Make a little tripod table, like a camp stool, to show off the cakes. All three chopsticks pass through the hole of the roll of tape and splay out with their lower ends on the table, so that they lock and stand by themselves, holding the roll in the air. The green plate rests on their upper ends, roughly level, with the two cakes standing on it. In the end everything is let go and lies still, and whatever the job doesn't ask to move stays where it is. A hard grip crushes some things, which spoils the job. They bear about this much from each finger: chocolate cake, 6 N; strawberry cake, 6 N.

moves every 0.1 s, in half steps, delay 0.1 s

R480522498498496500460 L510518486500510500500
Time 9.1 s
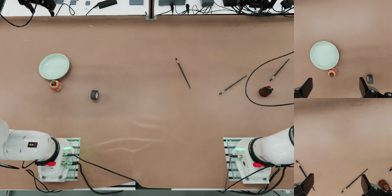C569 R624662424503600507598498482089e634589300 L380653414494600495599505486088e378589299

R460544497498492500460 L518538470500520500500
R440564495496488500460 L527552458500530500500
R448556497498490500460 L523540460502526500500
R448558499498488500474 L521538450502528500500
R448558499498488500479 L519536446504532500500
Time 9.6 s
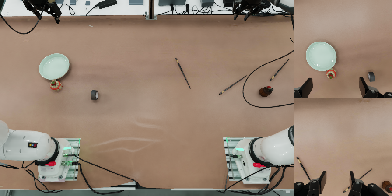C569 R617670423503600504599498487040e633590302 L384661410494600494597504475088e379588297

R442564497498486498494 L521542442504536502500
R454550499500488498500 L515532450504528502500
R454554499500488498500 L517536448504528502500
R452556499500488498500 L517538448504532502500
R446562497500486498500 L519546446504536502500
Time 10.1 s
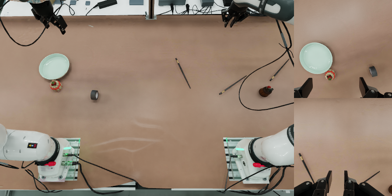C569 R606681422503600502600497494026e630592306 L389670402494600494591503458088e379586289

R458550499500488498500 L513534454504528504500
R456554499500486498500 L513536452504530504500
R454556501500486498500 L513536452504532504500
R448564501498484498500 L515544448506536504500
R460550501500486498500 L509532458506528504500
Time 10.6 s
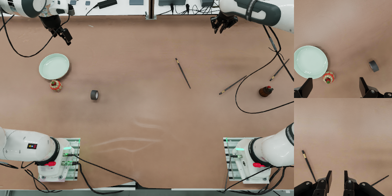C569 R595692421502600500600498501026e627594310 L394680395494600494582502442088e380584284

R456554501500486498500 L511534454506530504500
R454556503500486498500 L513536452504532504500
R446562503500484498500 L517542448504536504500
R458548505500486498500 L511530458504530504500
R454552507500486498500 L511532458506530504500
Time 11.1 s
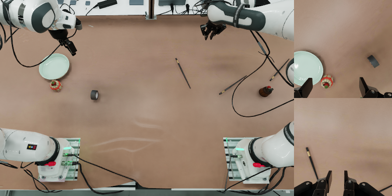C569 R586704419502600497600498508026e623598314 L399689387493600495570501429088e380584280

R452554509500484498500 L511534456506534504500
R444560511500482498500 L515542450504536504500
R454546513500486498500 L509530458504530504500
R450550515500486498500 L511532458504530504500
R448552517500486498500 L513534458506532504500
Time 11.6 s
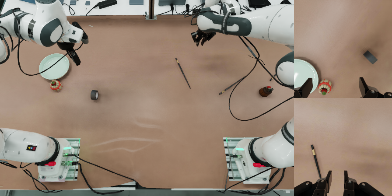C569 R577713417502600495599499514026e620602318 L403697381492600495559501419088e380583278

R440560517500484498500 L517540452506536502500
R452548517500486498500 L511530460506530502500
R450552517500486500500 L511532458504530504500
R446554519500484500500 L511532458504534504500
R440562517500482500500 L515540454504536504500
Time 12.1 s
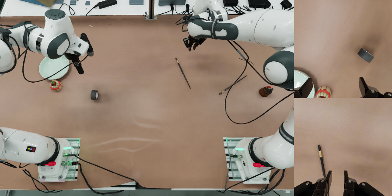C569 R567725417502600493598499522026e615609323 L408707373491600496542500409088e381583276

R450548517502486500500 L511530464504530502500
R448552517500486500500 L511532462504530502500
R444556517500486500500 L513534462504534502500
R438562517500484500500 L517542456504536502500
R450550517500486500500 L513532464504530502500
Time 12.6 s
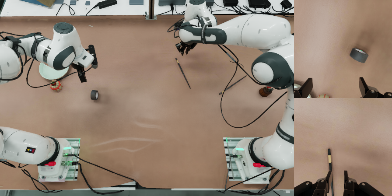C569 R557735416502600491596500529026e611617328 L412716366490599497525500403088e382583276

R468532520502490498500 L517538462504532504500
R484512520502494498500 L517544462504534504500
R494498520504494498500 L521548460502536502500
R498492516 L514538470502528502500
R500492514 L512536476502526502500
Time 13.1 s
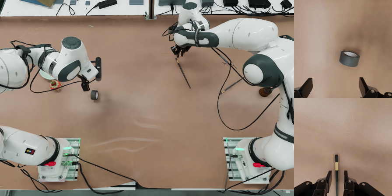C569 R553740417503600491595500532026e608622330 L416724357489599499508500400088e383583276

R500494510 L510532484502524502500
R500496508 L512532484500522502500
L512530486500520500500
L510528488500518500500
L508524492502516500500
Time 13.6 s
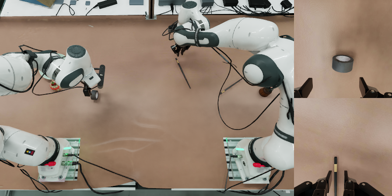C569 R553739418503600493594499534026e608622330 L418728354488599500499499400088e384584277

L506522492502516502500
L506520492502514502500
L508520492502514500500
L506516496502512500500
L504512498500510500500
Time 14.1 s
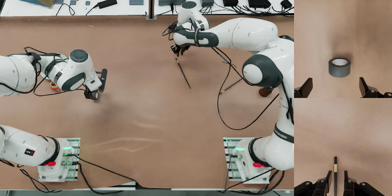C569 R553739418504600492594499534026e608623330 L420731352488599500492499400088e385584278

L502510500500508500500
L500506502502508500500
L500506504502506500500
L500506504502506500500
L500506502
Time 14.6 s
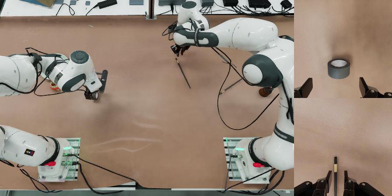C569 R553739418504600492594499534026e608623330 L420732352488599501490500400088e385584279

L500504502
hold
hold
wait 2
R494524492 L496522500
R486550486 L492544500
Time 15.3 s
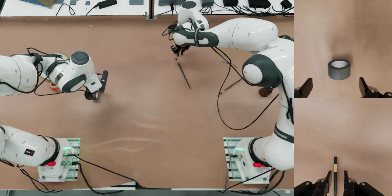C569 R553739418504600492594499534026e607623331 L420733352488599501488500401088e385584280

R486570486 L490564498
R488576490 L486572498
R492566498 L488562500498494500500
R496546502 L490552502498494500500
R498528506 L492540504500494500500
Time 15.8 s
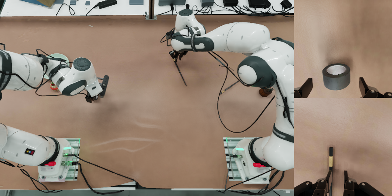C569 R551751415504599490594500535026e606627332 L419744350488599501485499401088e387586289

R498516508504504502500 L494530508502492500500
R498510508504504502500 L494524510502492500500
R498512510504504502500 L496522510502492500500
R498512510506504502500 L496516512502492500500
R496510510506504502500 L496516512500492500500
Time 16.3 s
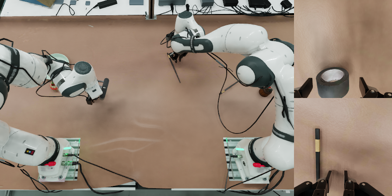C569 R551752415504599490594500535026e606629333 L418748350488599501485499401088e388588294

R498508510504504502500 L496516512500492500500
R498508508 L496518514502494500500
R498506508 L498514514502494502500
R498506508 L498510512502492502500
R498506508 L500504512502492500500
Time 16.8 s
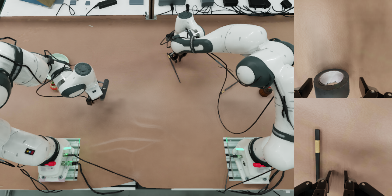C569 R551753415504599490594500535026e605629333 L418751349488599501485499401088e389589297

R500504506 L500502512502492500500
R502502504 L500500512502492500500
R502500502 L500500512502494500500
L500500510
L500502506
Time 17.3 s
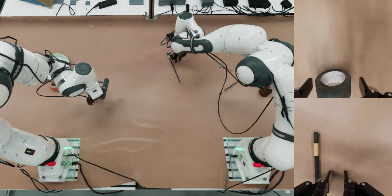C569 R551754416503600491594500534026e605629333 L418751350488599502487500401088e389590298

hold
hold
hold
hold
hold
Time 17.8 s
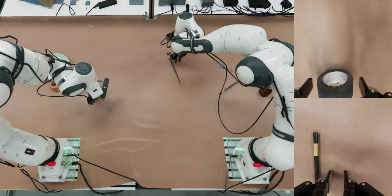C569 R551754416503600491594500534026e605629333 L418752351488599502488500401088e389590299

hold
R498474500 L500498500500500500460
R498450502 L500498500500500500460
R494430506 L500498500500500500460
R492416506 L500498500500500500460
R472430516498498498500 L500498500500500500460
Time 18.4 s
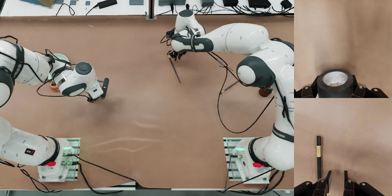C569 R550747418503600493594500534026e605628332 L418752351488599502488500401062e389590299

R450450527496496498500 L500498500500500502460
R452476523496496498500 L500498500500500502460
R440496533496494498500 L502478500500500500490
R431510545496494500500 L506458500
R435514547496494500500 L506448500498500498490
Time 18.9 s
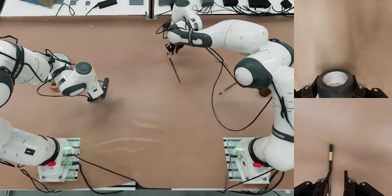C569 R542739423503600493594500535026e603633333 L418751352489599502488500401062e389590298

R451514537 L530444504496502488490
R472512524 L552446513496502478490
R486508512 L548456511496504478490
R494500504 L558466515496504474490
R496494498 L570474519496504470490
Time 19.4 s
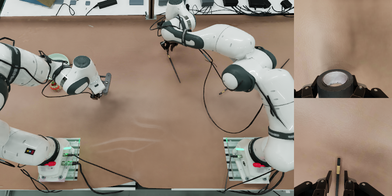C569 R537742428502600493594500535026e599645336 L428745354500600499489499401062e389588294

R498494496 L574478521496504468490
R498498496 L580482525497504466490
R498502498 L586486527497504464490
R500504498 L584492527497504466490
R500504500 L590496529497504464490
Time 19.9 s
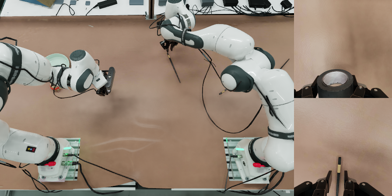C569 R536741428503600492593500537026e599647336 L441740357518598497488499401062e390589295

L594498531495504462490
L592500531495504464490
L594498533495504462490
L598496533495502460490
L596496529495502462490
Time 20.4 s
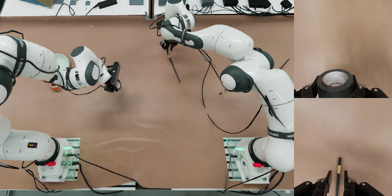C569 R536741428503600492593500537026e599647336 L457739362539592494486499401062e389592303

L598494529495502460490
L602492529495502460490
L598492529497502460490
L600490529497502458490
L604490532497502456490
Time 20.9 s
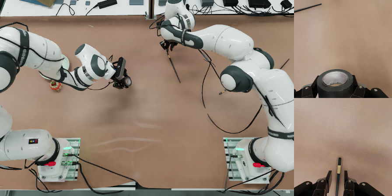C569 R536741428503600492593500538026e599647336 L475737367559580491485500401062e385600316

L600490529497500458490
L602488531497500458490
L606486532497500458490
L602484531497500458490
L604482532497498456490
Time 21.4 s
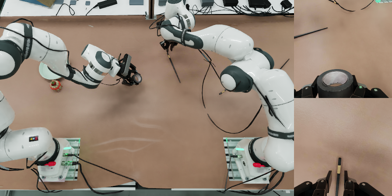C569 R536741428503600492593500538026e599647336 L490736372573567488483501401062e381610328

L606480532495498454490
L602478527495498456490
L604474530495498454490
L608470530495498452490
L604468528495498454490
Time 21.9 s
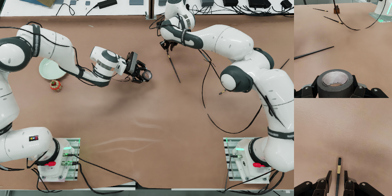C569 R536741428503600492593500538026e599647336 L507735377587547486483502401062e379628340

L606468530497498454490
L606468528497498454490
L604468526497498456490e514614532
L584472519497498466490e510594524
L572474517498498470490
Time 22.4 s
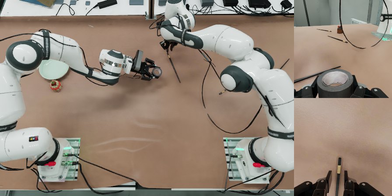C569 R536741428503600492593500538026e599647336 L523733382595527485484502401062e380644347

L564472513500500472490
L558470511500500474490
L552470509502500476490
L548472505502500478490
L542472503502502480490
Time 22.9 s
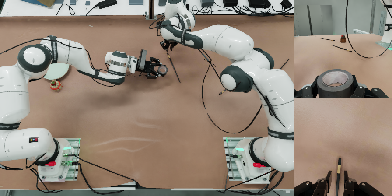C569 R536741428503600492593500538026e599647336 L529733385597518486486502401062e382654348

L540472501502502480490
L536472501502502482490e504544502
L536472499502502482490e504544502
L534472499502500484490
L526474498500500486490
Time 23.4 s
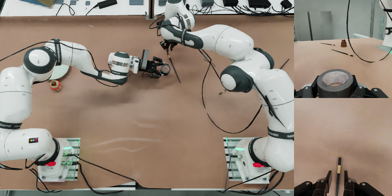C569 R536741428503600492593500538026e599647336 L534732386598512486485503401062e384659349

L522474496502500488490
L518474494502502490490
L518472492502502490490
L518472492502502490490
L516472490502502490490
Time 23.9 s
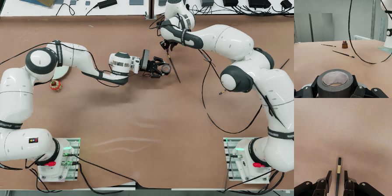C569 R536741428503600492593500538026e599647336 L535732387599510486486503401062e384662349

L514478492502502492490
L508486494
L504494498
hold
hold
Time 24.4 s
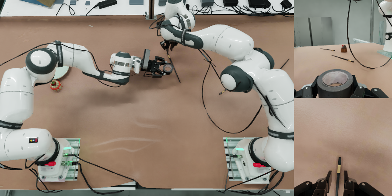C569 R536741428503600492593500538026e599647336 L537729386599507485485504401062e384662349

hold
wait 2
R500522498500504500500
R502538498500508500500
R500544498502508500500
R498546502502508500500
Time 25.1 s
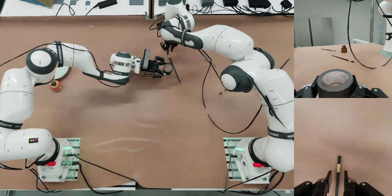C569 R537743426504599491593500536026e599647336 L537729386599506485485504401062e384662349

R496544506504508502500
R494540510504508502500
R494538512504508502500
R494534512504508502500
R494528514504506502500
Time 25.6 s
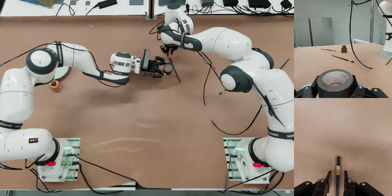C569 R538749425504599490594499533026e599648336 L537729386599506485485504401062e384662349

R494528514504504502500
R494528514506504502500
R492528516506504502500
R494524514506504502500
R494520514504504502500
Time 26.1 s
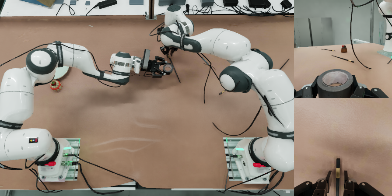C569 R537752425504599490595499532026e599649336 L537729386599506485485504401062e384662349

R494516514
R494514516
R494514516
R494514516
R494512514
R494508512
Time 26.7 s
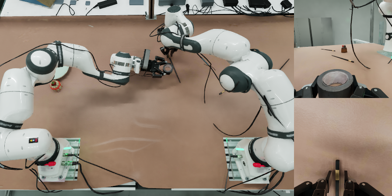C569 R538753425504599491595499531026e599650336 L537729386599506485485504401062e384662349

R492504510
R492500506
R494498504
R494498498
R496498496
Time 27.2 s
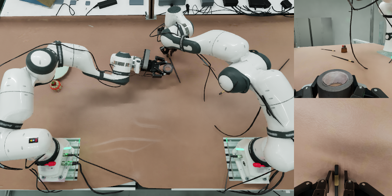C569 R537754427503600492595500531026e598652336 L537729386599506485485504401062e384662349

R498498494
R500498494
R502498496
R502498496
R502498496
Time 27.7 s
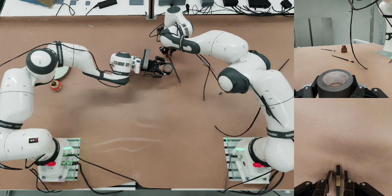C569 R536754427503600492595500531026e598652336 L537729386599506485485504401062e384662349

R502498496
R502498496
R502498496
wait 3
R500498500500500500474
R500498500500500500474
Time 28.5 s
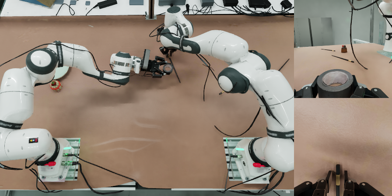C569 R537754427503600492595500530026e598652336 L537729386599506485485504401062e384662349

R500498500500500500475
R502500498500500500493
R502500500500500500494
R502500500500500500494
R502500500500500500494
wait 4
R500470498
R500440498
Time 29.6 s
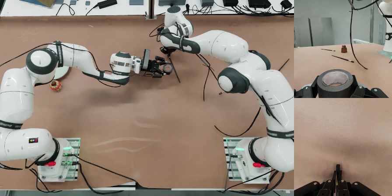C569 R537754427503600492595500530006e598650336 L537729386599506485485504401062e384662349

R504404496504502498494
R508382490508506496494
R514364480516512492494
R520354470522516488494
R524348466528520486494
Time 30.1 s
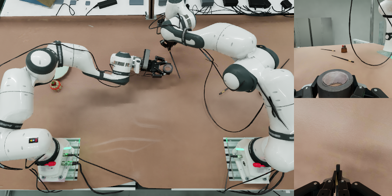C569 R536735428503600497596498527006e599639333 L537729386599506485485504401062e384662349

R531348464532520484494
R532352466534520485494
R532356468534520487494
R530362472536520489494
R528368474538518489494
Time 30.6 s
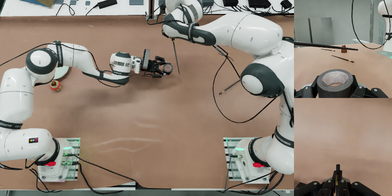C569 R538705424510599513599488511006e601614320 L537729386599506485485504401062e384662349

R526378476540518491494
R522386478542518493494
R520398478544520495494
R518408478544518495494
R516420478546518497494
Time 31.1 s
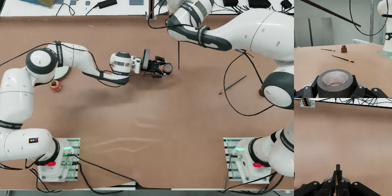C569 R543678420520591536598483490006e606599305 L537729386599506485485504401062e384662349

R514430478548518499494
R512442478550518501494
R512450478550516501494
R510460476552514503494
R508466476552512505494
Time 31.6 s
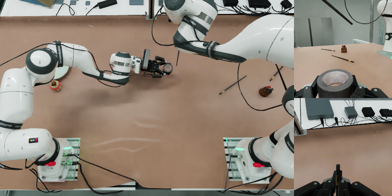C569 R547666417529577557594487469006e610592295 L537729386599506485485504401062e384662349

R506470476554512507494
R504472474554510507494
R498482474548506507494
R496490472542504507494
R490510470532500504494
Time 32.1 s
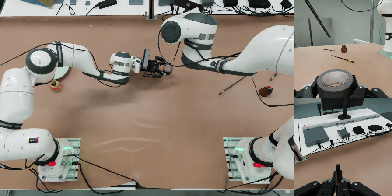C569 R549663414534559573590501457006e614589289 L537729386599507485485504401062e384662349

R486520472524498502494
R484520476516496500494
R482518482512494498494
R480512486508494498494
R480510490508494498494
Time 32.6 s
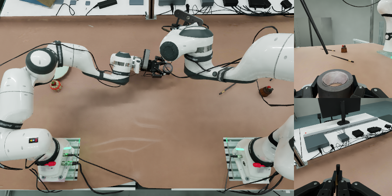C569 R550668409535553578589508455006e614588287 L537729386599507485485504401062e384662349

R478510492508494498494
R476510492508494496494
R476512494508492496494
R474514494508492496494
R474512496506492496494
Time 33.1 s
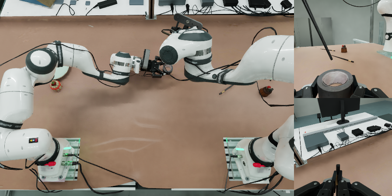C569 R549671407535552578589508455006e613588287 L537729386599507485485504401062e384662349

R474508498506494496494
R474502502506494498494
R476500502508494498494
R476498502508494498494
R476498502506492498494
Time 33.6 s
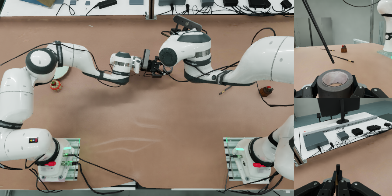C569 R549672407534552578589508455006e613588287 L537729386599507485485504401062e384662349

R478500502506494498494
R486500502
R492500504
R496500504
R498498504
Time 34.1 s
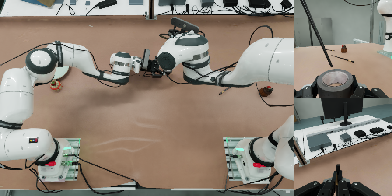C569 R546672407533550580590508458006e612589287 L537729386599507485485504401062e384662349

R498496504
R498498502
R498498502
R498498502
R498498502
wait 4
R494512502498498498494
R488524500498498496494
R482534500496498494494
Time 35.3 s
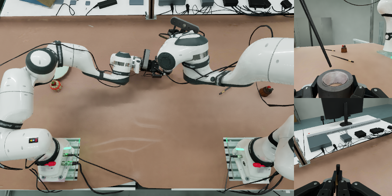C569 R546672407533550580590508458006e611589288 L537729386599507485485504401062e384662349

R476542500496496494494
R474542500496496492494
R474542500496496492494
R474538498496496494494
R474536496498496494494
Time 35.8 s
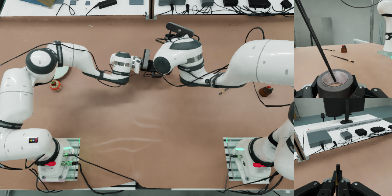C569 R543679406534550580591504459006e607591290 L537729386599507485485504401062e384662349

R476538494498496496494
R480540492
R486546488498500502494
R490550486498500504494
R494552484496500506494
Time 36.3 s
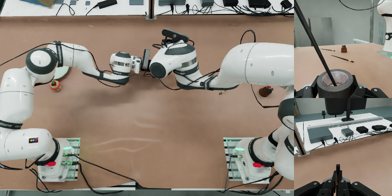C569 R540688405534550580591502460006e603594292 L537729386599507485485504401062e384662349

R496554480496502508494
R500556478496502508494
R504558474496502510494
R506558472496502510494
R508556470496502510494
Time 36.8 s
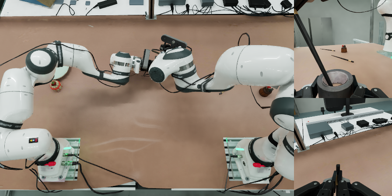C569 R538698402532553578591507458006e600596293 L537729386599507485485504401062e384662349

R508540476496500506494
R508536480492500508494
R508534484490498508494
R510526486490500508494
R514528488488500508494
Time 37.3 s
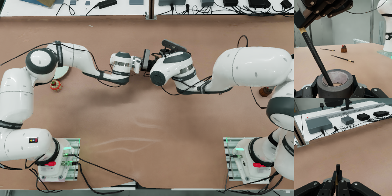C569 R538703401530556577590509458006e599597294 L537729386599507485485504401062e384662349

R516530488488502510494
R516532488486502510494
R516532486484504510494
R516534484484504510494
R514534484482504510494
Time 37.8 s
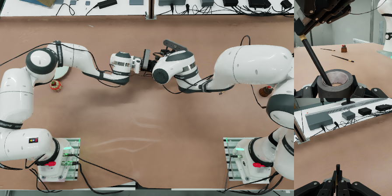C569 R538707401527560575590512458006e600597295 L537729386599507485485504401062e384662349

R514530484484502508494
R514522484488502504494
R512518484490502502494
R512516482490502502494 L502496498
R512516484490502502494 L502496498
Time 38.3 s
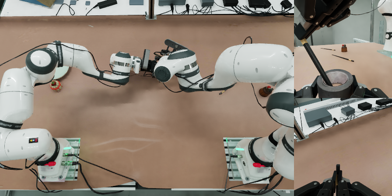C569 R538708401526563573590513457006e600597296 L537730386599507485485504401062e384662349

R512516484490502502494 L502496498
R510512486492500500494
R508504490494498500494
R506498494
R506496496
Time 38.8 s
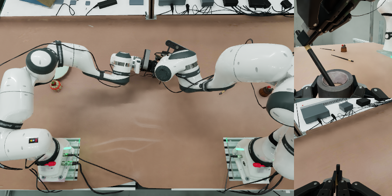C569 R539711400526566571589512456006e601597296 L537729385599507485485504401062e385662349

R506494496
R504494496
R502494496
R500494498
R500496500
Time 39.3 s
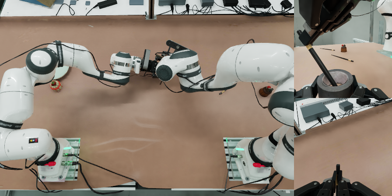C569 R540711399526566570589512456006e601597296 L537729385599507485485504401062e385662349

hold
hold
hold
hold
R498500500500500498520
R498500500500500498520
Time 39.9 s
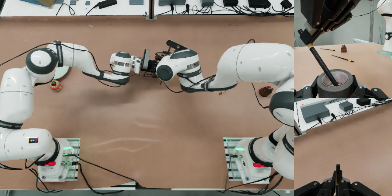C569 R540710399525566570589512457006e602596296 L537729385599507485485504401062e385662349

R498500500500500500520
R498500502500502500508
R498500502
hold
hold
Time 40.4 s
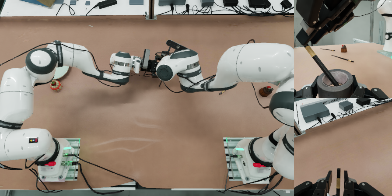C569 R540710399525567570589512456026e602596295 L537729386599507485485504401062e384662349

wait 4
R492480486
R486462470
R505462454498502502500
R527468444494504506500
R561492445488506510500
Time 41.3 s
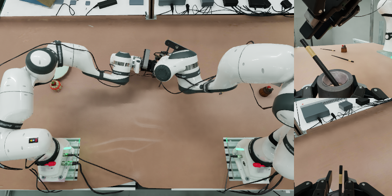C569 R538706395525568569588513455026e604594294 L537729386599507485485504401062e384662349

R587514443484508512500
R599530445482510516500
R601536449480510518500
R601538449480510520500
R597536449480510520500
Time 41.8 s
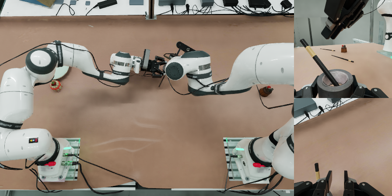C569 R553711388526576560584513447026e612590290 L537729386599507485485504401062e384662349

R595536447480510520500
R593534445480510520500
R591534445480510520500
R591534445480510520500
R591532445480510518500
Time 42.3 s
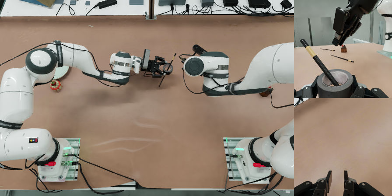C569 R569718381522585547578514439026e620586288 L537729385599507485485504401062e384662349

R591532445480512518500
R589532445480512518500
R589532445480512518500
R587530445480512518500
R587530445482512518500
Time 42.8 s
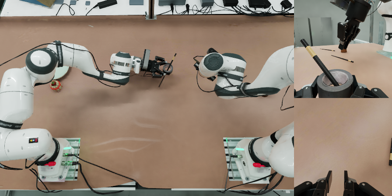C569 R584725375520592535572511431026e626585287 L537729385599507485485504401062e384662349

R585530445482512518500
R585530445482514518500
R583530445482514518500
R583528447482514516500
R577526451484514516500
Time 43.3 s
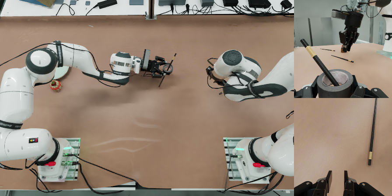C569 R602733367515597518564505423026e631584286 L537729385599507485485504401062e384662349

R557516461490510512500
R547514465492508512500
R538510467494508510500
R534510469494506510500
R532508472496506510500
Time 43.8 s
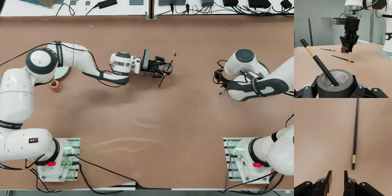C569 R611737362512599509559500419026e634584286 L537729385599507485485504401062e384662349

R528506476498506508500
R524504478498506508500
R520504480498504508500
R520504482500504508500
R520504482500504506500
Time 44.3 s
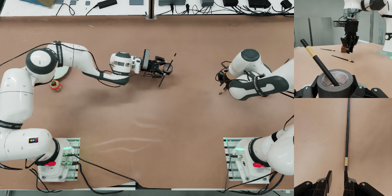C569 R615738360510599505557498418026e634584287 L537729385599507485485504401062e384662349

R520504482500504506500
R514502484500504506500
R510500486502502506500
R506498488
R506498490
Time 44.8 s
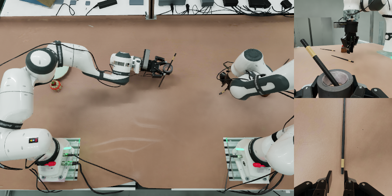C569 R618739359510599503556498417026e635584287 L537729385599507485485504401062e384662349

R504498490
R504498490
R504498490
R502496492
R500494496
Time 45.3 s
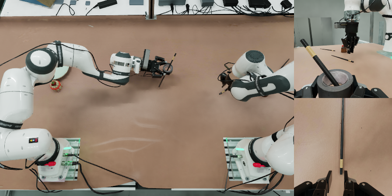C569 R618740358508600505555499417026e636584286 L537729385599507485485504401062e384662349

R498494498
hold
hold
hold
hold
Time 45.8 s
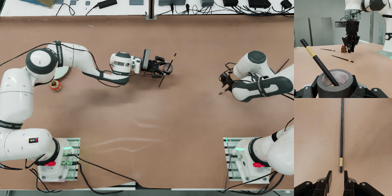C569 R618739358507600505555500417026e636584286 L537729385599507485485504401062e384662349

R502504502
R502504502
hold
R502504502
hold
R504526500
R506546500
R506552500
R506558502
R504554502
R500548504
R498540506
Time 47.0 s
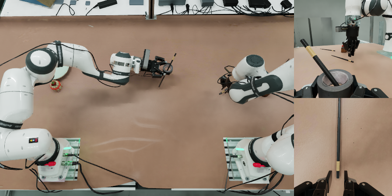C569 R620747357507600504555500417026e631586292 L537729385599507485485504401062e384662349

R496534508
R496526510
R496524512
R496524512
R496526514
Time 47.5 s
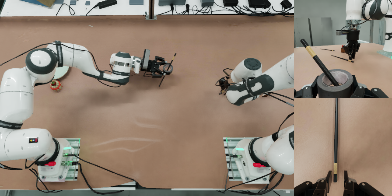C569 R620750356507600504555500417026e628588296 L537729385599507485485504401062e384662349

R496524514
R496518514
R496514514
R494510516
R492508514
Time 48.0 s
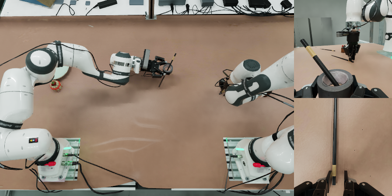C569 R620753356507600504555500417026e626589299 L537729386599507485485504401062e384662349

R492508514
R494508512
R498508508
R500506504
hold
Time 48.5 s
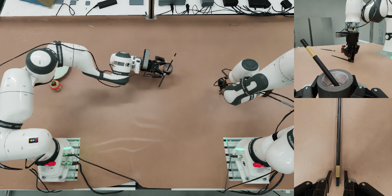C569 R619754358507600505555500417026e625590300 L537729386599507485485504401062e384662349

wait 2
R500496500
R500496500
R498496500
R498496498
R498496498
R498496498
R498496498
R498496498500500500474
R498496498500500500474
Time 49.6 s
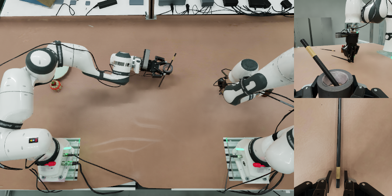C569 R620754358508600505555500417025e625590301 L537729386599507485485504401062e384662349

R498496498500500500475
R498496498500500500493
R498496498500500500494
R500496498500500500494
R500498496498500500494
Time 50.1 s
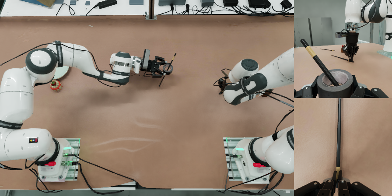C569 R619754358507600505555500417006e625590301 L537729386599507485485504401062e384662349

R500498496
R502500494
R502500494
R502500496
R500470496
R500440498
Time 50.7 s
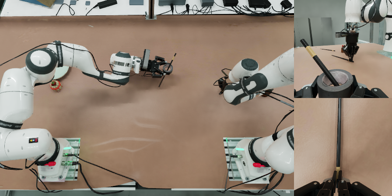C569 R619753357508600504555499417006e627589298 L537729386599507485485504401062e384662349

R484412500496496502494
R466394497490492504494
R436386495482484506494
R418384499474474508494
R404388505470468512494
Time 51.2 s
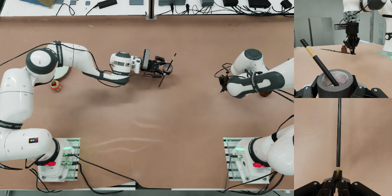C569 R613736355506600494562492422006e634584286 L537729386599507485485504401062e384662349

R396394508466466513494
R394400512466466513494
R396406514464466513494
R396408516466466515494
R396412518466466517494
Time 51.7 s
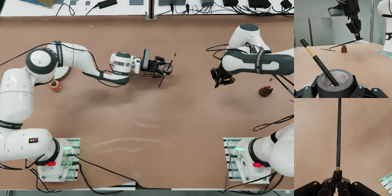C569 R593713352497596471579485441006e637582281 L537729386599507485485504401062e384662349

R396420522466466517494
R394424526466468517494
R394428528466468517494
R392430530466470519494
R390430530466470521494
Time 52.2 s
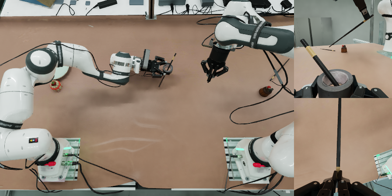C569 R574691350490586449592489463006e630584287 L537729386599507485485504401062e384662349

R390432530466472523494
R392432532468472524494
R391432534468474526494
R391432536468476528494
R393434536468478530494
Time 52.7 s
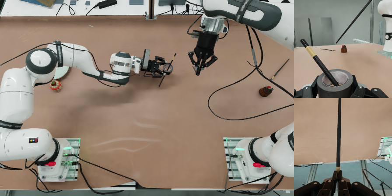C569 R556673348486572432598502481006e620589296 L537729386599507485485504401062e384662349

R401450541472480528494
R407464545474482526494
R431510553482488516494
R451544559488494508494
R469564558492498502494
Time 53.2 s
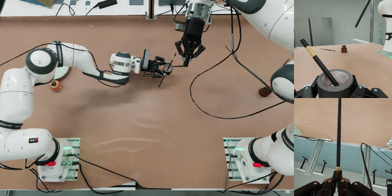C569 R540659349483557419598519492006e611598308 L537729386599507485485504401062e384662349

R479566552494500498494
R483560546
R485554540
R487550536
R488548534
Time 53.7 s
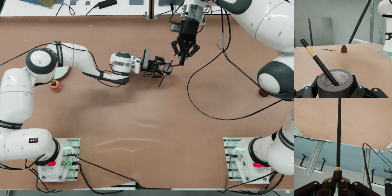C569 R538664354483555418598520493006e608605315 L537729386599507485485504401062e384662349

R490550534
R490552534
R490550532
R490546530
R490542528
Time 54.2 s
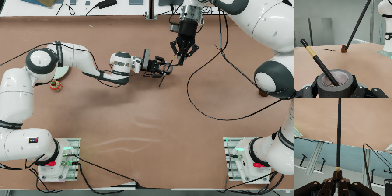C569 R538667355483555418598520493006e607607316 L537729386599507485485504401062e384662349

R490538526
R492536526
R492536524
R492536522
R494530516
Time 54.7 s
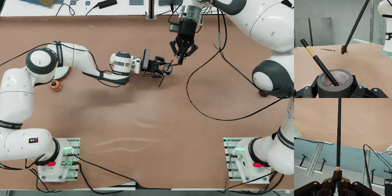C569 R537669357483555418598520493006e607608318 L537729386599507485485504401062e384662349

R494520510
R494506502
R496496498
R498490496
R500492496
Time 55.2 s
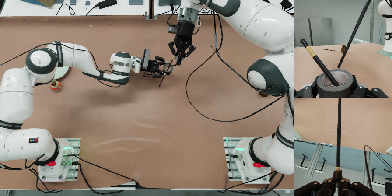C569 R536673359483554418598519493006e605612321 L537729386599507485485504401062e384662349

R502494494
R502496494
R502496494
R502498494
R502498494
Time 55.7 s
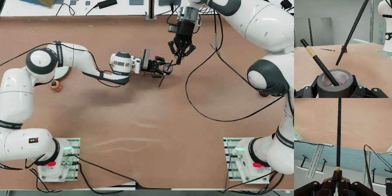C569 R536672359483555418598518492006e606611320 L537729386599507485485504401062e384662349

R502500494
R502502494
R504502494
R502502494
R502500496
hold
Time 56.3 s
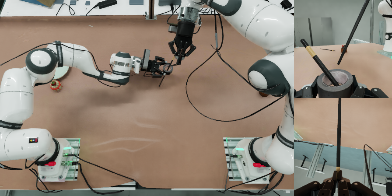C569 R536672359483554418598518492006e606611320 L537729386599507485485504401062e384662349

hold
R498508502
R496516506
R494524510
R494528514
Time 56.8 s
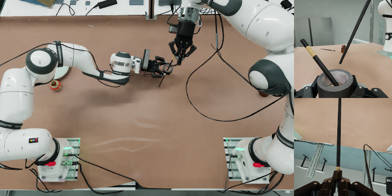C569 R537672358483554417598518491006e606611320 L537729386599507485485504401062e384662349

R492534518
R490538520502498500494
R490534520
R490534522
R490532524
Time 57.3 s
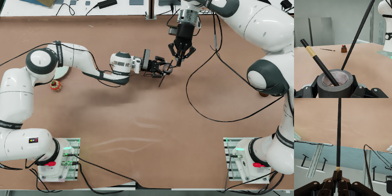C569 R536675358484553417598516491006e605612321 L537729386599507485485504401062e384662349

R490528524
R490528526504498500494
R490528526
R490526526
R490522526
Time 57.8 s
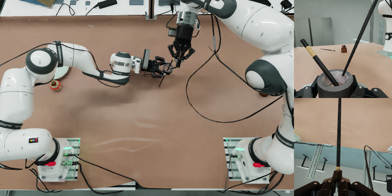C569 R536677358484552416598516490006e605613322 L537729386599507485485504401062e384662349

R490518526
R490516526504496502494
R492514524
R494508520
R498498514
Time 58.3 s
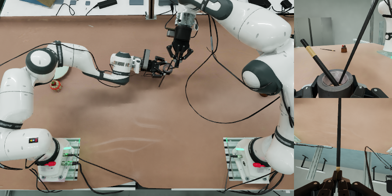C569 R535680360484553417598515491006e604616323 L537729386599507485485504401062e384662349

R502490508
R506488502
R508488496
R506494494
R504498494
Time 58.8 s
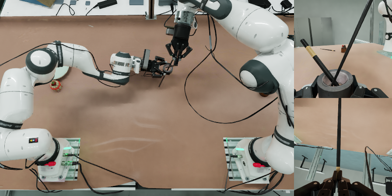C569 R534680362484554417598517492006e603618325 L537729386599507485485504401062e384662349

R504500494
R504502496
R504502496
R504502496
R504502496
R504502496
R504502496
R504502496
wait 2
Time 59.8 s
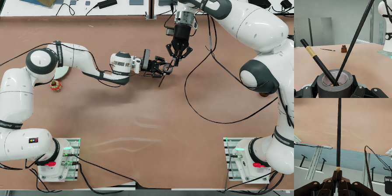C569 R535680362485553417598516493006e603618324 L537729386599507485485504401062e384662349

hold
hold
hold
hold
R492506504504500500494
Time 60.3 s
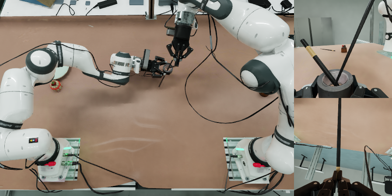C569 R535679361485553417598516493006e604617324 L537729386599507485485504401062e384662349

R486510508
R484518510
R484524512
R486530514
R486536514
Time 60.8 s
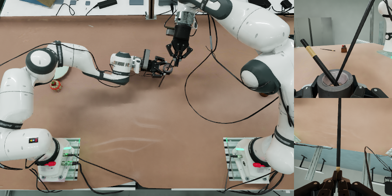C569 R535680362485554417598517493006e603617324 L537729386599507485485504401062e384662349

R486540516500498498494
R486542516
R488546520
R488548524504500500494
R490554530508500504494
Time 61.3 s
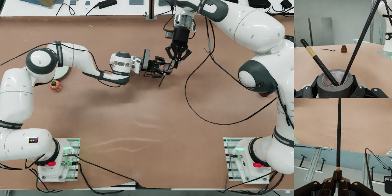C569 R535685362485553416598516493006e603619325 L537729386599507485485504401062e384662349

R494558532508500506494
R495562534508502506494
R496562532506502506494
R495564534506502504494
R493562536506502504494
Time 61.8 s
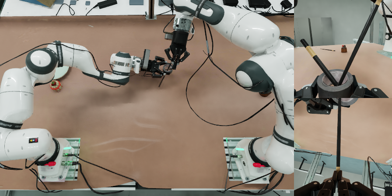C569 R534695366483556419598519493006e602622327 L537729386599507485485504401062e384662349

R489562536506500502494
R489556536
R488546534
R490542534506500502494
R490538532508500502494
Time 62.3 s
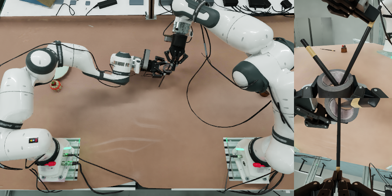C569 R534703368483557420598521494006e601626329 L537729385599507485485504401062e384662349

R492536530508500502494
R492530526506500502494
R494528524508500502494
R494530522508500504494
R496532518510500504494
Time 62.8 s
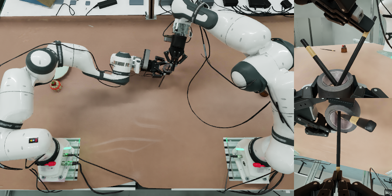C569 R534706371482560422597522495006e601627329 L537729386599507485485504401062e384662349

R494528514508500504494
R494524512506500502494
R494516508
R494512508
R494512508
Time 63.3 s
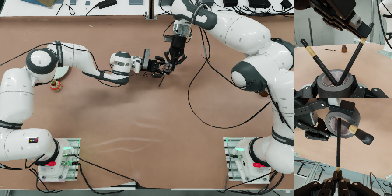C569 R534708372481561423597524496006e601627329 L537729386599507485485504401062e384662349

R494512508
R494512508
R494510508
R496508506
R496506506
R498504504
hold
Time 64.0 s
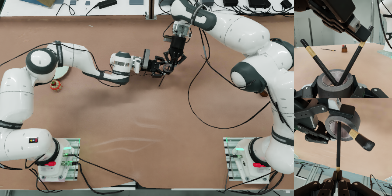C569 R533710372481563424597524496006e600627329 L537729386599507486485504401062e384662349

hold
hold
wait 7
R498496502500500500521
R498498500500500500520
R498498500500502500520
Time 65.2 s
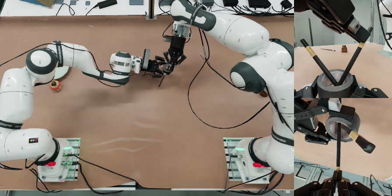C569 R533710373481563424597524496012e600627329 L537729386599507485485504401062e384662349

R498498498498502500508
R498498494 L498500506
R498498494 L496500506
R498498494 L496500506
R498498494 L496500506
R498498494 L496500506
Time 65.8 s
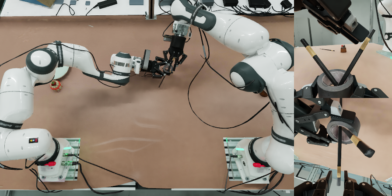C569 R533710373481563425597524496026e600628329 L537729385599507485485504401062e385662349

R500498496 L496500506
R500498496 L498500506
R506478516 L498500506
R509460534 L498500506
R539460545504504496500 L498500506
R565470549508506490500 L498498504
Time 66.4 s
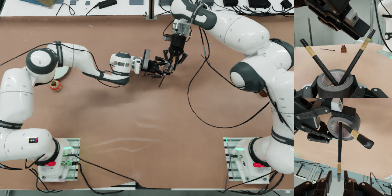C569 R534707374481562424597524496026e601628330 L537729385599507485485504401062e384662349

R561486537506506490500
R574498519508506486500
R586508507512506484500
R602514498514506482500
R584510493514504486500
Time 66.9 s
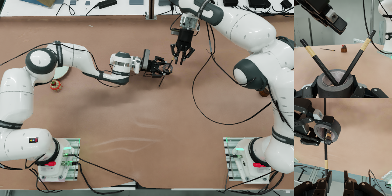C569 R545706381481566427598519492026e604626330 L537729386599507485485504401062e384662349

R588510487514504488500
R594514487516504488500
R606520488518504486500
R586516487516502488500
R588514485516502488500
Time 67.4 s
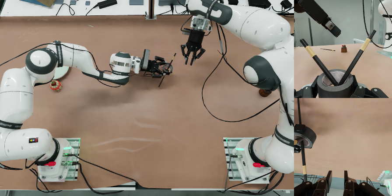C569 R561709381482572433598511486026e608615325 L537729386599507485485504401062e384662349

R592516485518502488500
R604520486520502486500
R586514485516500488500
R588512483516500488500
R592514485518502488500
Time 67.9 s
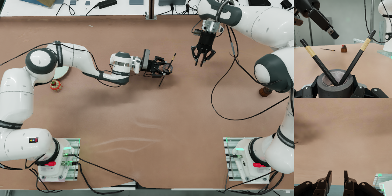C569 R575712381484577438598505481026e612608321 L537729386599507485485504401062e384662349

R602518488520502486500
R584512485516500490500
R586512483516500490500
R592512485518500488500
R602516488520502488500
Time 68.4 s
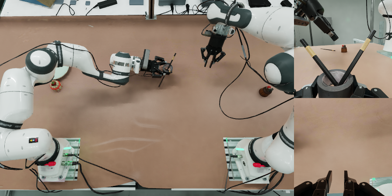C569 R588715382486582444597500476026e616603317 L537729386599507485485504401062e384662349

R582510487516500490500
R584510485516500490500
R590510487518500490500
R600514489520502488500
R582510487516500490500
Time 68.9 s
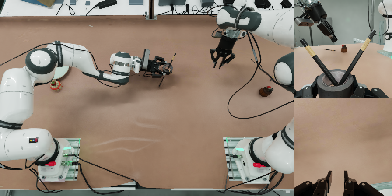C569 R605719382489587452595495470026e620598313 L537729386599507485485504401062e384662349

R584508485516502490500
R588508487518502490500
R600512489520504488500
R582506489516502492500
R582506487516504492500
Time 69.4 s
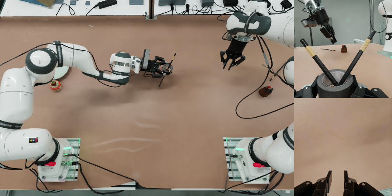C569 R620723382492591459593492464026e624595309 L537729386599507485485504401062e384662349

R586506489516504490500
R596510491518504488500
R578506489516502490500
R578506489516504492500
R582506489518504492500
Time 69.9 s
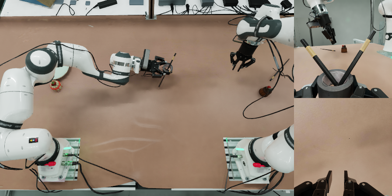C569 R634726382494594466590491458026e628593307 L537729386599507485485504401062e384662349

R594508491518506490500
R576504489516502492500
R576504489516502492500
R580506491518502492500
R590508491518504490500
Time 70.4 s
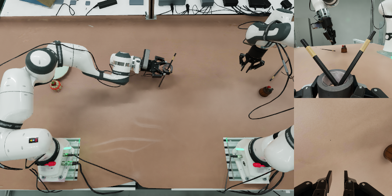C569 R649729382496596474586490450026e631592306 L537729386599506485485504401062e384662349

R574504489516502492500
R576504489516500492500
R578504493518500492500
R588506493518502492500
R570502491516498494500
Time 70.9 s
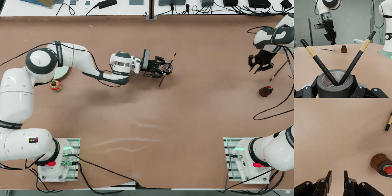C569 R662732382499598481582490443026e634591306 L537729386599506485485504401062e384662349

R574504491516498494500
R576506493516500494500
R586510495518502494500
R568508495516500496500
R572512497516500496500
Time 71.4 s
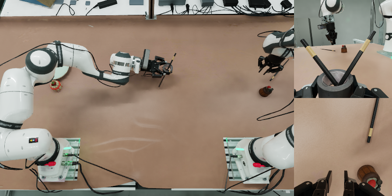C569 R679734382502599490577492437026e638591306 L537729386599506485485504401062e384662349

R574516499518502496500
R582520501518502494500
R570518499514500494500
R562518499512500494500
R550516503512500496500
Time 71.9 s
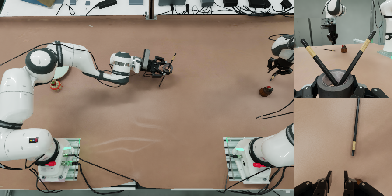C569 R693736381504600498573496432026e641592308 L537729386599506485485504401062e384662349

R544514505512498496500
R540512505510496496500
R534510505508496496500
R528508506508496496500
R524506508508494496500
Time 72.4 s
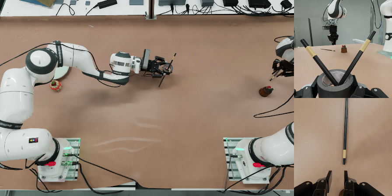C569 R699738380505600501570498429026e643594310 L537729386599506485485504401062e384662349

R524506510508494496500
R524506510508494496500
R524506508506494496500
R520504508506494496500
R514502510504492496500
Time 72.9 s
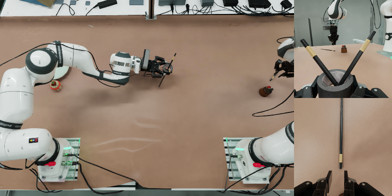C569 R703739380505600504569499427026e644594311 L537729386599506485485504401062e384662349

R510500512504492496500
R508500512504492498500
R508500512504492498500
R508500512504492496500
R508500510504494498500
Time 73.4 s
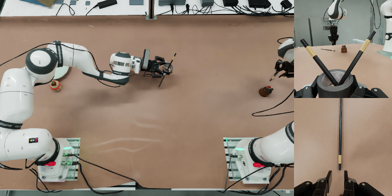C569 R703739381506600505570500428026e644594311 L537729386599506485485504401062e384662349

R504500506
hold
hold
hold
hold
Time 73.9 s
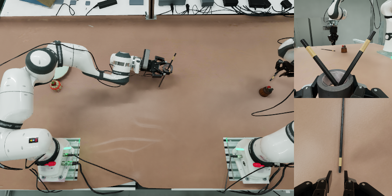C569 R704739382506600506571500430026e645595312 L537729386599506485485504401062e384662349

hold
R502524500
R504544502500502500500
R506548500
R508552500
R508546502498502498500
R508538504
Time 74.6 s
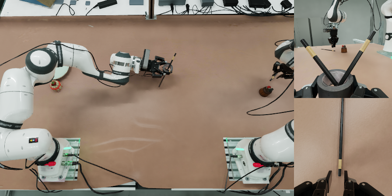C569 R704746382506600507570501429026e646598316 L537729386599506485485504401062e384662349

R506530504
R506522504500502500500
R504514502
R504512502
R504512502
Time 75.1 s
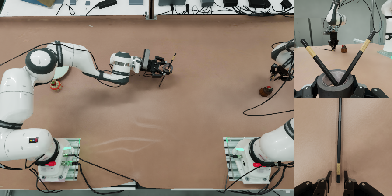C569 R705752382506600506570500428026e647602320 L537729386599507485485504401062e384662349

R502514502
R502514502
R502508502
R502504502
hold
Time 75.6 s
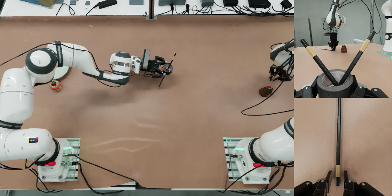C569 R705754382506600506569500428026e647603322 L537729386599507485485504401062e384662349

hold
hold
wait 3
R500498500500502500474
R500498500500502500474
R500498500500502500475
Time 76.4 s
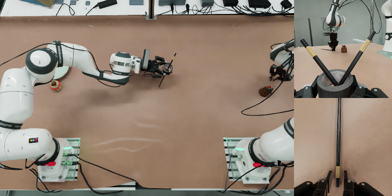C569 R705754382506600506569500428016e647603322 L537729386599507485485504401062e384662349

R498498500500502500493
R498498500500502500494
R498498500500500500494
R498498500500500500494
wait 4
R498470500
R498440500
R478416500498504502494
R450402495498506508494
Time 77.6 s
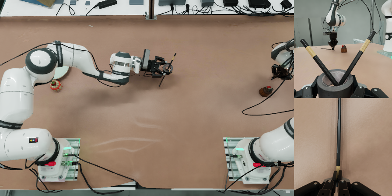C569 R707749384508599507569500428006e646601319 L537729386599507485485504401062e384662349

R420412489496508512494
R402428481496508514494
R396442474494508514494
R420462471494506510494
R424464471494506510494
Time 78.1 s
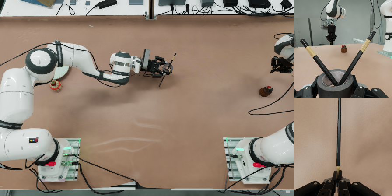C569 R694737387502600508566505425006e643594310 L537729386599507485485504401062e384662349

R422462471494508512494
R412456473494508514494
R428462475494506510494
R426460475494506510494
R422458475494508510494
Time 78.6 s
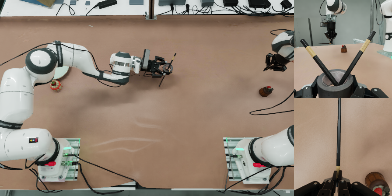C569 R681731387495600507562508422006e642589302 L537729386599507485485504401062e384662349

R412454475494508512494
R428462475494506510494
R426460475494506510494
R424460475494508510494
R414456477492508512494
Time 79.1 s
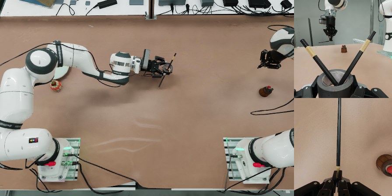C569 R668724387489599506557511419006e642586295 L537729386599507485485504401062e384662349

R428464477494506510494
R426462477494506510494
R424460477492506510494
R414456477492508510494
R432464477494506508494
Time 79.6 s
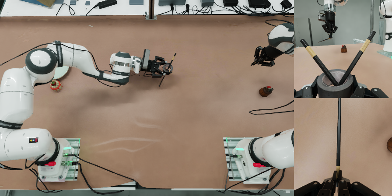C569 R652716388481598505552514416006e642584289 L537729386599507485485504401062e384662349

R430462479494506508494
R426462477492506508494
R416458479492508510494
R430466479492506508494
R428464483494508510494
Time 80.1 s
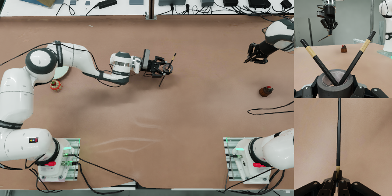C569 R639710388476597504548515414006e643583284 L537729386599507485485504401062e384662349

R424462483492508512494
R412458487492510514494
R428464487492508512494
R426462491492508510494
R422460493492510512494
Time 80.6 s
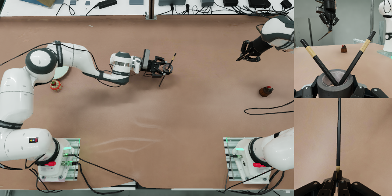C569 R627705387471596503544516412006e643582281 L537729386599507485485504401062e384662349

R410456495492510514494
R426464493492508512494
R426464493492508510494
R422462493490508512494
R412458493490510514494
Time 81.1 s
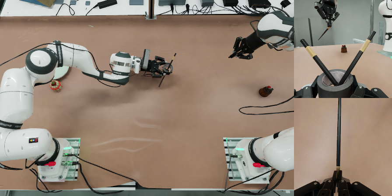C569 R614699388465594503539517409006e642582279 L537729386599507485485504401062e384662349

R428464493492508510494
R426464493492508510494
R420464493490508512494
R410460493488510514494
R430468493490508510494
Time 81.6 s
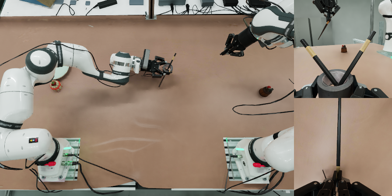C569 R600693389459591502533517407006e641582279 L537729386599507485485504401062e384662349

R428468495490508510494
R422468495490508510494
R412466495488508512494
R428474495488506510494
R426476497488506510494
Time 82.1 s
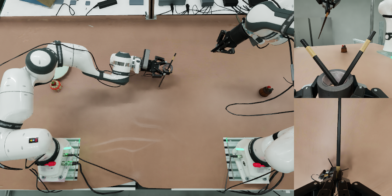C569 R584686388452588501527516405006e639582279 L537729386599507485485504401062e384662349

R422478501488508510494
R410476503488510510494
R426484503488506508494
R424486505488506508494
R420486509488508508494
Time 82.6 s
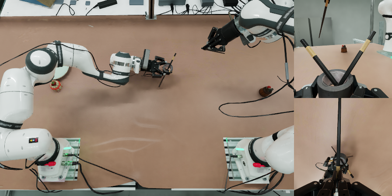C569 R572681388447585501523515404006e638582279 L537729386599507485485504401062e384662349

R410482509486508510494
R426488507488506506494
R422488509488506508494
R418486509486508508494
R408484509486508510494
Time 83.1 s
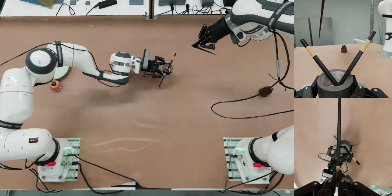C569 R557677389441581499517512402006e634583282 L537729386599507485485504401062e384662349

R424490507488506508494
R420490509488506508494
R416488511488508508494
R406484511486508510494
R422490511490506508494
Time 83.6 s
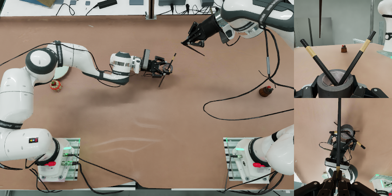C569 R544673389436577498514509401006e631584285 L537729386599507485485504401062e384662349

R420492511490508508494
R416490513488508508494
R404486515488510510494
R420492515490508506494
R418492517490508506494
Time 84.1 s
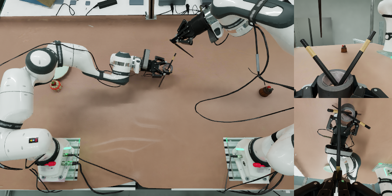C569 R528668389430572496510504401006e626586289 L537729386599507485485504401062e384662349

R414492517490508508494
R402486517488510510494
R420492515490508508494
R416492517490508508494
R412492517490508508494
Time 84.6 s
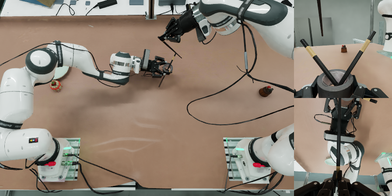C569 R515665390426568495507500400006e621588293 L537729386599507485485504401062e384662349

R402488517488508510494
R418492515490508506494
R414496517488508508494
R414498517488508508494
R424502515490508508494
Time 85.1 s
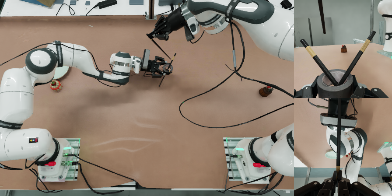C569 R502661391422563494504495400006e616590296 L537729386599507485485504401062e384662349

R452524513492506504494
R478540510494504502494
R496544508494504502494
R504540506
R510538504
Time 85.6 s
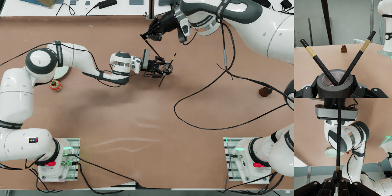C569 R495665392420560494501490400006e612593299 L537729386599507485485504401062e384662349

R514536502
R516534500
R516534498
R516532498
R516532496
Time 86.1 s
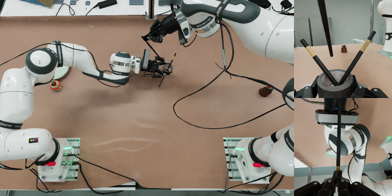C569 R497668392420560494501490401006e612593300 L537729386599507485485504401062e384662349

R514530496
R510524496
R508520496
R506516498
R506514498
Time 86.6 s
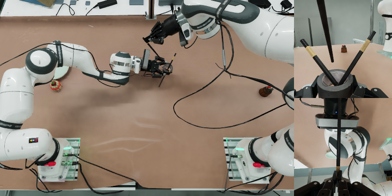C569 R498670392420560493501490401006e612593300 L537729386599507485485504401062e384662349

R506514498
R506514498
R504512498
R502508498
R500504498
hold
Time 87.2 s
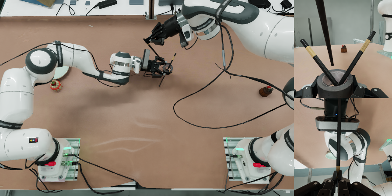C569 R499672392420560494501490400006e612594300 L537729386599507485485504401062e384662349

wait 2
R500506502
R502514506500500498494
R504520510
R504526512498502496494
R504528514
R502528514
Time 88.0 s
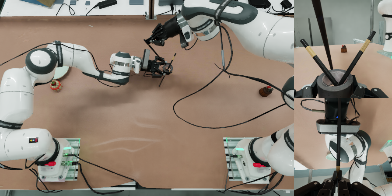C569 R500674392421560494500490400006e612594301 L537729386599507485485504401061e384662349

R502526514496502498494
R500524514
R498516514
R498514514
R496512514498500498494
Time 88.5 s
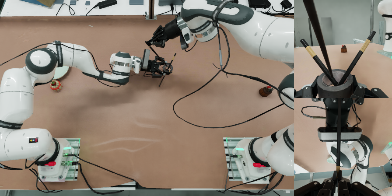C569 R501679394421561494499488401006e611595303 L537729386599507485485504401061e384662349

R496508512
R496510514
R496512516
R496510516
R494506514
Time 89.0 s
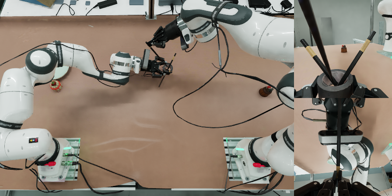C569 R502681394422562494498488401006e611596303 L537729386599507485485504401061e384662349

R492502512
R492500512
R492500512
R494500508
R498500504
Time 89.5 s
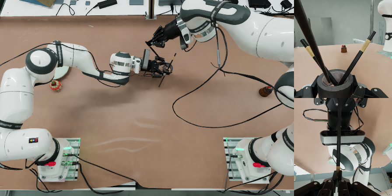C569 R501682396422562494498488401006e610596304 L537729386599507485485504401061e384662349

hold
hold
hold
hold
hold
hold
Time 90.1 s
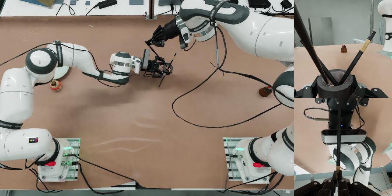C569 R500681396421562494499488401006e610597305 L537729386599507485485504401061e384662349

R502502498
hold
hold
hold
hold
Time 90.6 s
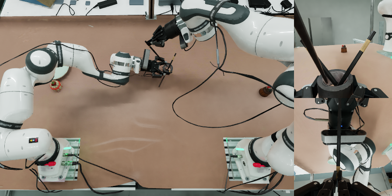C569 R501682396422562493499488401006e610597305 L537729386599507485485504401061e384662349

R502508502498502498494
R504514504
R506522506496504498494
R506526506496504496494
R508528506496504496494
R508528506
R516530498500502498494
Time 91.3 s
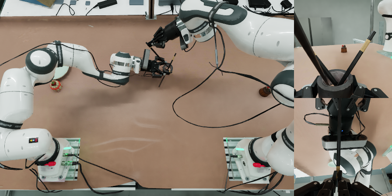C569 R502685397423563493498487401006e609598306 L537729386599507485485504401061e384662349

R526534490502500500494
R536540483504498502494
R544542477508496504494
R544544475508498504494
R546542477508498504494
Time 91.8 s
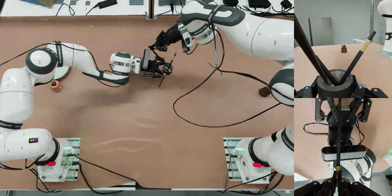C569 R506692395424564492499486401006e609598307 L537729386599507485485504401061e384662349

R546544479508500504494
R546546481506500502494
R546548483506502502494
R542542487506502502494
R530532488506504502494
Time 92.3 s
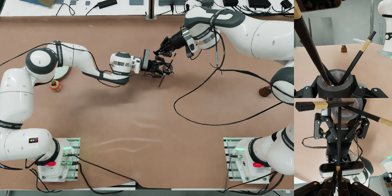C569 R513702393424565491501487401006e610598308 L537729386599507485485504401061e384662349

R524528490504504502494
R518526492504504502494
R516524494504504500494
R514524494504504500494
R512524494504504498494
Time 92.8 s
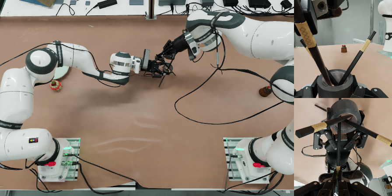C569 R516706392425565490501487401006e611599308 L537729386599507485485504401061e384662349

R510524494504504496494
R510526496504504494494
R510522494504504494494
R508520494504504494494
R508518494504504496494
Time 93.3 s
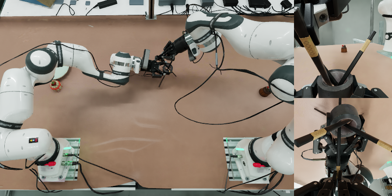C569 R517708392426566490501486401006e610599309 L537729386599507485485504401061e384662349

R508518494504504496494
R508516494504504496494
R508516494504504496494
R504512494504502496494
R502504496
hold
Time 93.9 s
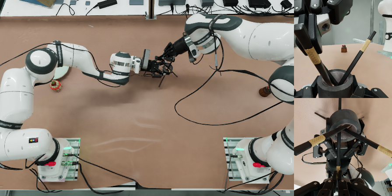C569 R518710392427568492499487401006e610599309 L537729386599507485485504401061e384662349

R502498496
R502498496
R502498496
R502498498
R504498498
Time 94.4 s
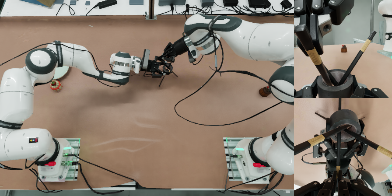C569 R517710392427568492499488401006e610599309 L537729386599507485485504401061e384662349

R504498498
hold
hold
hold
hold
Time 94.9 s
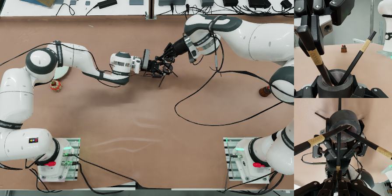C569 R518711391427568492499488401006e610599308 L537729385599507485485504401061e384662349

R500496502
R500496502
R498496502
R498496502500502502521
R498496502500502502521
R498496502500500502521
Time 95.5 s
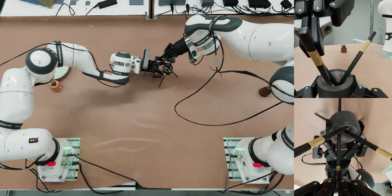C569 R518711391427568493499488401012e610599308 L537729385599507485485504401061e384662349

R498496500500500502508
R496498500
hold
hold
hold
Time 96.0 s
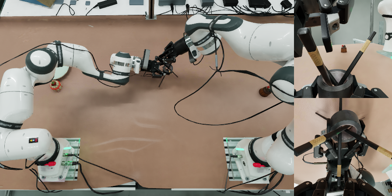C569 R518710392427568493499488401027e611598308 L537729385599507485485504401061e384662349

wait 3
R516478500
R536458503
R564452503504494498540
R590454499508490494540
R592468493510488492540
R598482489512484490540
R600492485514480486533
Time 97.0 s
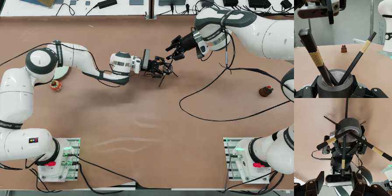C569 R528703394427568495501493400062e616594305 L537729386599507485485504401061e384662349

R606498488516478486520
R584498489512482488507
R584496489512482488500
R590496489514480486500
R600496489516478486500
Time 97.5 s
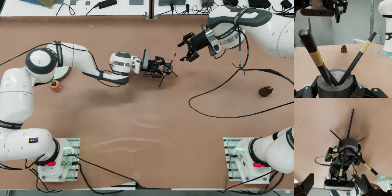C569 R545702394432573495512504401089e622591301 L537729386599507485485504401061e384662349

R584496491512482488500
R586494491512482488500
R592494491512480488500
R600494491514476486500
R584496491510482488500
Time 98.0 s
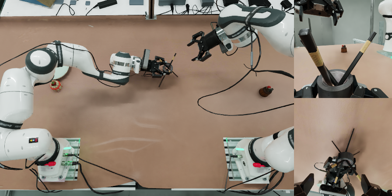C569 R561702394436577495523513404089e627588298 L537729386599507485485504401061e384662349

R586496491512480488500
R590496489512478488500
R602498488514476486500
R582496489510482488500
R586496487512480488500
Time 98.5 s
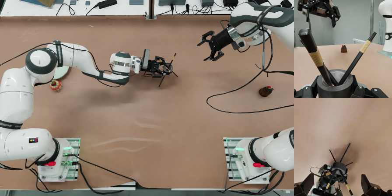C569 R576701394441580495535520409089e631587295 L537729386599507485485504401061e384662349

R590498485512478486500
R600500483514474484500
R580498487510482488500
R582498485510480488500
R588500481512476486500
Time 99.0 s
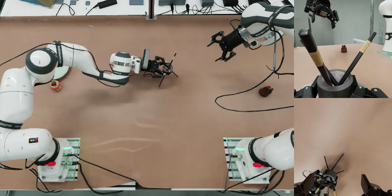C569 R588702393445584496546526415089e634585292 L537729386599507485485504401061e384662349

R600504479514472484500
R608504476516472482500
R610504474516470482500
R608504472514470482500
R606506472514470484500
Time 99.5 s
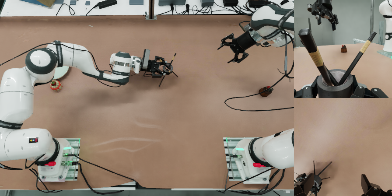C569 R605704390453588496561530427089e637584289 L537729386599507485485504401061e384662349

R606508472514470482500
R606510470514468482500
R604510470514468482500
R604512470516468482500
R602512472516468482500
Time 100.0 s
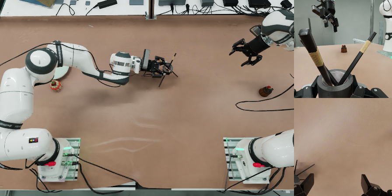C569 R624707384461592495578531446089e641583285 L537729386599507485485504401061e384662349

R602516472516468480500
R602518472516468480500
R598518473514470480500
R598520471514468480500
R600522471514466480500
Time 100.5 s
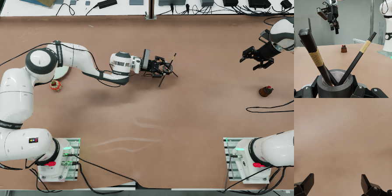C569 R640711378469595496590527466089e644583282 L537729386599507485485504401061e384662349

R594520473514468480500
R594524471514466480500
R594524469514466478500
R588524471512468480500
R588526469510466480500
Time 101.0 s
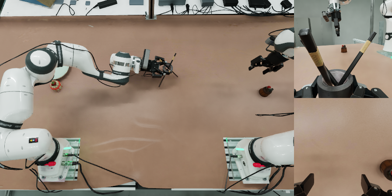C569 R654717372478597497597521486089e645583280 L537729386599507485485504401061e384662349

R590528467510464480500
R584526471510466480500
R586528469510466480500
R584530471508466480500
R582528473508468482500
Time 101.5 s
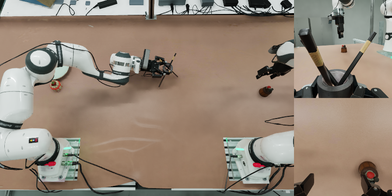C569 R669724364488599498599512510089e647583280 L537729386599507485485504401061e384662349

R564518483506476484500
R560516489504480486500
R554516493504482486500
R554516495502482486500
R554516493502484486500
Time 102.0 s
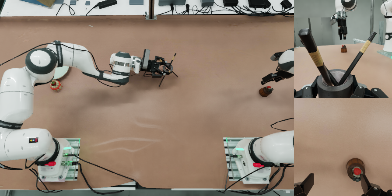C569 R675727360492600499597508522089e648583279 L537729386599507485485504401061e384662349

R552516495502486486500
R548514499502488486500
R546512499502490488500
R544512499500490488500
R544510499500490488500
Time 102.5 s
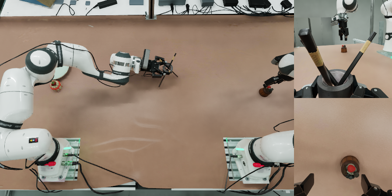C569 R679730358495600500596505529089e648583280 L537729386599507485485504401061e384662349

R542510501500490488500
R538506505502494490500
R534504506502496490500
R530502506502496490500
R528502506500496492500
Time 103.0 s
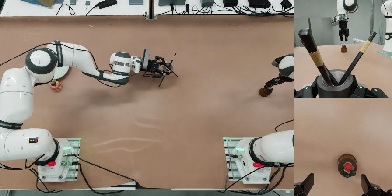C569 R681731357496600500595504532089e648583281 L537729386599507485485504401061e384662349

R528502506500496492500
R528502506500498492500
R526502506500498492500
R518500506
R512500506
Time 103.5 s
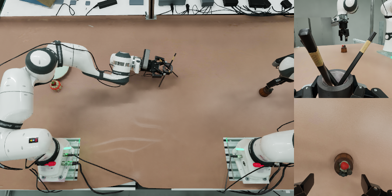C569 R684731357499600500594501534089e649583281 L537729386599507485485504401061e384662349

R506498506
R504498506
R502498506
hold
hold
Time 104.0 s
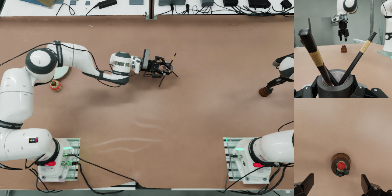C569 R685731358500600500594499534089e649583282 L537729386599507485485504401061e384662349

hold
R496500498
R496500500
R496500500
R496500500
R496500500
R496500500
R496500500 L502502500500500500527
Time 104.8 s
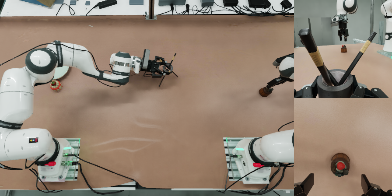C569 R685731358501600500594499533089e649583283 L537729386599507485485504401061e384662349

R496500500 L502502500500500500527
R496500498 L502502500500500500527
L502502500500500500522
L502500500500500500510
hold
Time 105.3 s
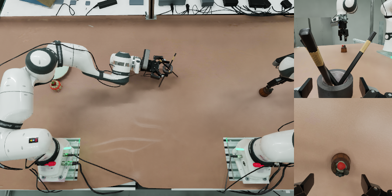C569 R685731358501600500594500533089e648583283 L537729385599507485485504401088e383662349

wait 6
L472498506
L442496509
L442496509
L420492505
L406490499
L420492489
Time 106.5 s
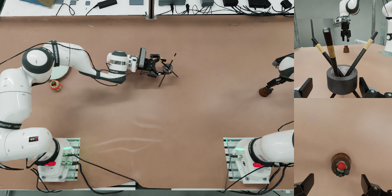C569 R685731358500600500594500533089e648583283 L530729390599505487487504401088e379662349

L410492487502506508500e426458495
L404494487504508512500e428444491
L414494485502510514500
L406496487502514522460
L398500488502518530460
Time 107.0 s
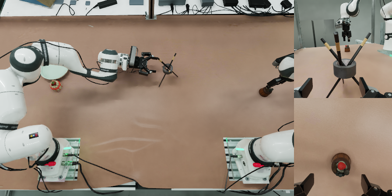C569 R685731358500600500594500533089e648583283 L517729393599505487487506401088e369659349

L390502492501520536460
L412500491500514532464
L408502491499514534479
L402506491499516536489
L390510494499518538500
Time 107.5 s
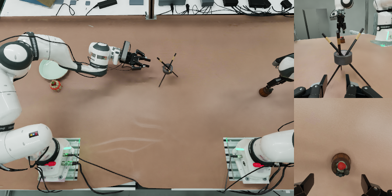C569 R685731358500600500594500533089e648583283 L503728395596518480479507402038e366647347

L408506495500514532500
L404504497499512534500
L400506497499512536500
L390508500499514538500
L408504499500510532500
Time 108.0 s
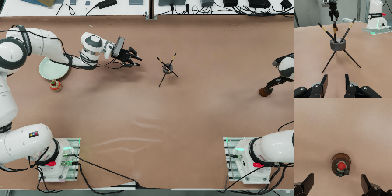C569 R685731358500600500594500533089e648583283 L487730398589535472469504405037e365636343

L406502503499510534500
L404502505499512536500
L392504508499514538500
L414500511500508532500
L414500517502508532500
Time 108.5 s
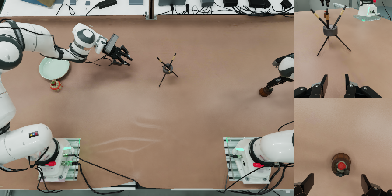C569 R685731358500600500594500533089e648583283 L472731400581548466461501408037e365628340

L410502517501510534500
L400502519501512538500
L420498517502508532500
L416496519502508532500
L410498519501508536500
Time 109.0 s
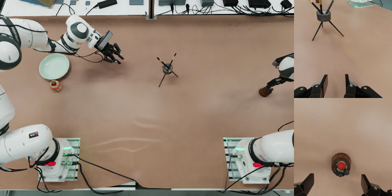C569 R685731358500600500594500533089e648583283 L459732402571559462455497411037e366625338

L398500522501510538500
L418496521502506532500
L416494523504506532500
L410496521503508534500
L396496522503510538500
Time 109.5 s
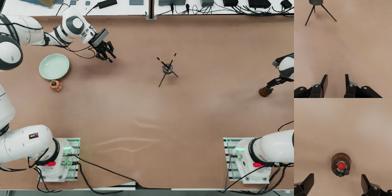C569 R685731358500600500594500533089e648583282 L444734406557571459449491415037e368623338

L416492521502506532500
L414490523502506532500
L408492525503508534500
L396494526503510538500
L418490523504506530500
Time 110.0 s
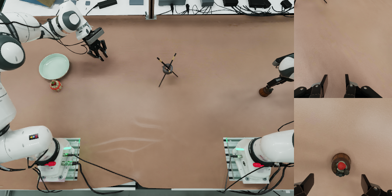C569 R685731358500600500594500533089e648583282 L429735409542580456443485419037e369622338

L416488523504504532500
L410490525503506534500
L396490526503508538500
L418486523504506530500
L416486525504506530500
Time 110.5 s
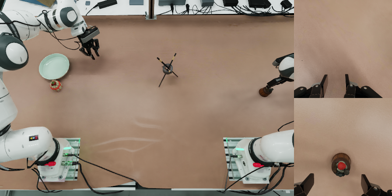C569 R685731358500600500594500533089e648583282 L416736412527585455441478423037e370623338

L408490527506506532500
L396492530505508536500
L418490525506506530500
L418490527504506530500
L412492529506508532500
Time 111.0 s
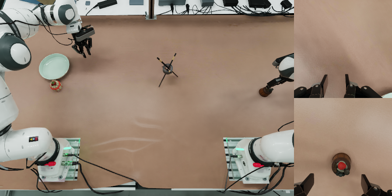C569 R685731358500600500594500533089e648583282 L402736415511589456439471426037e372623338

L398494532505510534500
L420494529504506528500
L418494529504508528500
L410496533506510530500
L403498535506512530500
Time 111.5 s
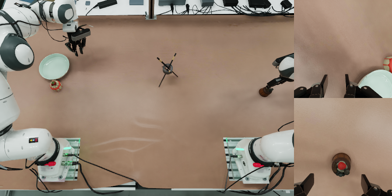C569 R685731358500600500594500533089e648583282 L388736418494590457440463429037e373624339

L420496531504508524500
L428494529504508522500
L434494527504508522500
L438492525504508520500
L444492523504508518500
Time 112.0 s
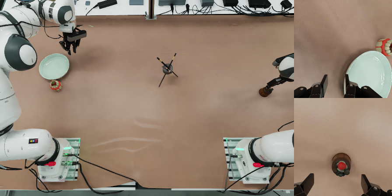C569 R685731358500600500594500533089e648583282 L376737421480589460441456432037e374626340

L450490523504506516500
L456490523504504514500
L460490523504504514500
L462490521504504514500
L462490521504504514500
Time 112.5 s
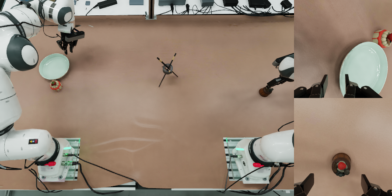C569 R685731358500600500594500533089e648583282 L370737422474588461442453433037e375626340

L462490521504504512500
L468490520502504510500
L472490520502502508500
L476490518502502508500
L478490518502502508500
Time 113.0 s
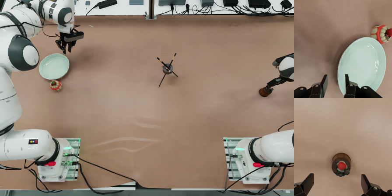C569 R685731358500600500594500533089e648583282 L368738423471587461442452434037e375627340

L480488516502502508500
L480488516502500508500
L484490512502500506500
L490494508
L496498504
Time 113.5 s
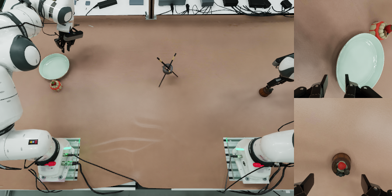C569 R685731358500600500594500533089e648583282 L365736425468587462443450434037e375628341

hold
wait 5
R506524498 L492524490
R510548494 L484548482
R512568496 L478568476
R516580498 L478574476
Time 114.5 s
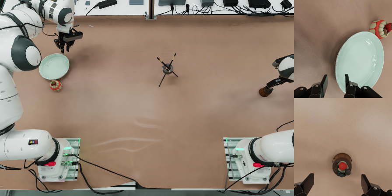C569 R684734357499600501595501532089e648584285 L363740424467586461444449435037e375629341

R518576500 L482564478
R516572504496496496500 L486546482506498498500
R514562506498496496500 L490530488506498498500
R514552510 L494518490506498498500
R518544510 L496514492506496498500
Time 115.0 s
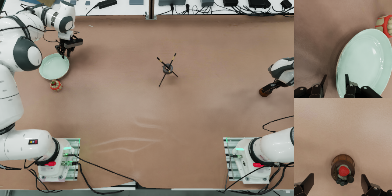C569 R684743356499600501595501532089e647586294 L361749421466586461443448436037e374631342

R520538510 L496514492506496498500
R520532510 L496512492506496498500
R520532510 L498512494506496498500
R520532512 L498510494506498496500
R518536512 L500508496506498496500
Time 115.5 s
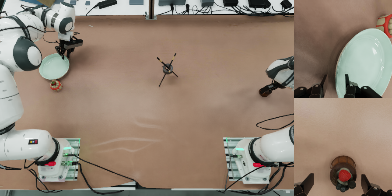C569 R684747356499600501595500532089e646588299 L360750420466586461443448436037e374631342

R518532510 L500508496506498498500
R518528510 L500506494506498498500
R518524510 L500504492
R518520510 L502498492
R518518512 L502496492
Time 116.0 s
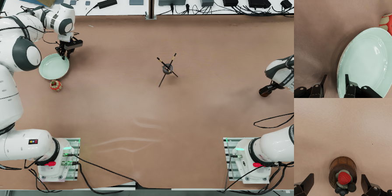C569 R684749356499600501595500532089e646589302 L360751421467587463443450434037e373631342

R518518510 L502496492
R516518508 L502496496
R512516506 L502496498
R506510504 L500496502
L500496504
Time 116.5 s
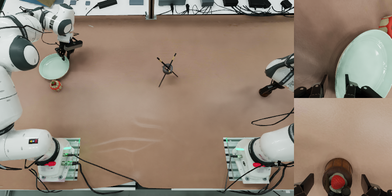C569 R686751357500600500594500533089e647591305 L360751419468587463443451434037e373629341

R498496500 L500498504
R496494500
R496492498
R496492498
R496492498
R496492498
R496494498
R496494498
R496496496
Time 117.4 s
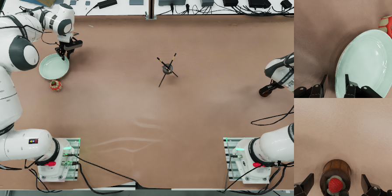C569 R687751358500600500594499534089e647591306 L360751420468587463443451434037e373629341

R496496494
R496498494
R496500492
R498500494
R498500496
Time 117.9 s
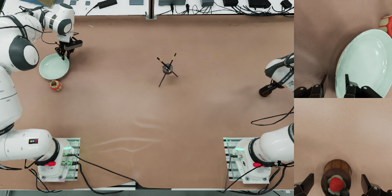C569 R686751357500600501594500533089e647591305 L360751420468587463443451434037e373629341

hold
hold
hold
R500500500498500500460 L500502500498500500463
R500500500498500500460 L500502500498500500463
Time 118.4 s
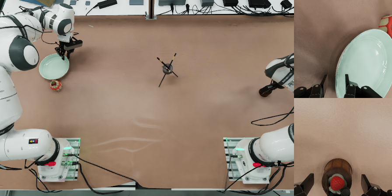C569 R686751357500600501594500533088e647591305 L360751420468587463443451434037e373629341

R500500500498500500461 L500502500498500500463
R498500500498500500478 L500502498498500500478
R496500502498500500495 L500502500498500500493
L500502500498500500495
L500500500500500500495
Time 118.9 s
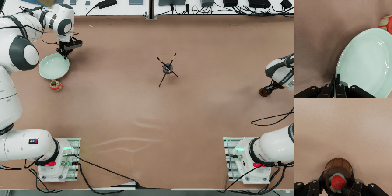C569 R686751357500600500594500533048e646591305 L360751420467587463444450434005e373629341

L500500500500500500495
hold
hold
hold
hold
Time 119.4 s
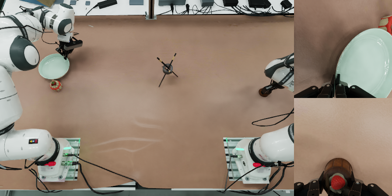C569 R686751357500600500594500533048e646591305 L360751420467587462444450434005e373629341

R502478502 L500470500
R502456502 L500440500
R502434504 L516410496502494498495
R496422506 L534388491504490498495
R492440504 L556386483504484498495
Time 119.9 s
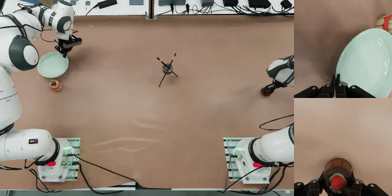C569 R687744357501600498594499533048e646588300 L361743422467587463445451433005e374627340

R490464500506500502500 L570396475506478498495
R490486496 L576410471506476498495
R492500492 L560438471506480498495
R494506494 L556442469506478496495
R496504496 L558440467506476496495
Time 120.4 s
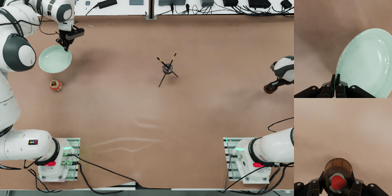C569 R687739358500600500594500533048e647586292 L371729421470588464451453426005e377620336

L567430463506474496495
L553440465504478498495
L557436465504478498495
L561434465504476498495
L569428465504474498495
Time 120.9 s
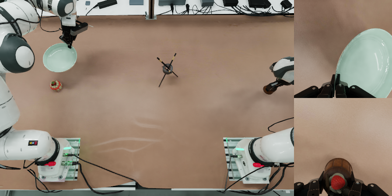C569 R686740357500600500594500533048e647586292 L381719420475590464460456419005e379616333

L554440469504478498495
L556436473504478498495
L560432475504476496495
L568426475504472496495
L556438479504478496495
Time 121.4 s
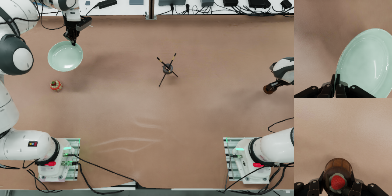C569 R686740357501600500594499533048e647586292 L393708417480591463471459413005e382611330

L558436479504478496495
L562434477504476496495
L568426475504472496495
L554438479504478498495
L558436479504478498495
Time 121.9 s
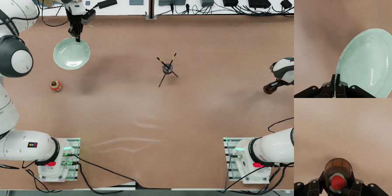C569 R686740357501600501594499533048e647586292 L403698415484592464481461410005e384609327

L564434479502476496495
L572430477502472496495
L556442481502478496495
L560444481502476496495
L568444479502472496495
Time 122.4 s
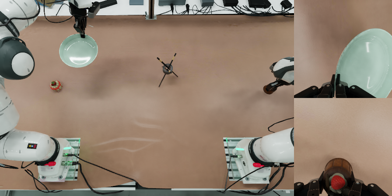C569 R686740357501600501594499533048e647586292 L413688413488593464492463407005e387608326

L574442479502470496495
L584442477502468496495
L590444477502468496495
L586448479502468496495
L588456479502468496495
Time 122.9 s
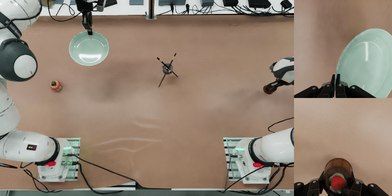C569 R686740357501600501594499533048e647586292 L429679411495594465509466406005e390608325

L592462479502466496495
L588468481500466496495
L592474479498466494495
L596480481498464494495
L592486485498466494495
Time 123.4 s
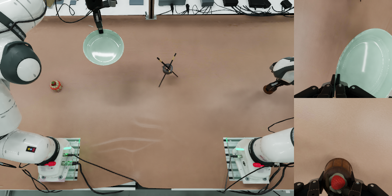C569 R686740357501600501594499533048e647586292 L444674407502594467526467409005e394608324

L598496487498464494495
L602502492498464494495
L604508496500464492495
L606514496500464492495
L608516496498462492495
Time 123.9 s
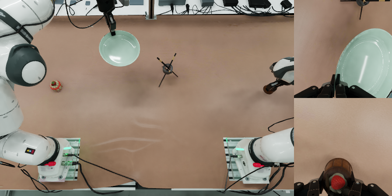C569 R686740357501600501594499533048e647586292 L459674404507594467542467415005e398609324

L608518494498462492495
L582512497498470492495
L582514499498470492495
L586516497496468492495
L598518495496464492495
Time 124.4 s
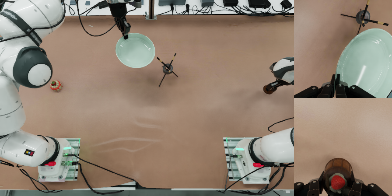C569 R686740357501600501594499533048e647586292 L474679402514594468556466424005e402612324

L582514497496472492495
L586516497496470492495
L592516497496468492495
L602518496496464490495
L584514497496470490495
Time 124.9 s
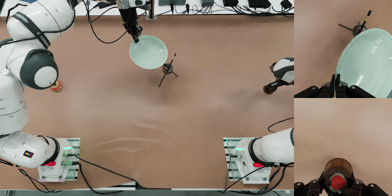C569 R686740357501600501594499533048e647586292 L488683400519593469567465435005e406614325

L586516495494470492495
L588518497494468492495
L596520497494466490495
L578512499494472490495
L566520501494476492495
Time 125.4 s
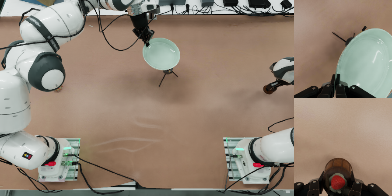C569 R686740357501600501594499533048e647586292 L502689398525592471576462447005e410618325

L554524503494480492495
L550526505496480492495
L544518505496484492495
L534516505496486492495
L526514504498488492495
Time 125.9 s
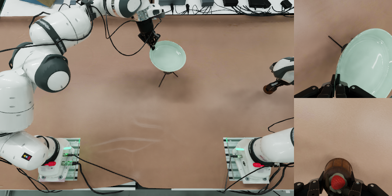C569 R686740357501600501594499533048e647586292 L509695397528592471579461453005e413621326

L520512506498490492495
L518512504498490492495
L516514502498492494495
L514514500498492494495
L514514500498492494495
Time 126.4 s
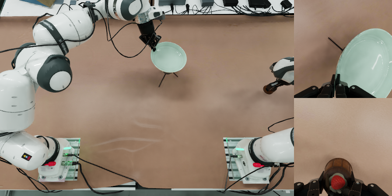C569 R686740357501600501594499533048e647586292 L510699397529591472580461454005e414623327

L514510500498492494495
L514504500498492494495
L512498500498492494495
L514496500500494494495
L514494500500494492495
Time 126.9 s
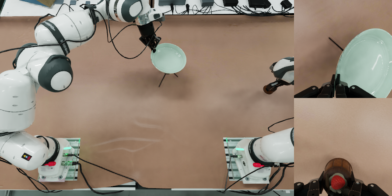C569 R686740357501600501594499533048e647586292 L510701397529591471580461455005e414623327

L512494500500494492495
L508496498498494494495
L502494496
L496492496
L494492498
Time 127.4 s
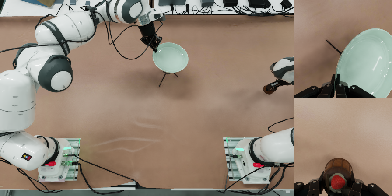C569 R686740357501600501594499533048e647586292 L513701398533590472580458457005e414623327

L492492498
L494494498
L496496498
hold
hold
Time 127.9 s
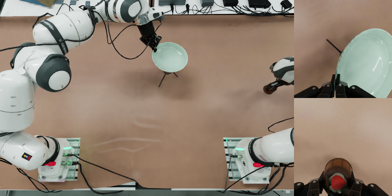C569 R686740357501600501594499533048e647586292 L512700398533590472580458458005e413622327

hold
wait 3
R478482512500490502500 L502504502502500502495
R456464521498480502500 L502508500
R438448531500474502500 L500510500502500504495
R425436541502472502500 L500512500504502506495
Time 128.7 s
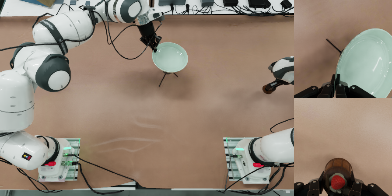C569 R684738358501600499592500539048e647585290 L512700397533590472580458458005e413622327

R421430545504472502500 L500514500504502506495
R421432543502472502500 L500514502506502508495
R421434541502472500500 L500514502506502508495
R421436541500472500500 L498512504506502508495
R423440541500472500500 L498512506506502506495
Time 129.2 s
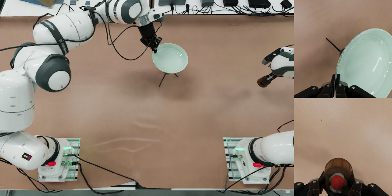C569 R669726365500600500581500558048e647582279 L512701396532590471580458458005e413622327

R421442543500470500500 L496512508506502506526
R421444543500470500500 L496510508506502506526
R421446541500468500500 L498508506504500504526
R417448539500466500500 L498506506502500504515
R415448539500464502500 L500504504
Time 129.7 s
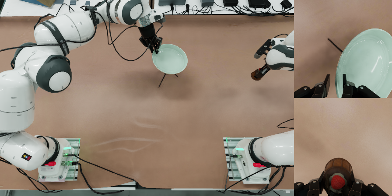C569 R656717370500600500571500570048e646582274 L512702397530592473581461457029e414622326

R417450537500464502500 L500502504
R413452537500464502500 L496484508
R409454537500464502500 L490466512
R407456537498466502500 L486454514
R403460537498466502500 L474452510498498502500
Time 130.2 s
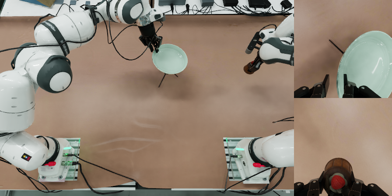C569 R641707376501600501554499584048e644581272 L511699399530592475582462456031e414622326

R401462537498464504500 L462454505496496504500
R399466537498464504500 L452456499496496504500
R397470534498466506500 L430470489494490508540
R393474534496466506500 L410482477494482510540
R389476534496466506500 L393494464492478512540
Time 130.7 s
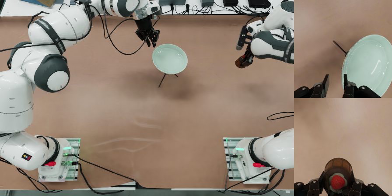C569 R628700380502600502537497593048e643581273 L506694402529593477584464460037e412619325

R387482534494468506500 L385500458492476512540
R385486534494468506500 L385500454494474510533
R383490534494468506500 L387502452494472510521
R410498529494476506500 L419500455494480506509
R408500527494476506500 L421500453494478504500
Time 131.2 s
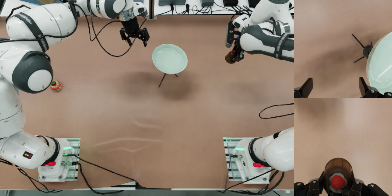C569 R612694384502600503519497598048e640582275 L487695400523595479592472474088e404608319

R404498525494474506500 L421502455494476504500
R390494524494470506500 L409504457496472504500
R406498521494478506500 L431500461496480500500
R402500521494478506500 L427500459496478500500
R396504518492476506500 L423500457496476502500
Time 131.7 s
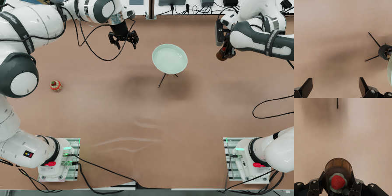C569 R600691387502600503506497600048e637582279 L473696397520596481596478486088e398600312

R384502518492472506500 L411504457496472504500
R402506517492478506500 L433500461496478500500
R398506514494478506500 L429502461496478500500
R394508514494476506500 L425504459496476500500
R382506512492472506500 L413508459496472502500
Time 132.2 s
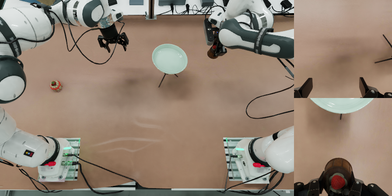C569 R586689388502600503493497600048e632583284 L458698393517597483599483500088e393594305

R372506510492470506500 L405510457498470502500
R366508510492470506500 L403510457498470504500
R366510510492470506500 L403512455500470504500
R366510508492470504500 L403514455500470504500
R366510508492470504500 L401516455500470504500
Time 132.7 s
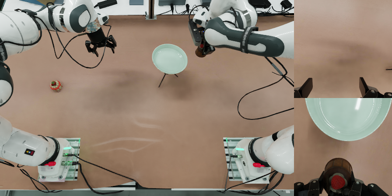C569 R568687389502600503476498597048e626585289 L441701390515598485598488518088e388590299

R366510508492470506500 L399518455500470506500
R372514508492470506500 L399520457502472506500
R376518506492472504500 L399522459502472508500
R380522504492474504500 L399522459502472508500
R394534502492478504500 L399524459502472508500
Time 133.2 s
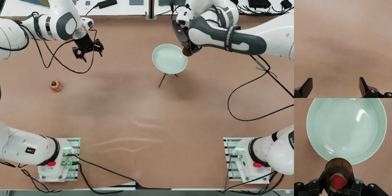C569 R551686390501600503462498592048e619589294 L424706386513598487593492536088e384587292

R410546503492480504500 L399524461504472508500
R424554501492484504500 L399526461504472508500
R440566501492488504500 L401528459504472508500
R450572501494490504500 L401528459504474508500
R454578501496492506500 L401530459504474508500
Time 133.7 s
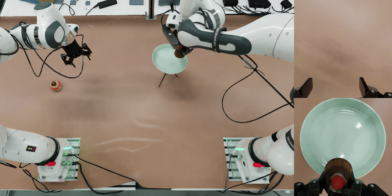C569 R544692390502600501457500590048e615592299 L408711383510599491587496550088e381585288

R456562501498492506500 L429520465502480506500
R460546497498492506500 L429520465502480504500
R462532493498494506500 L427522465504478506500
R464524493498494506500 L413528465504476506500
R464522493498494508500 L431520465504482506500
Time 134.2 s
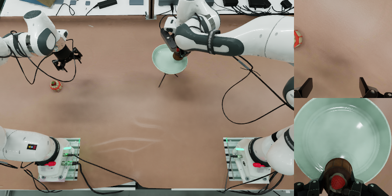C569 R543698391502600500456501590048e612594301 L392717380507600493578499563088e379585286

R464522493498494506500 L429520465502480504500
R468520494498494506500 L425522465504478506500
R476518496498496504500 L413526463504476506500
R488510500 L433520465504482504500
R496502504 L431522463504480504500
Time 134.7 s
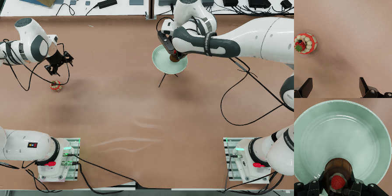C569 R539701390500600500453500588048e611595302 L379723377505600496569500572088e377585286

R502496504 L427524465504478506500
R502494504 L421526463504476506500
R500494502 L434520467502482504500
R500496500 L440520469502484504500
L448518473502486504500
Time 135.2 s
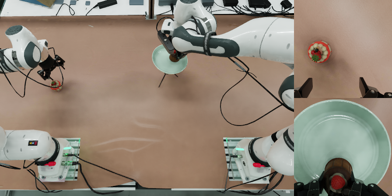C569 R539701391499600500453500588048e611595302 L368726375503600498561500579088e375585286

L454520473502486504500
L458520475502488504500
L464520475500490502500
L468518478500490502500
L470518480500492502500
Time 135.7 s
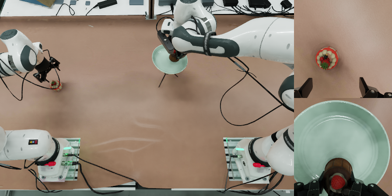C569 R538700391499600500453499588048e611595302 L361728373501600500555500584088e374585286

L472518482500492502500
L472520482500492502500
L472520482500492502500
L478520482
L482516482
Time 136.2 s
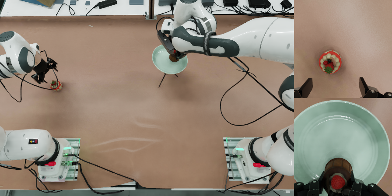C569 R539700391499600500453500588048e611595302 L358729372501600501552499586088e373585286

L486514484
L488514484
L488514484
L488514484
L492512486
L496508492
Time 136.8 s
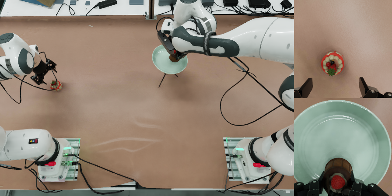C569 R539701390500600500453500588048e611595302 L356731371500600500551500586088e373585286

hold
hold
L504498502
hold
hold
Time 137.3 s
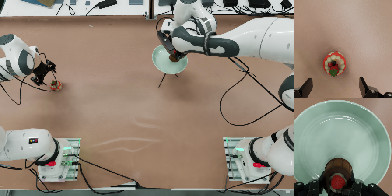C569 R539701390500600500453500588048e611595302 L356732370500600500551500586088e373585287

hold
hold
R500502500498502502500 L486522498
R500508498498500506500 L476544496
R500512498498500508500 L476568494
R502516500498500508500 L482582494
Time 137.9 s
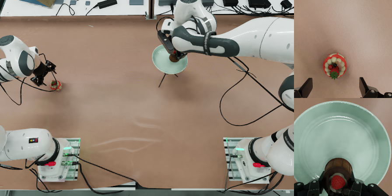C569 R538701390498600499454500589048e611595302 L354735370499600501549499587088e372586290

R504520500498500510500 L490588496
R504524500498498510500 L498588500
R504522502500498508500 L502570502
R504520504502498506500 L502554506
R502516504502500506532 L500530510
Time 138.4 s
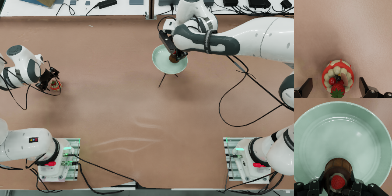C569 R539702390496600497454501589048e611595302 L353749368498600500550501587088e370590301

R500514502502500506532 L498514512
R500514504502498506531 L498504510
R500514504504498504517 L498500510
R502512502 L498498508
R502508498 L500500508
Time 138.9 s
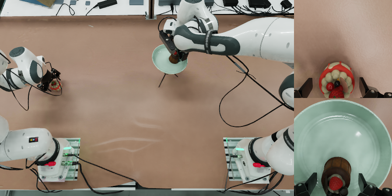C569 R539703390494600497454500589080e611595303 L353751369499600500550501587088e370592305

R500502496 L500500504
hold
R500496498
R502494500
R504496500
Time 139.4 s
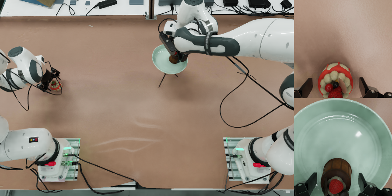C569 R538704390493600498453499588080e612595303 L353751370500600501551499586088e370592305

R504496500
R504468498
R502440498
R502442498
R504426498
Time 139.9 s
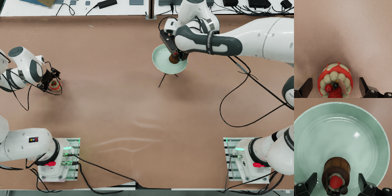C569 R538700390492600499453497588080e613594301 L352751370500600500551500586088e370592305

R504416500
R502434502
R524442500
R548450497
R548466497
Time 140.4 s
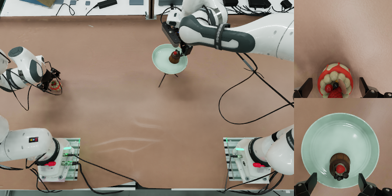C569 R541686389492600499453497588080e617590297 L353751369500600500551500586088e370592305

R564474489
R578482481
R592486473
R602486472
R604482470
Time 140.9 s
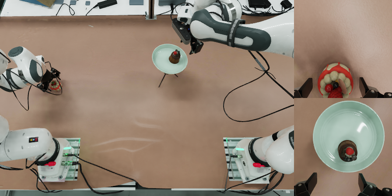C569 R552683388493600499453497588080e622587292 L353751369500600500551500586088e370592305

R602482470
R600482469
R598482469
R598482471
R598482471
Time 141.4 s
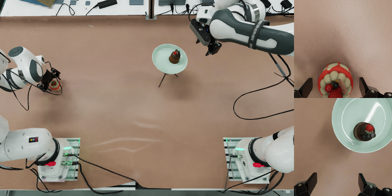C569 R572680384493600499453498588080e631583282 L353751369500600500551500586088e370592305

R598482471
R598480471
R598480473
R600478473
R602478474
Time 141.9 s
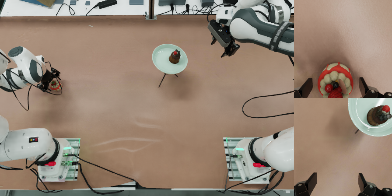C569 R588677380492600499453497588080e638581273 L353751369500600500551500586088e370592305

R604478476
R604478476
R598480477
R574482481
R564484483
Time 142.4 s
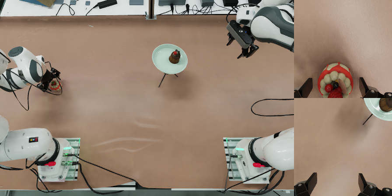C569 R606674376491600499454497589080e644581265 L353751369500600500551500586088e370592305

R556486487
R554486489
R552488491
R548488491
R542488493
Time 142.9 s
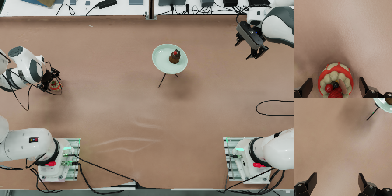C569 R613673375491600499453497588080e646582261 L353751369500600500551500586088e370592305

R538488493
R536488493
R536488493
R534488495
R530488494
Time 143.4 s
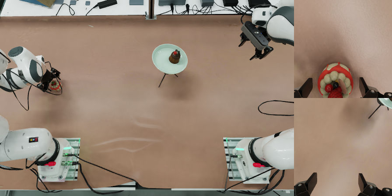C569 R617673374491600499453497588080e647582259 L353751369500600500551500586088e370592305

R524490496
R520490496
R518492498
R518492498
R518492498
R514490498
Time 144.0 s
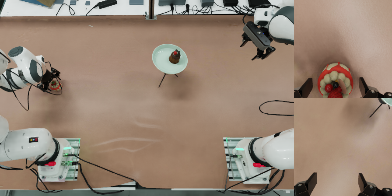C569 R619672373493600499453498588080e647582258 L353751369500600500551500586088e370592305

R508490500
R502492504
R498494504
R496496506
R496498506
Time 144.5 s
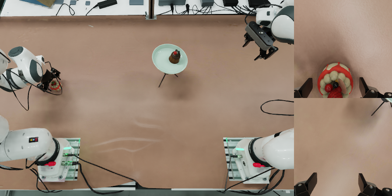C569 R621671373493600498453498588080e648582257 L353751369500600500551500586088e370592305

R496500504
R496502504
R498502504
R500504504
R500504504
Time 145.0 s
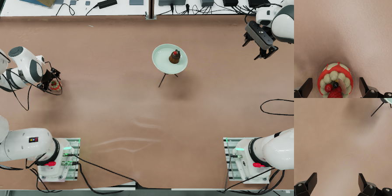C569 R620671373493600498453498588080e648582258 L353751369500600500551500586088e370592305

R500504504
R500502504
hold
hold
hold
hold
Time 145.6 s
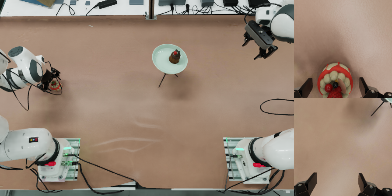C569 R620671373494600498453499588080e648582258 L353751370500600500551500586088e370592305

hold
hold
L500500500500500500469
L500500500500500500469
L500500500500500500470
L500500500500500500485
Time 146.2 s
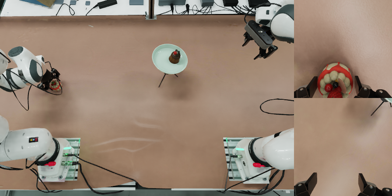C569 R620671373494600498453499588080e648582259 L353751370500600500551500586066e370592305

hold
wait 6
L500478500
L500456500
L500434500
L498420500
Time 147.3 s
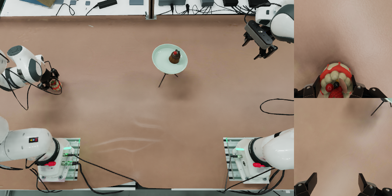C569 R620671373494600498453499588080e648582259 L353748370501600500551500586058e370591302

L496438500
L494462496
L494486492
L494502490
L492506490498502506500
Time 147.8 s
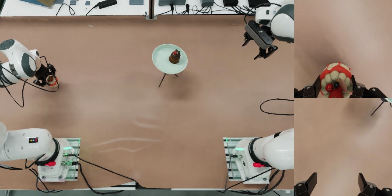C569 R620671373494600498453499588080e648582259 L353739370502600501550498586058e371587294

L494504496
L494502500
L496500504
L498500504
L498500504
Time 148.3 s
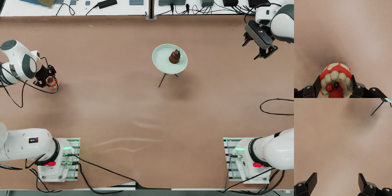C569 R620671373494600498453499588080e648582259 L353740369500600499551500586058e371587294

L498500504
L498500504
hold
hold
hold
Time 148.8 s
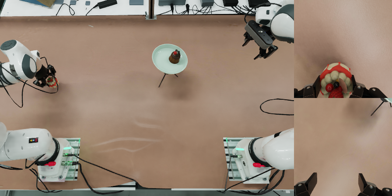C569 R620671373494600498453499588080e648582258 L353740370500600500551500586058e371587294

hold
L528492500500510500500
L556482503500520500500
L578472505500526500500
L594462503500532498500
L598458499498532498500
L592456495496532498500
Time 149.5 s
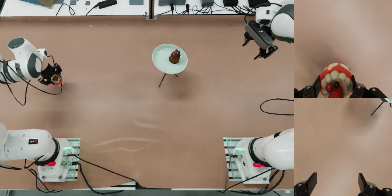C569 R620671373494600498453499588080e648582258 L365737372499600501563499578058e374586292

L590456493496534498500
L588456493496536498500
L586458493496536500500
L586458495496538500500
L588456497496538500500
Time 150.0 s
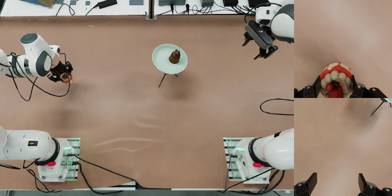C569 R620671373494600498453499588080e648582258 L380731372499600501575500566058e377585287

L586456501496538498500
L588456503496538498500
L590456505496538498500
L590458505496538498500
L592458505496538498500
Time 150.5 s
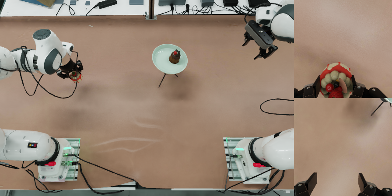C569 R620671373494600498453499588080e648582258 L398725373499600502589500547058e380584283

L594456505494538498500
L590458503494538498500
L592456503494538498500
L594456503494538498500
L592458503494536498500
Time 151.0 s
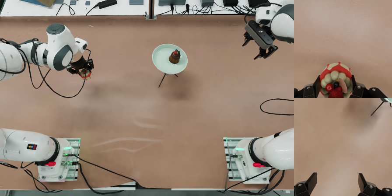C569 R620671373494600498453499588080e648582258 L413719374499600502596500529058e383584281

L596460503494538498500
L596462505494538498500
L594464505494538500500
L596466507494538500500
L600470509492540500500
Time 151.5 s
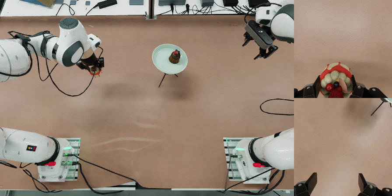C569 R620671373494600498453499588080e648582258 L430711374499600504600500507058e385584281

L600474509490540500500
L602476512490540500500
L604478514490540500500
L602480514490538500500
L604478512490538498500
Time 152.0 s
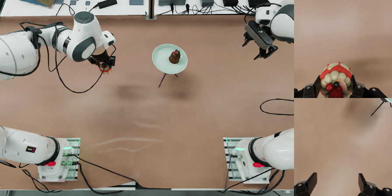C569 R620671373494600498453499588080e648582258 L445705375499600504599501488058e387585283

L606478512490540498500
L604478512490538500500
L606476512490540500500
L610476512490540500500
L608476510490540500500
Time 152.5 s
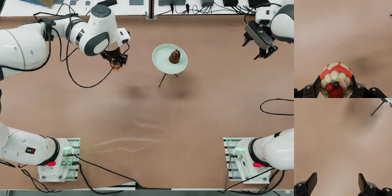C569 R620671373494600498453499588080e648582258 L463698377499600504594502466058e391587290

L608476510490540500500
L608476510488540500500
L606476510488538500500e547536561
L608476510488538500500e551540561
L610476510490540500500
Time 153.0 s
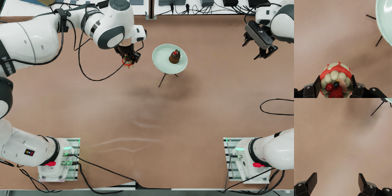C569 R620671373494600498453499588080e648582258 L479692378500600504585502447058e397591297

L606478510490540500500
L606478512490540500500
L604478514490540500500
L604480512490538502500
L608478510490538502500
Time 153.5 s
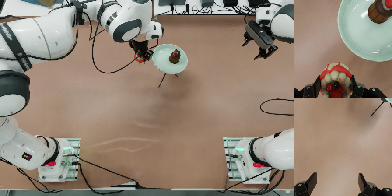C569 R620671373494600498453499588080e648582258 L494686379500600504573503432058e404596303

L612478508490540500500
L610480508490540500500
L608488508488540500500
L608498508488540500500
L588526505488532498500
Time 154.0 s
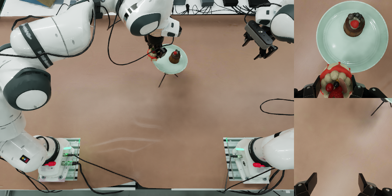C569 R620671373494600498453499588080e648582258 L512680380499600505555505417058e414606310

L568552505488524498500
L542572503488516498500
L524574500490512500500
L520564500492510498500
L518544498492510496500
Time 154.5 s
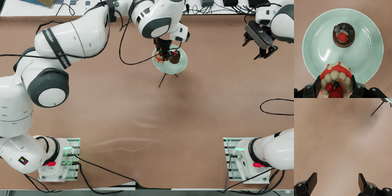C569 R620671373494600498453499588080e648582258 L519690382498600503550503413058e421615314

L516538494492510496500
L512534494494510496500
L510534492494510496500
L508536494494508498500
L506534494494508498500
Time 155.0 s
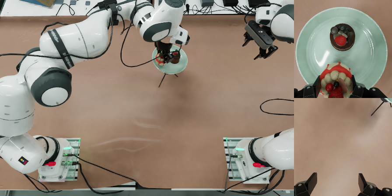C569 R620671373494600498453499588080e648582258 L520695381499600503549503413058e422616315

L508534496494508498500
L508534496494506496500
L508532496494506496500
L508526496492506496500
L506520496492506498500
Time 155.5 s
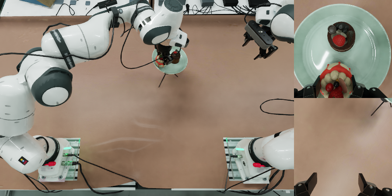C569 R620671373494600498453499588080e648582258 L520698381499600503549503413058e422616315

L508516496492506496500
L508514496494506496500
L508514496494506496500
L508514496492506498500
L506514496492506498500
L508510496494504498500
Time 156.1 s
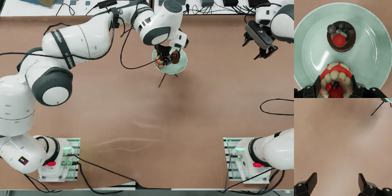C569 R620671373494600498453499588080e648582258 L520700382498600502547503412058e422617316

L508504496494502496500
L510500496
L508498496
L506498496
L504498496
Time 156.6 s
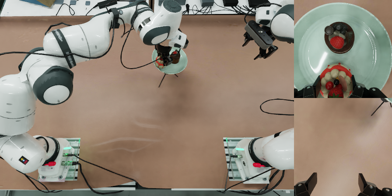C569 R620671373494600498453499588080e648582258 L521701382500600501546501411058e422618317

L502498496
L500498496
hold
hold
hold
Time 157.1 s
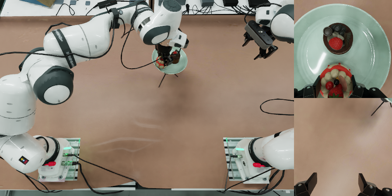C569 R620671373494600498453499588080e648582258 L521701381500600499547499412058e423619317

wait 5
L502500498500500504500
L506502500498500508500
L510504500498500510500
L516510504498500512500
L514512510500500508500
L512512514502500506500
L506510516504500504522
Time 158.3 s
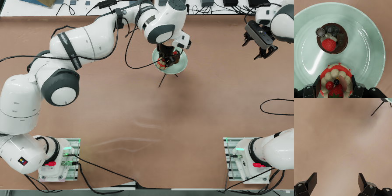C569 R620671373494600498453499588080e648582258 L523701379497600496547498412058e426623317

L498506518504500504522
L496502516504500504522
L496502514504500504509
L498502512504502504500
L498504508504502504500
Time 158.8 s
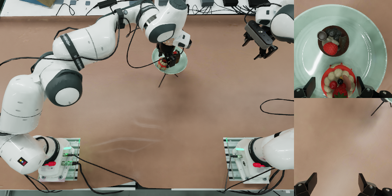C569 R620671373494600498453499588080e648582258 L523701380496600496547498412079e427625318

L500504506
L500502504
hold
hold
hold
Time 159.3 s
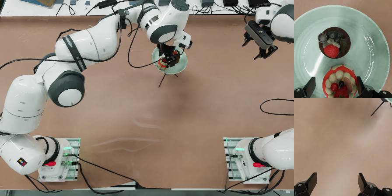C569 R620671373494600498453499588080e648582258 L523702381495600497546500411079e428626318

L498470500
L498440498
L500414498
L502400498
L486406498
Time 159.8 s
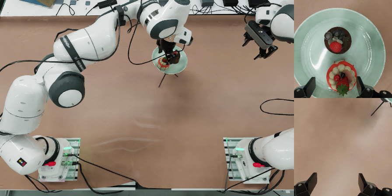C569 R620671373494600498453499588080e648582258 L522694382494600497546501411079e429626317

L468416498
L442438499
L416450497
L404460489
L396466482
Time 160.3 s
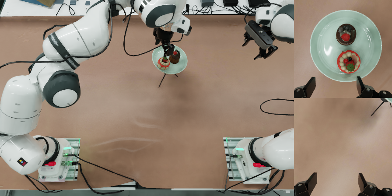C569 R620671373494600498453499588080e648582258 L514680385493600499546503411079e424620316

L398470475
L404476471
L426484469
L438490469
L448494469
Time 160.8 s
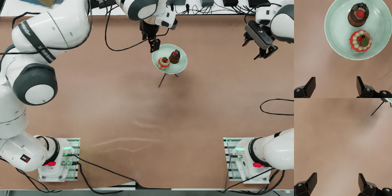C569 R620671373494600498453499588080e648582258 L500674386492600499546503411079e413607313

L454494471498498494500
L458494475498498494500
L462494475498498494500
L466496476496498494500
L470496476496500492500
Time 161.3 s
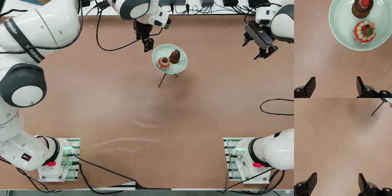C569 R620671373494600498453499588080e648582258 L493672385491600499546503411079e408602310

L472498478496500492500
L472498480498498492500
L476498478498498494500
L482500478498498494500
L488500476496498494500
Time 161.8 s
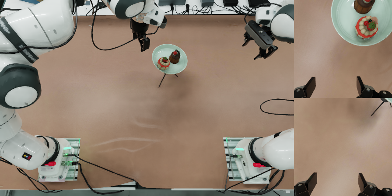C569 R620671373494600498453499588080e648582258 L490671385492600499546503411079e406600308

L490502478496498492500
L492502478496498492500
L490502478496498494500
L486504480
L486512480
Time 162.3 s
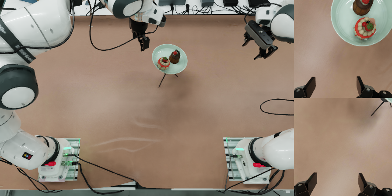C569 R620671373494600498453499588080e648582258 L490670385495600499547501412079e405599307

L490518482
L496522488
L500516494
L502508500
L504500504
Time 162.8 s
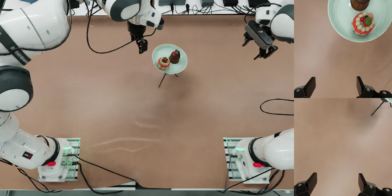C569 R620671373494600498453499588080e648582258 L488671382494600497546500411079e403597305

L504498504
L504498504
L504498504
L504498504
L504498504
L504498504
L504500504
L502502502
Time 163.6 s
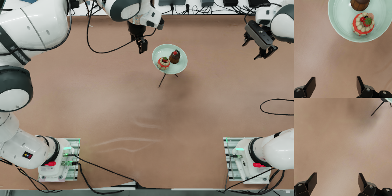C569 R620671373494600498453499588080e648582258 L488671382495600498546500411079e403597305

L502504502
L502504502
L502504502
hold
hold
hold
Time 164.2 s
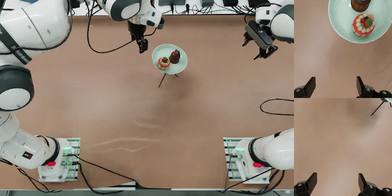C569 R620671373494600498453499588080e648582258 L489672383495600497547500412079e403598306

hold
L498498496
L498498496
L498498496
hold
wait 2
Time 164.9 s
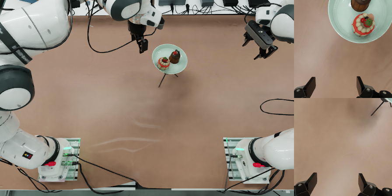C569 R620671373494600498453499588080e648582258 L489672383495600497547500412079e404598306

hold
hold
hold
hold
hold
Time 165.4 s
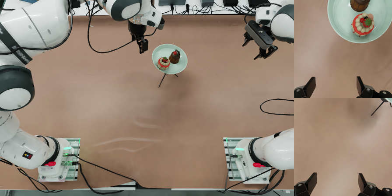C569 R620671373494600498453499588080e648582258 L489671382495600497546500411079e404598306

hold
hold
hold
hold
hold
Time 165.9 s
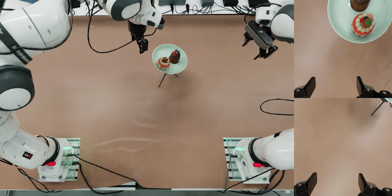C569 R620671373494600498453499588080e648582258 L489671382495600497546500411079e404598306

done
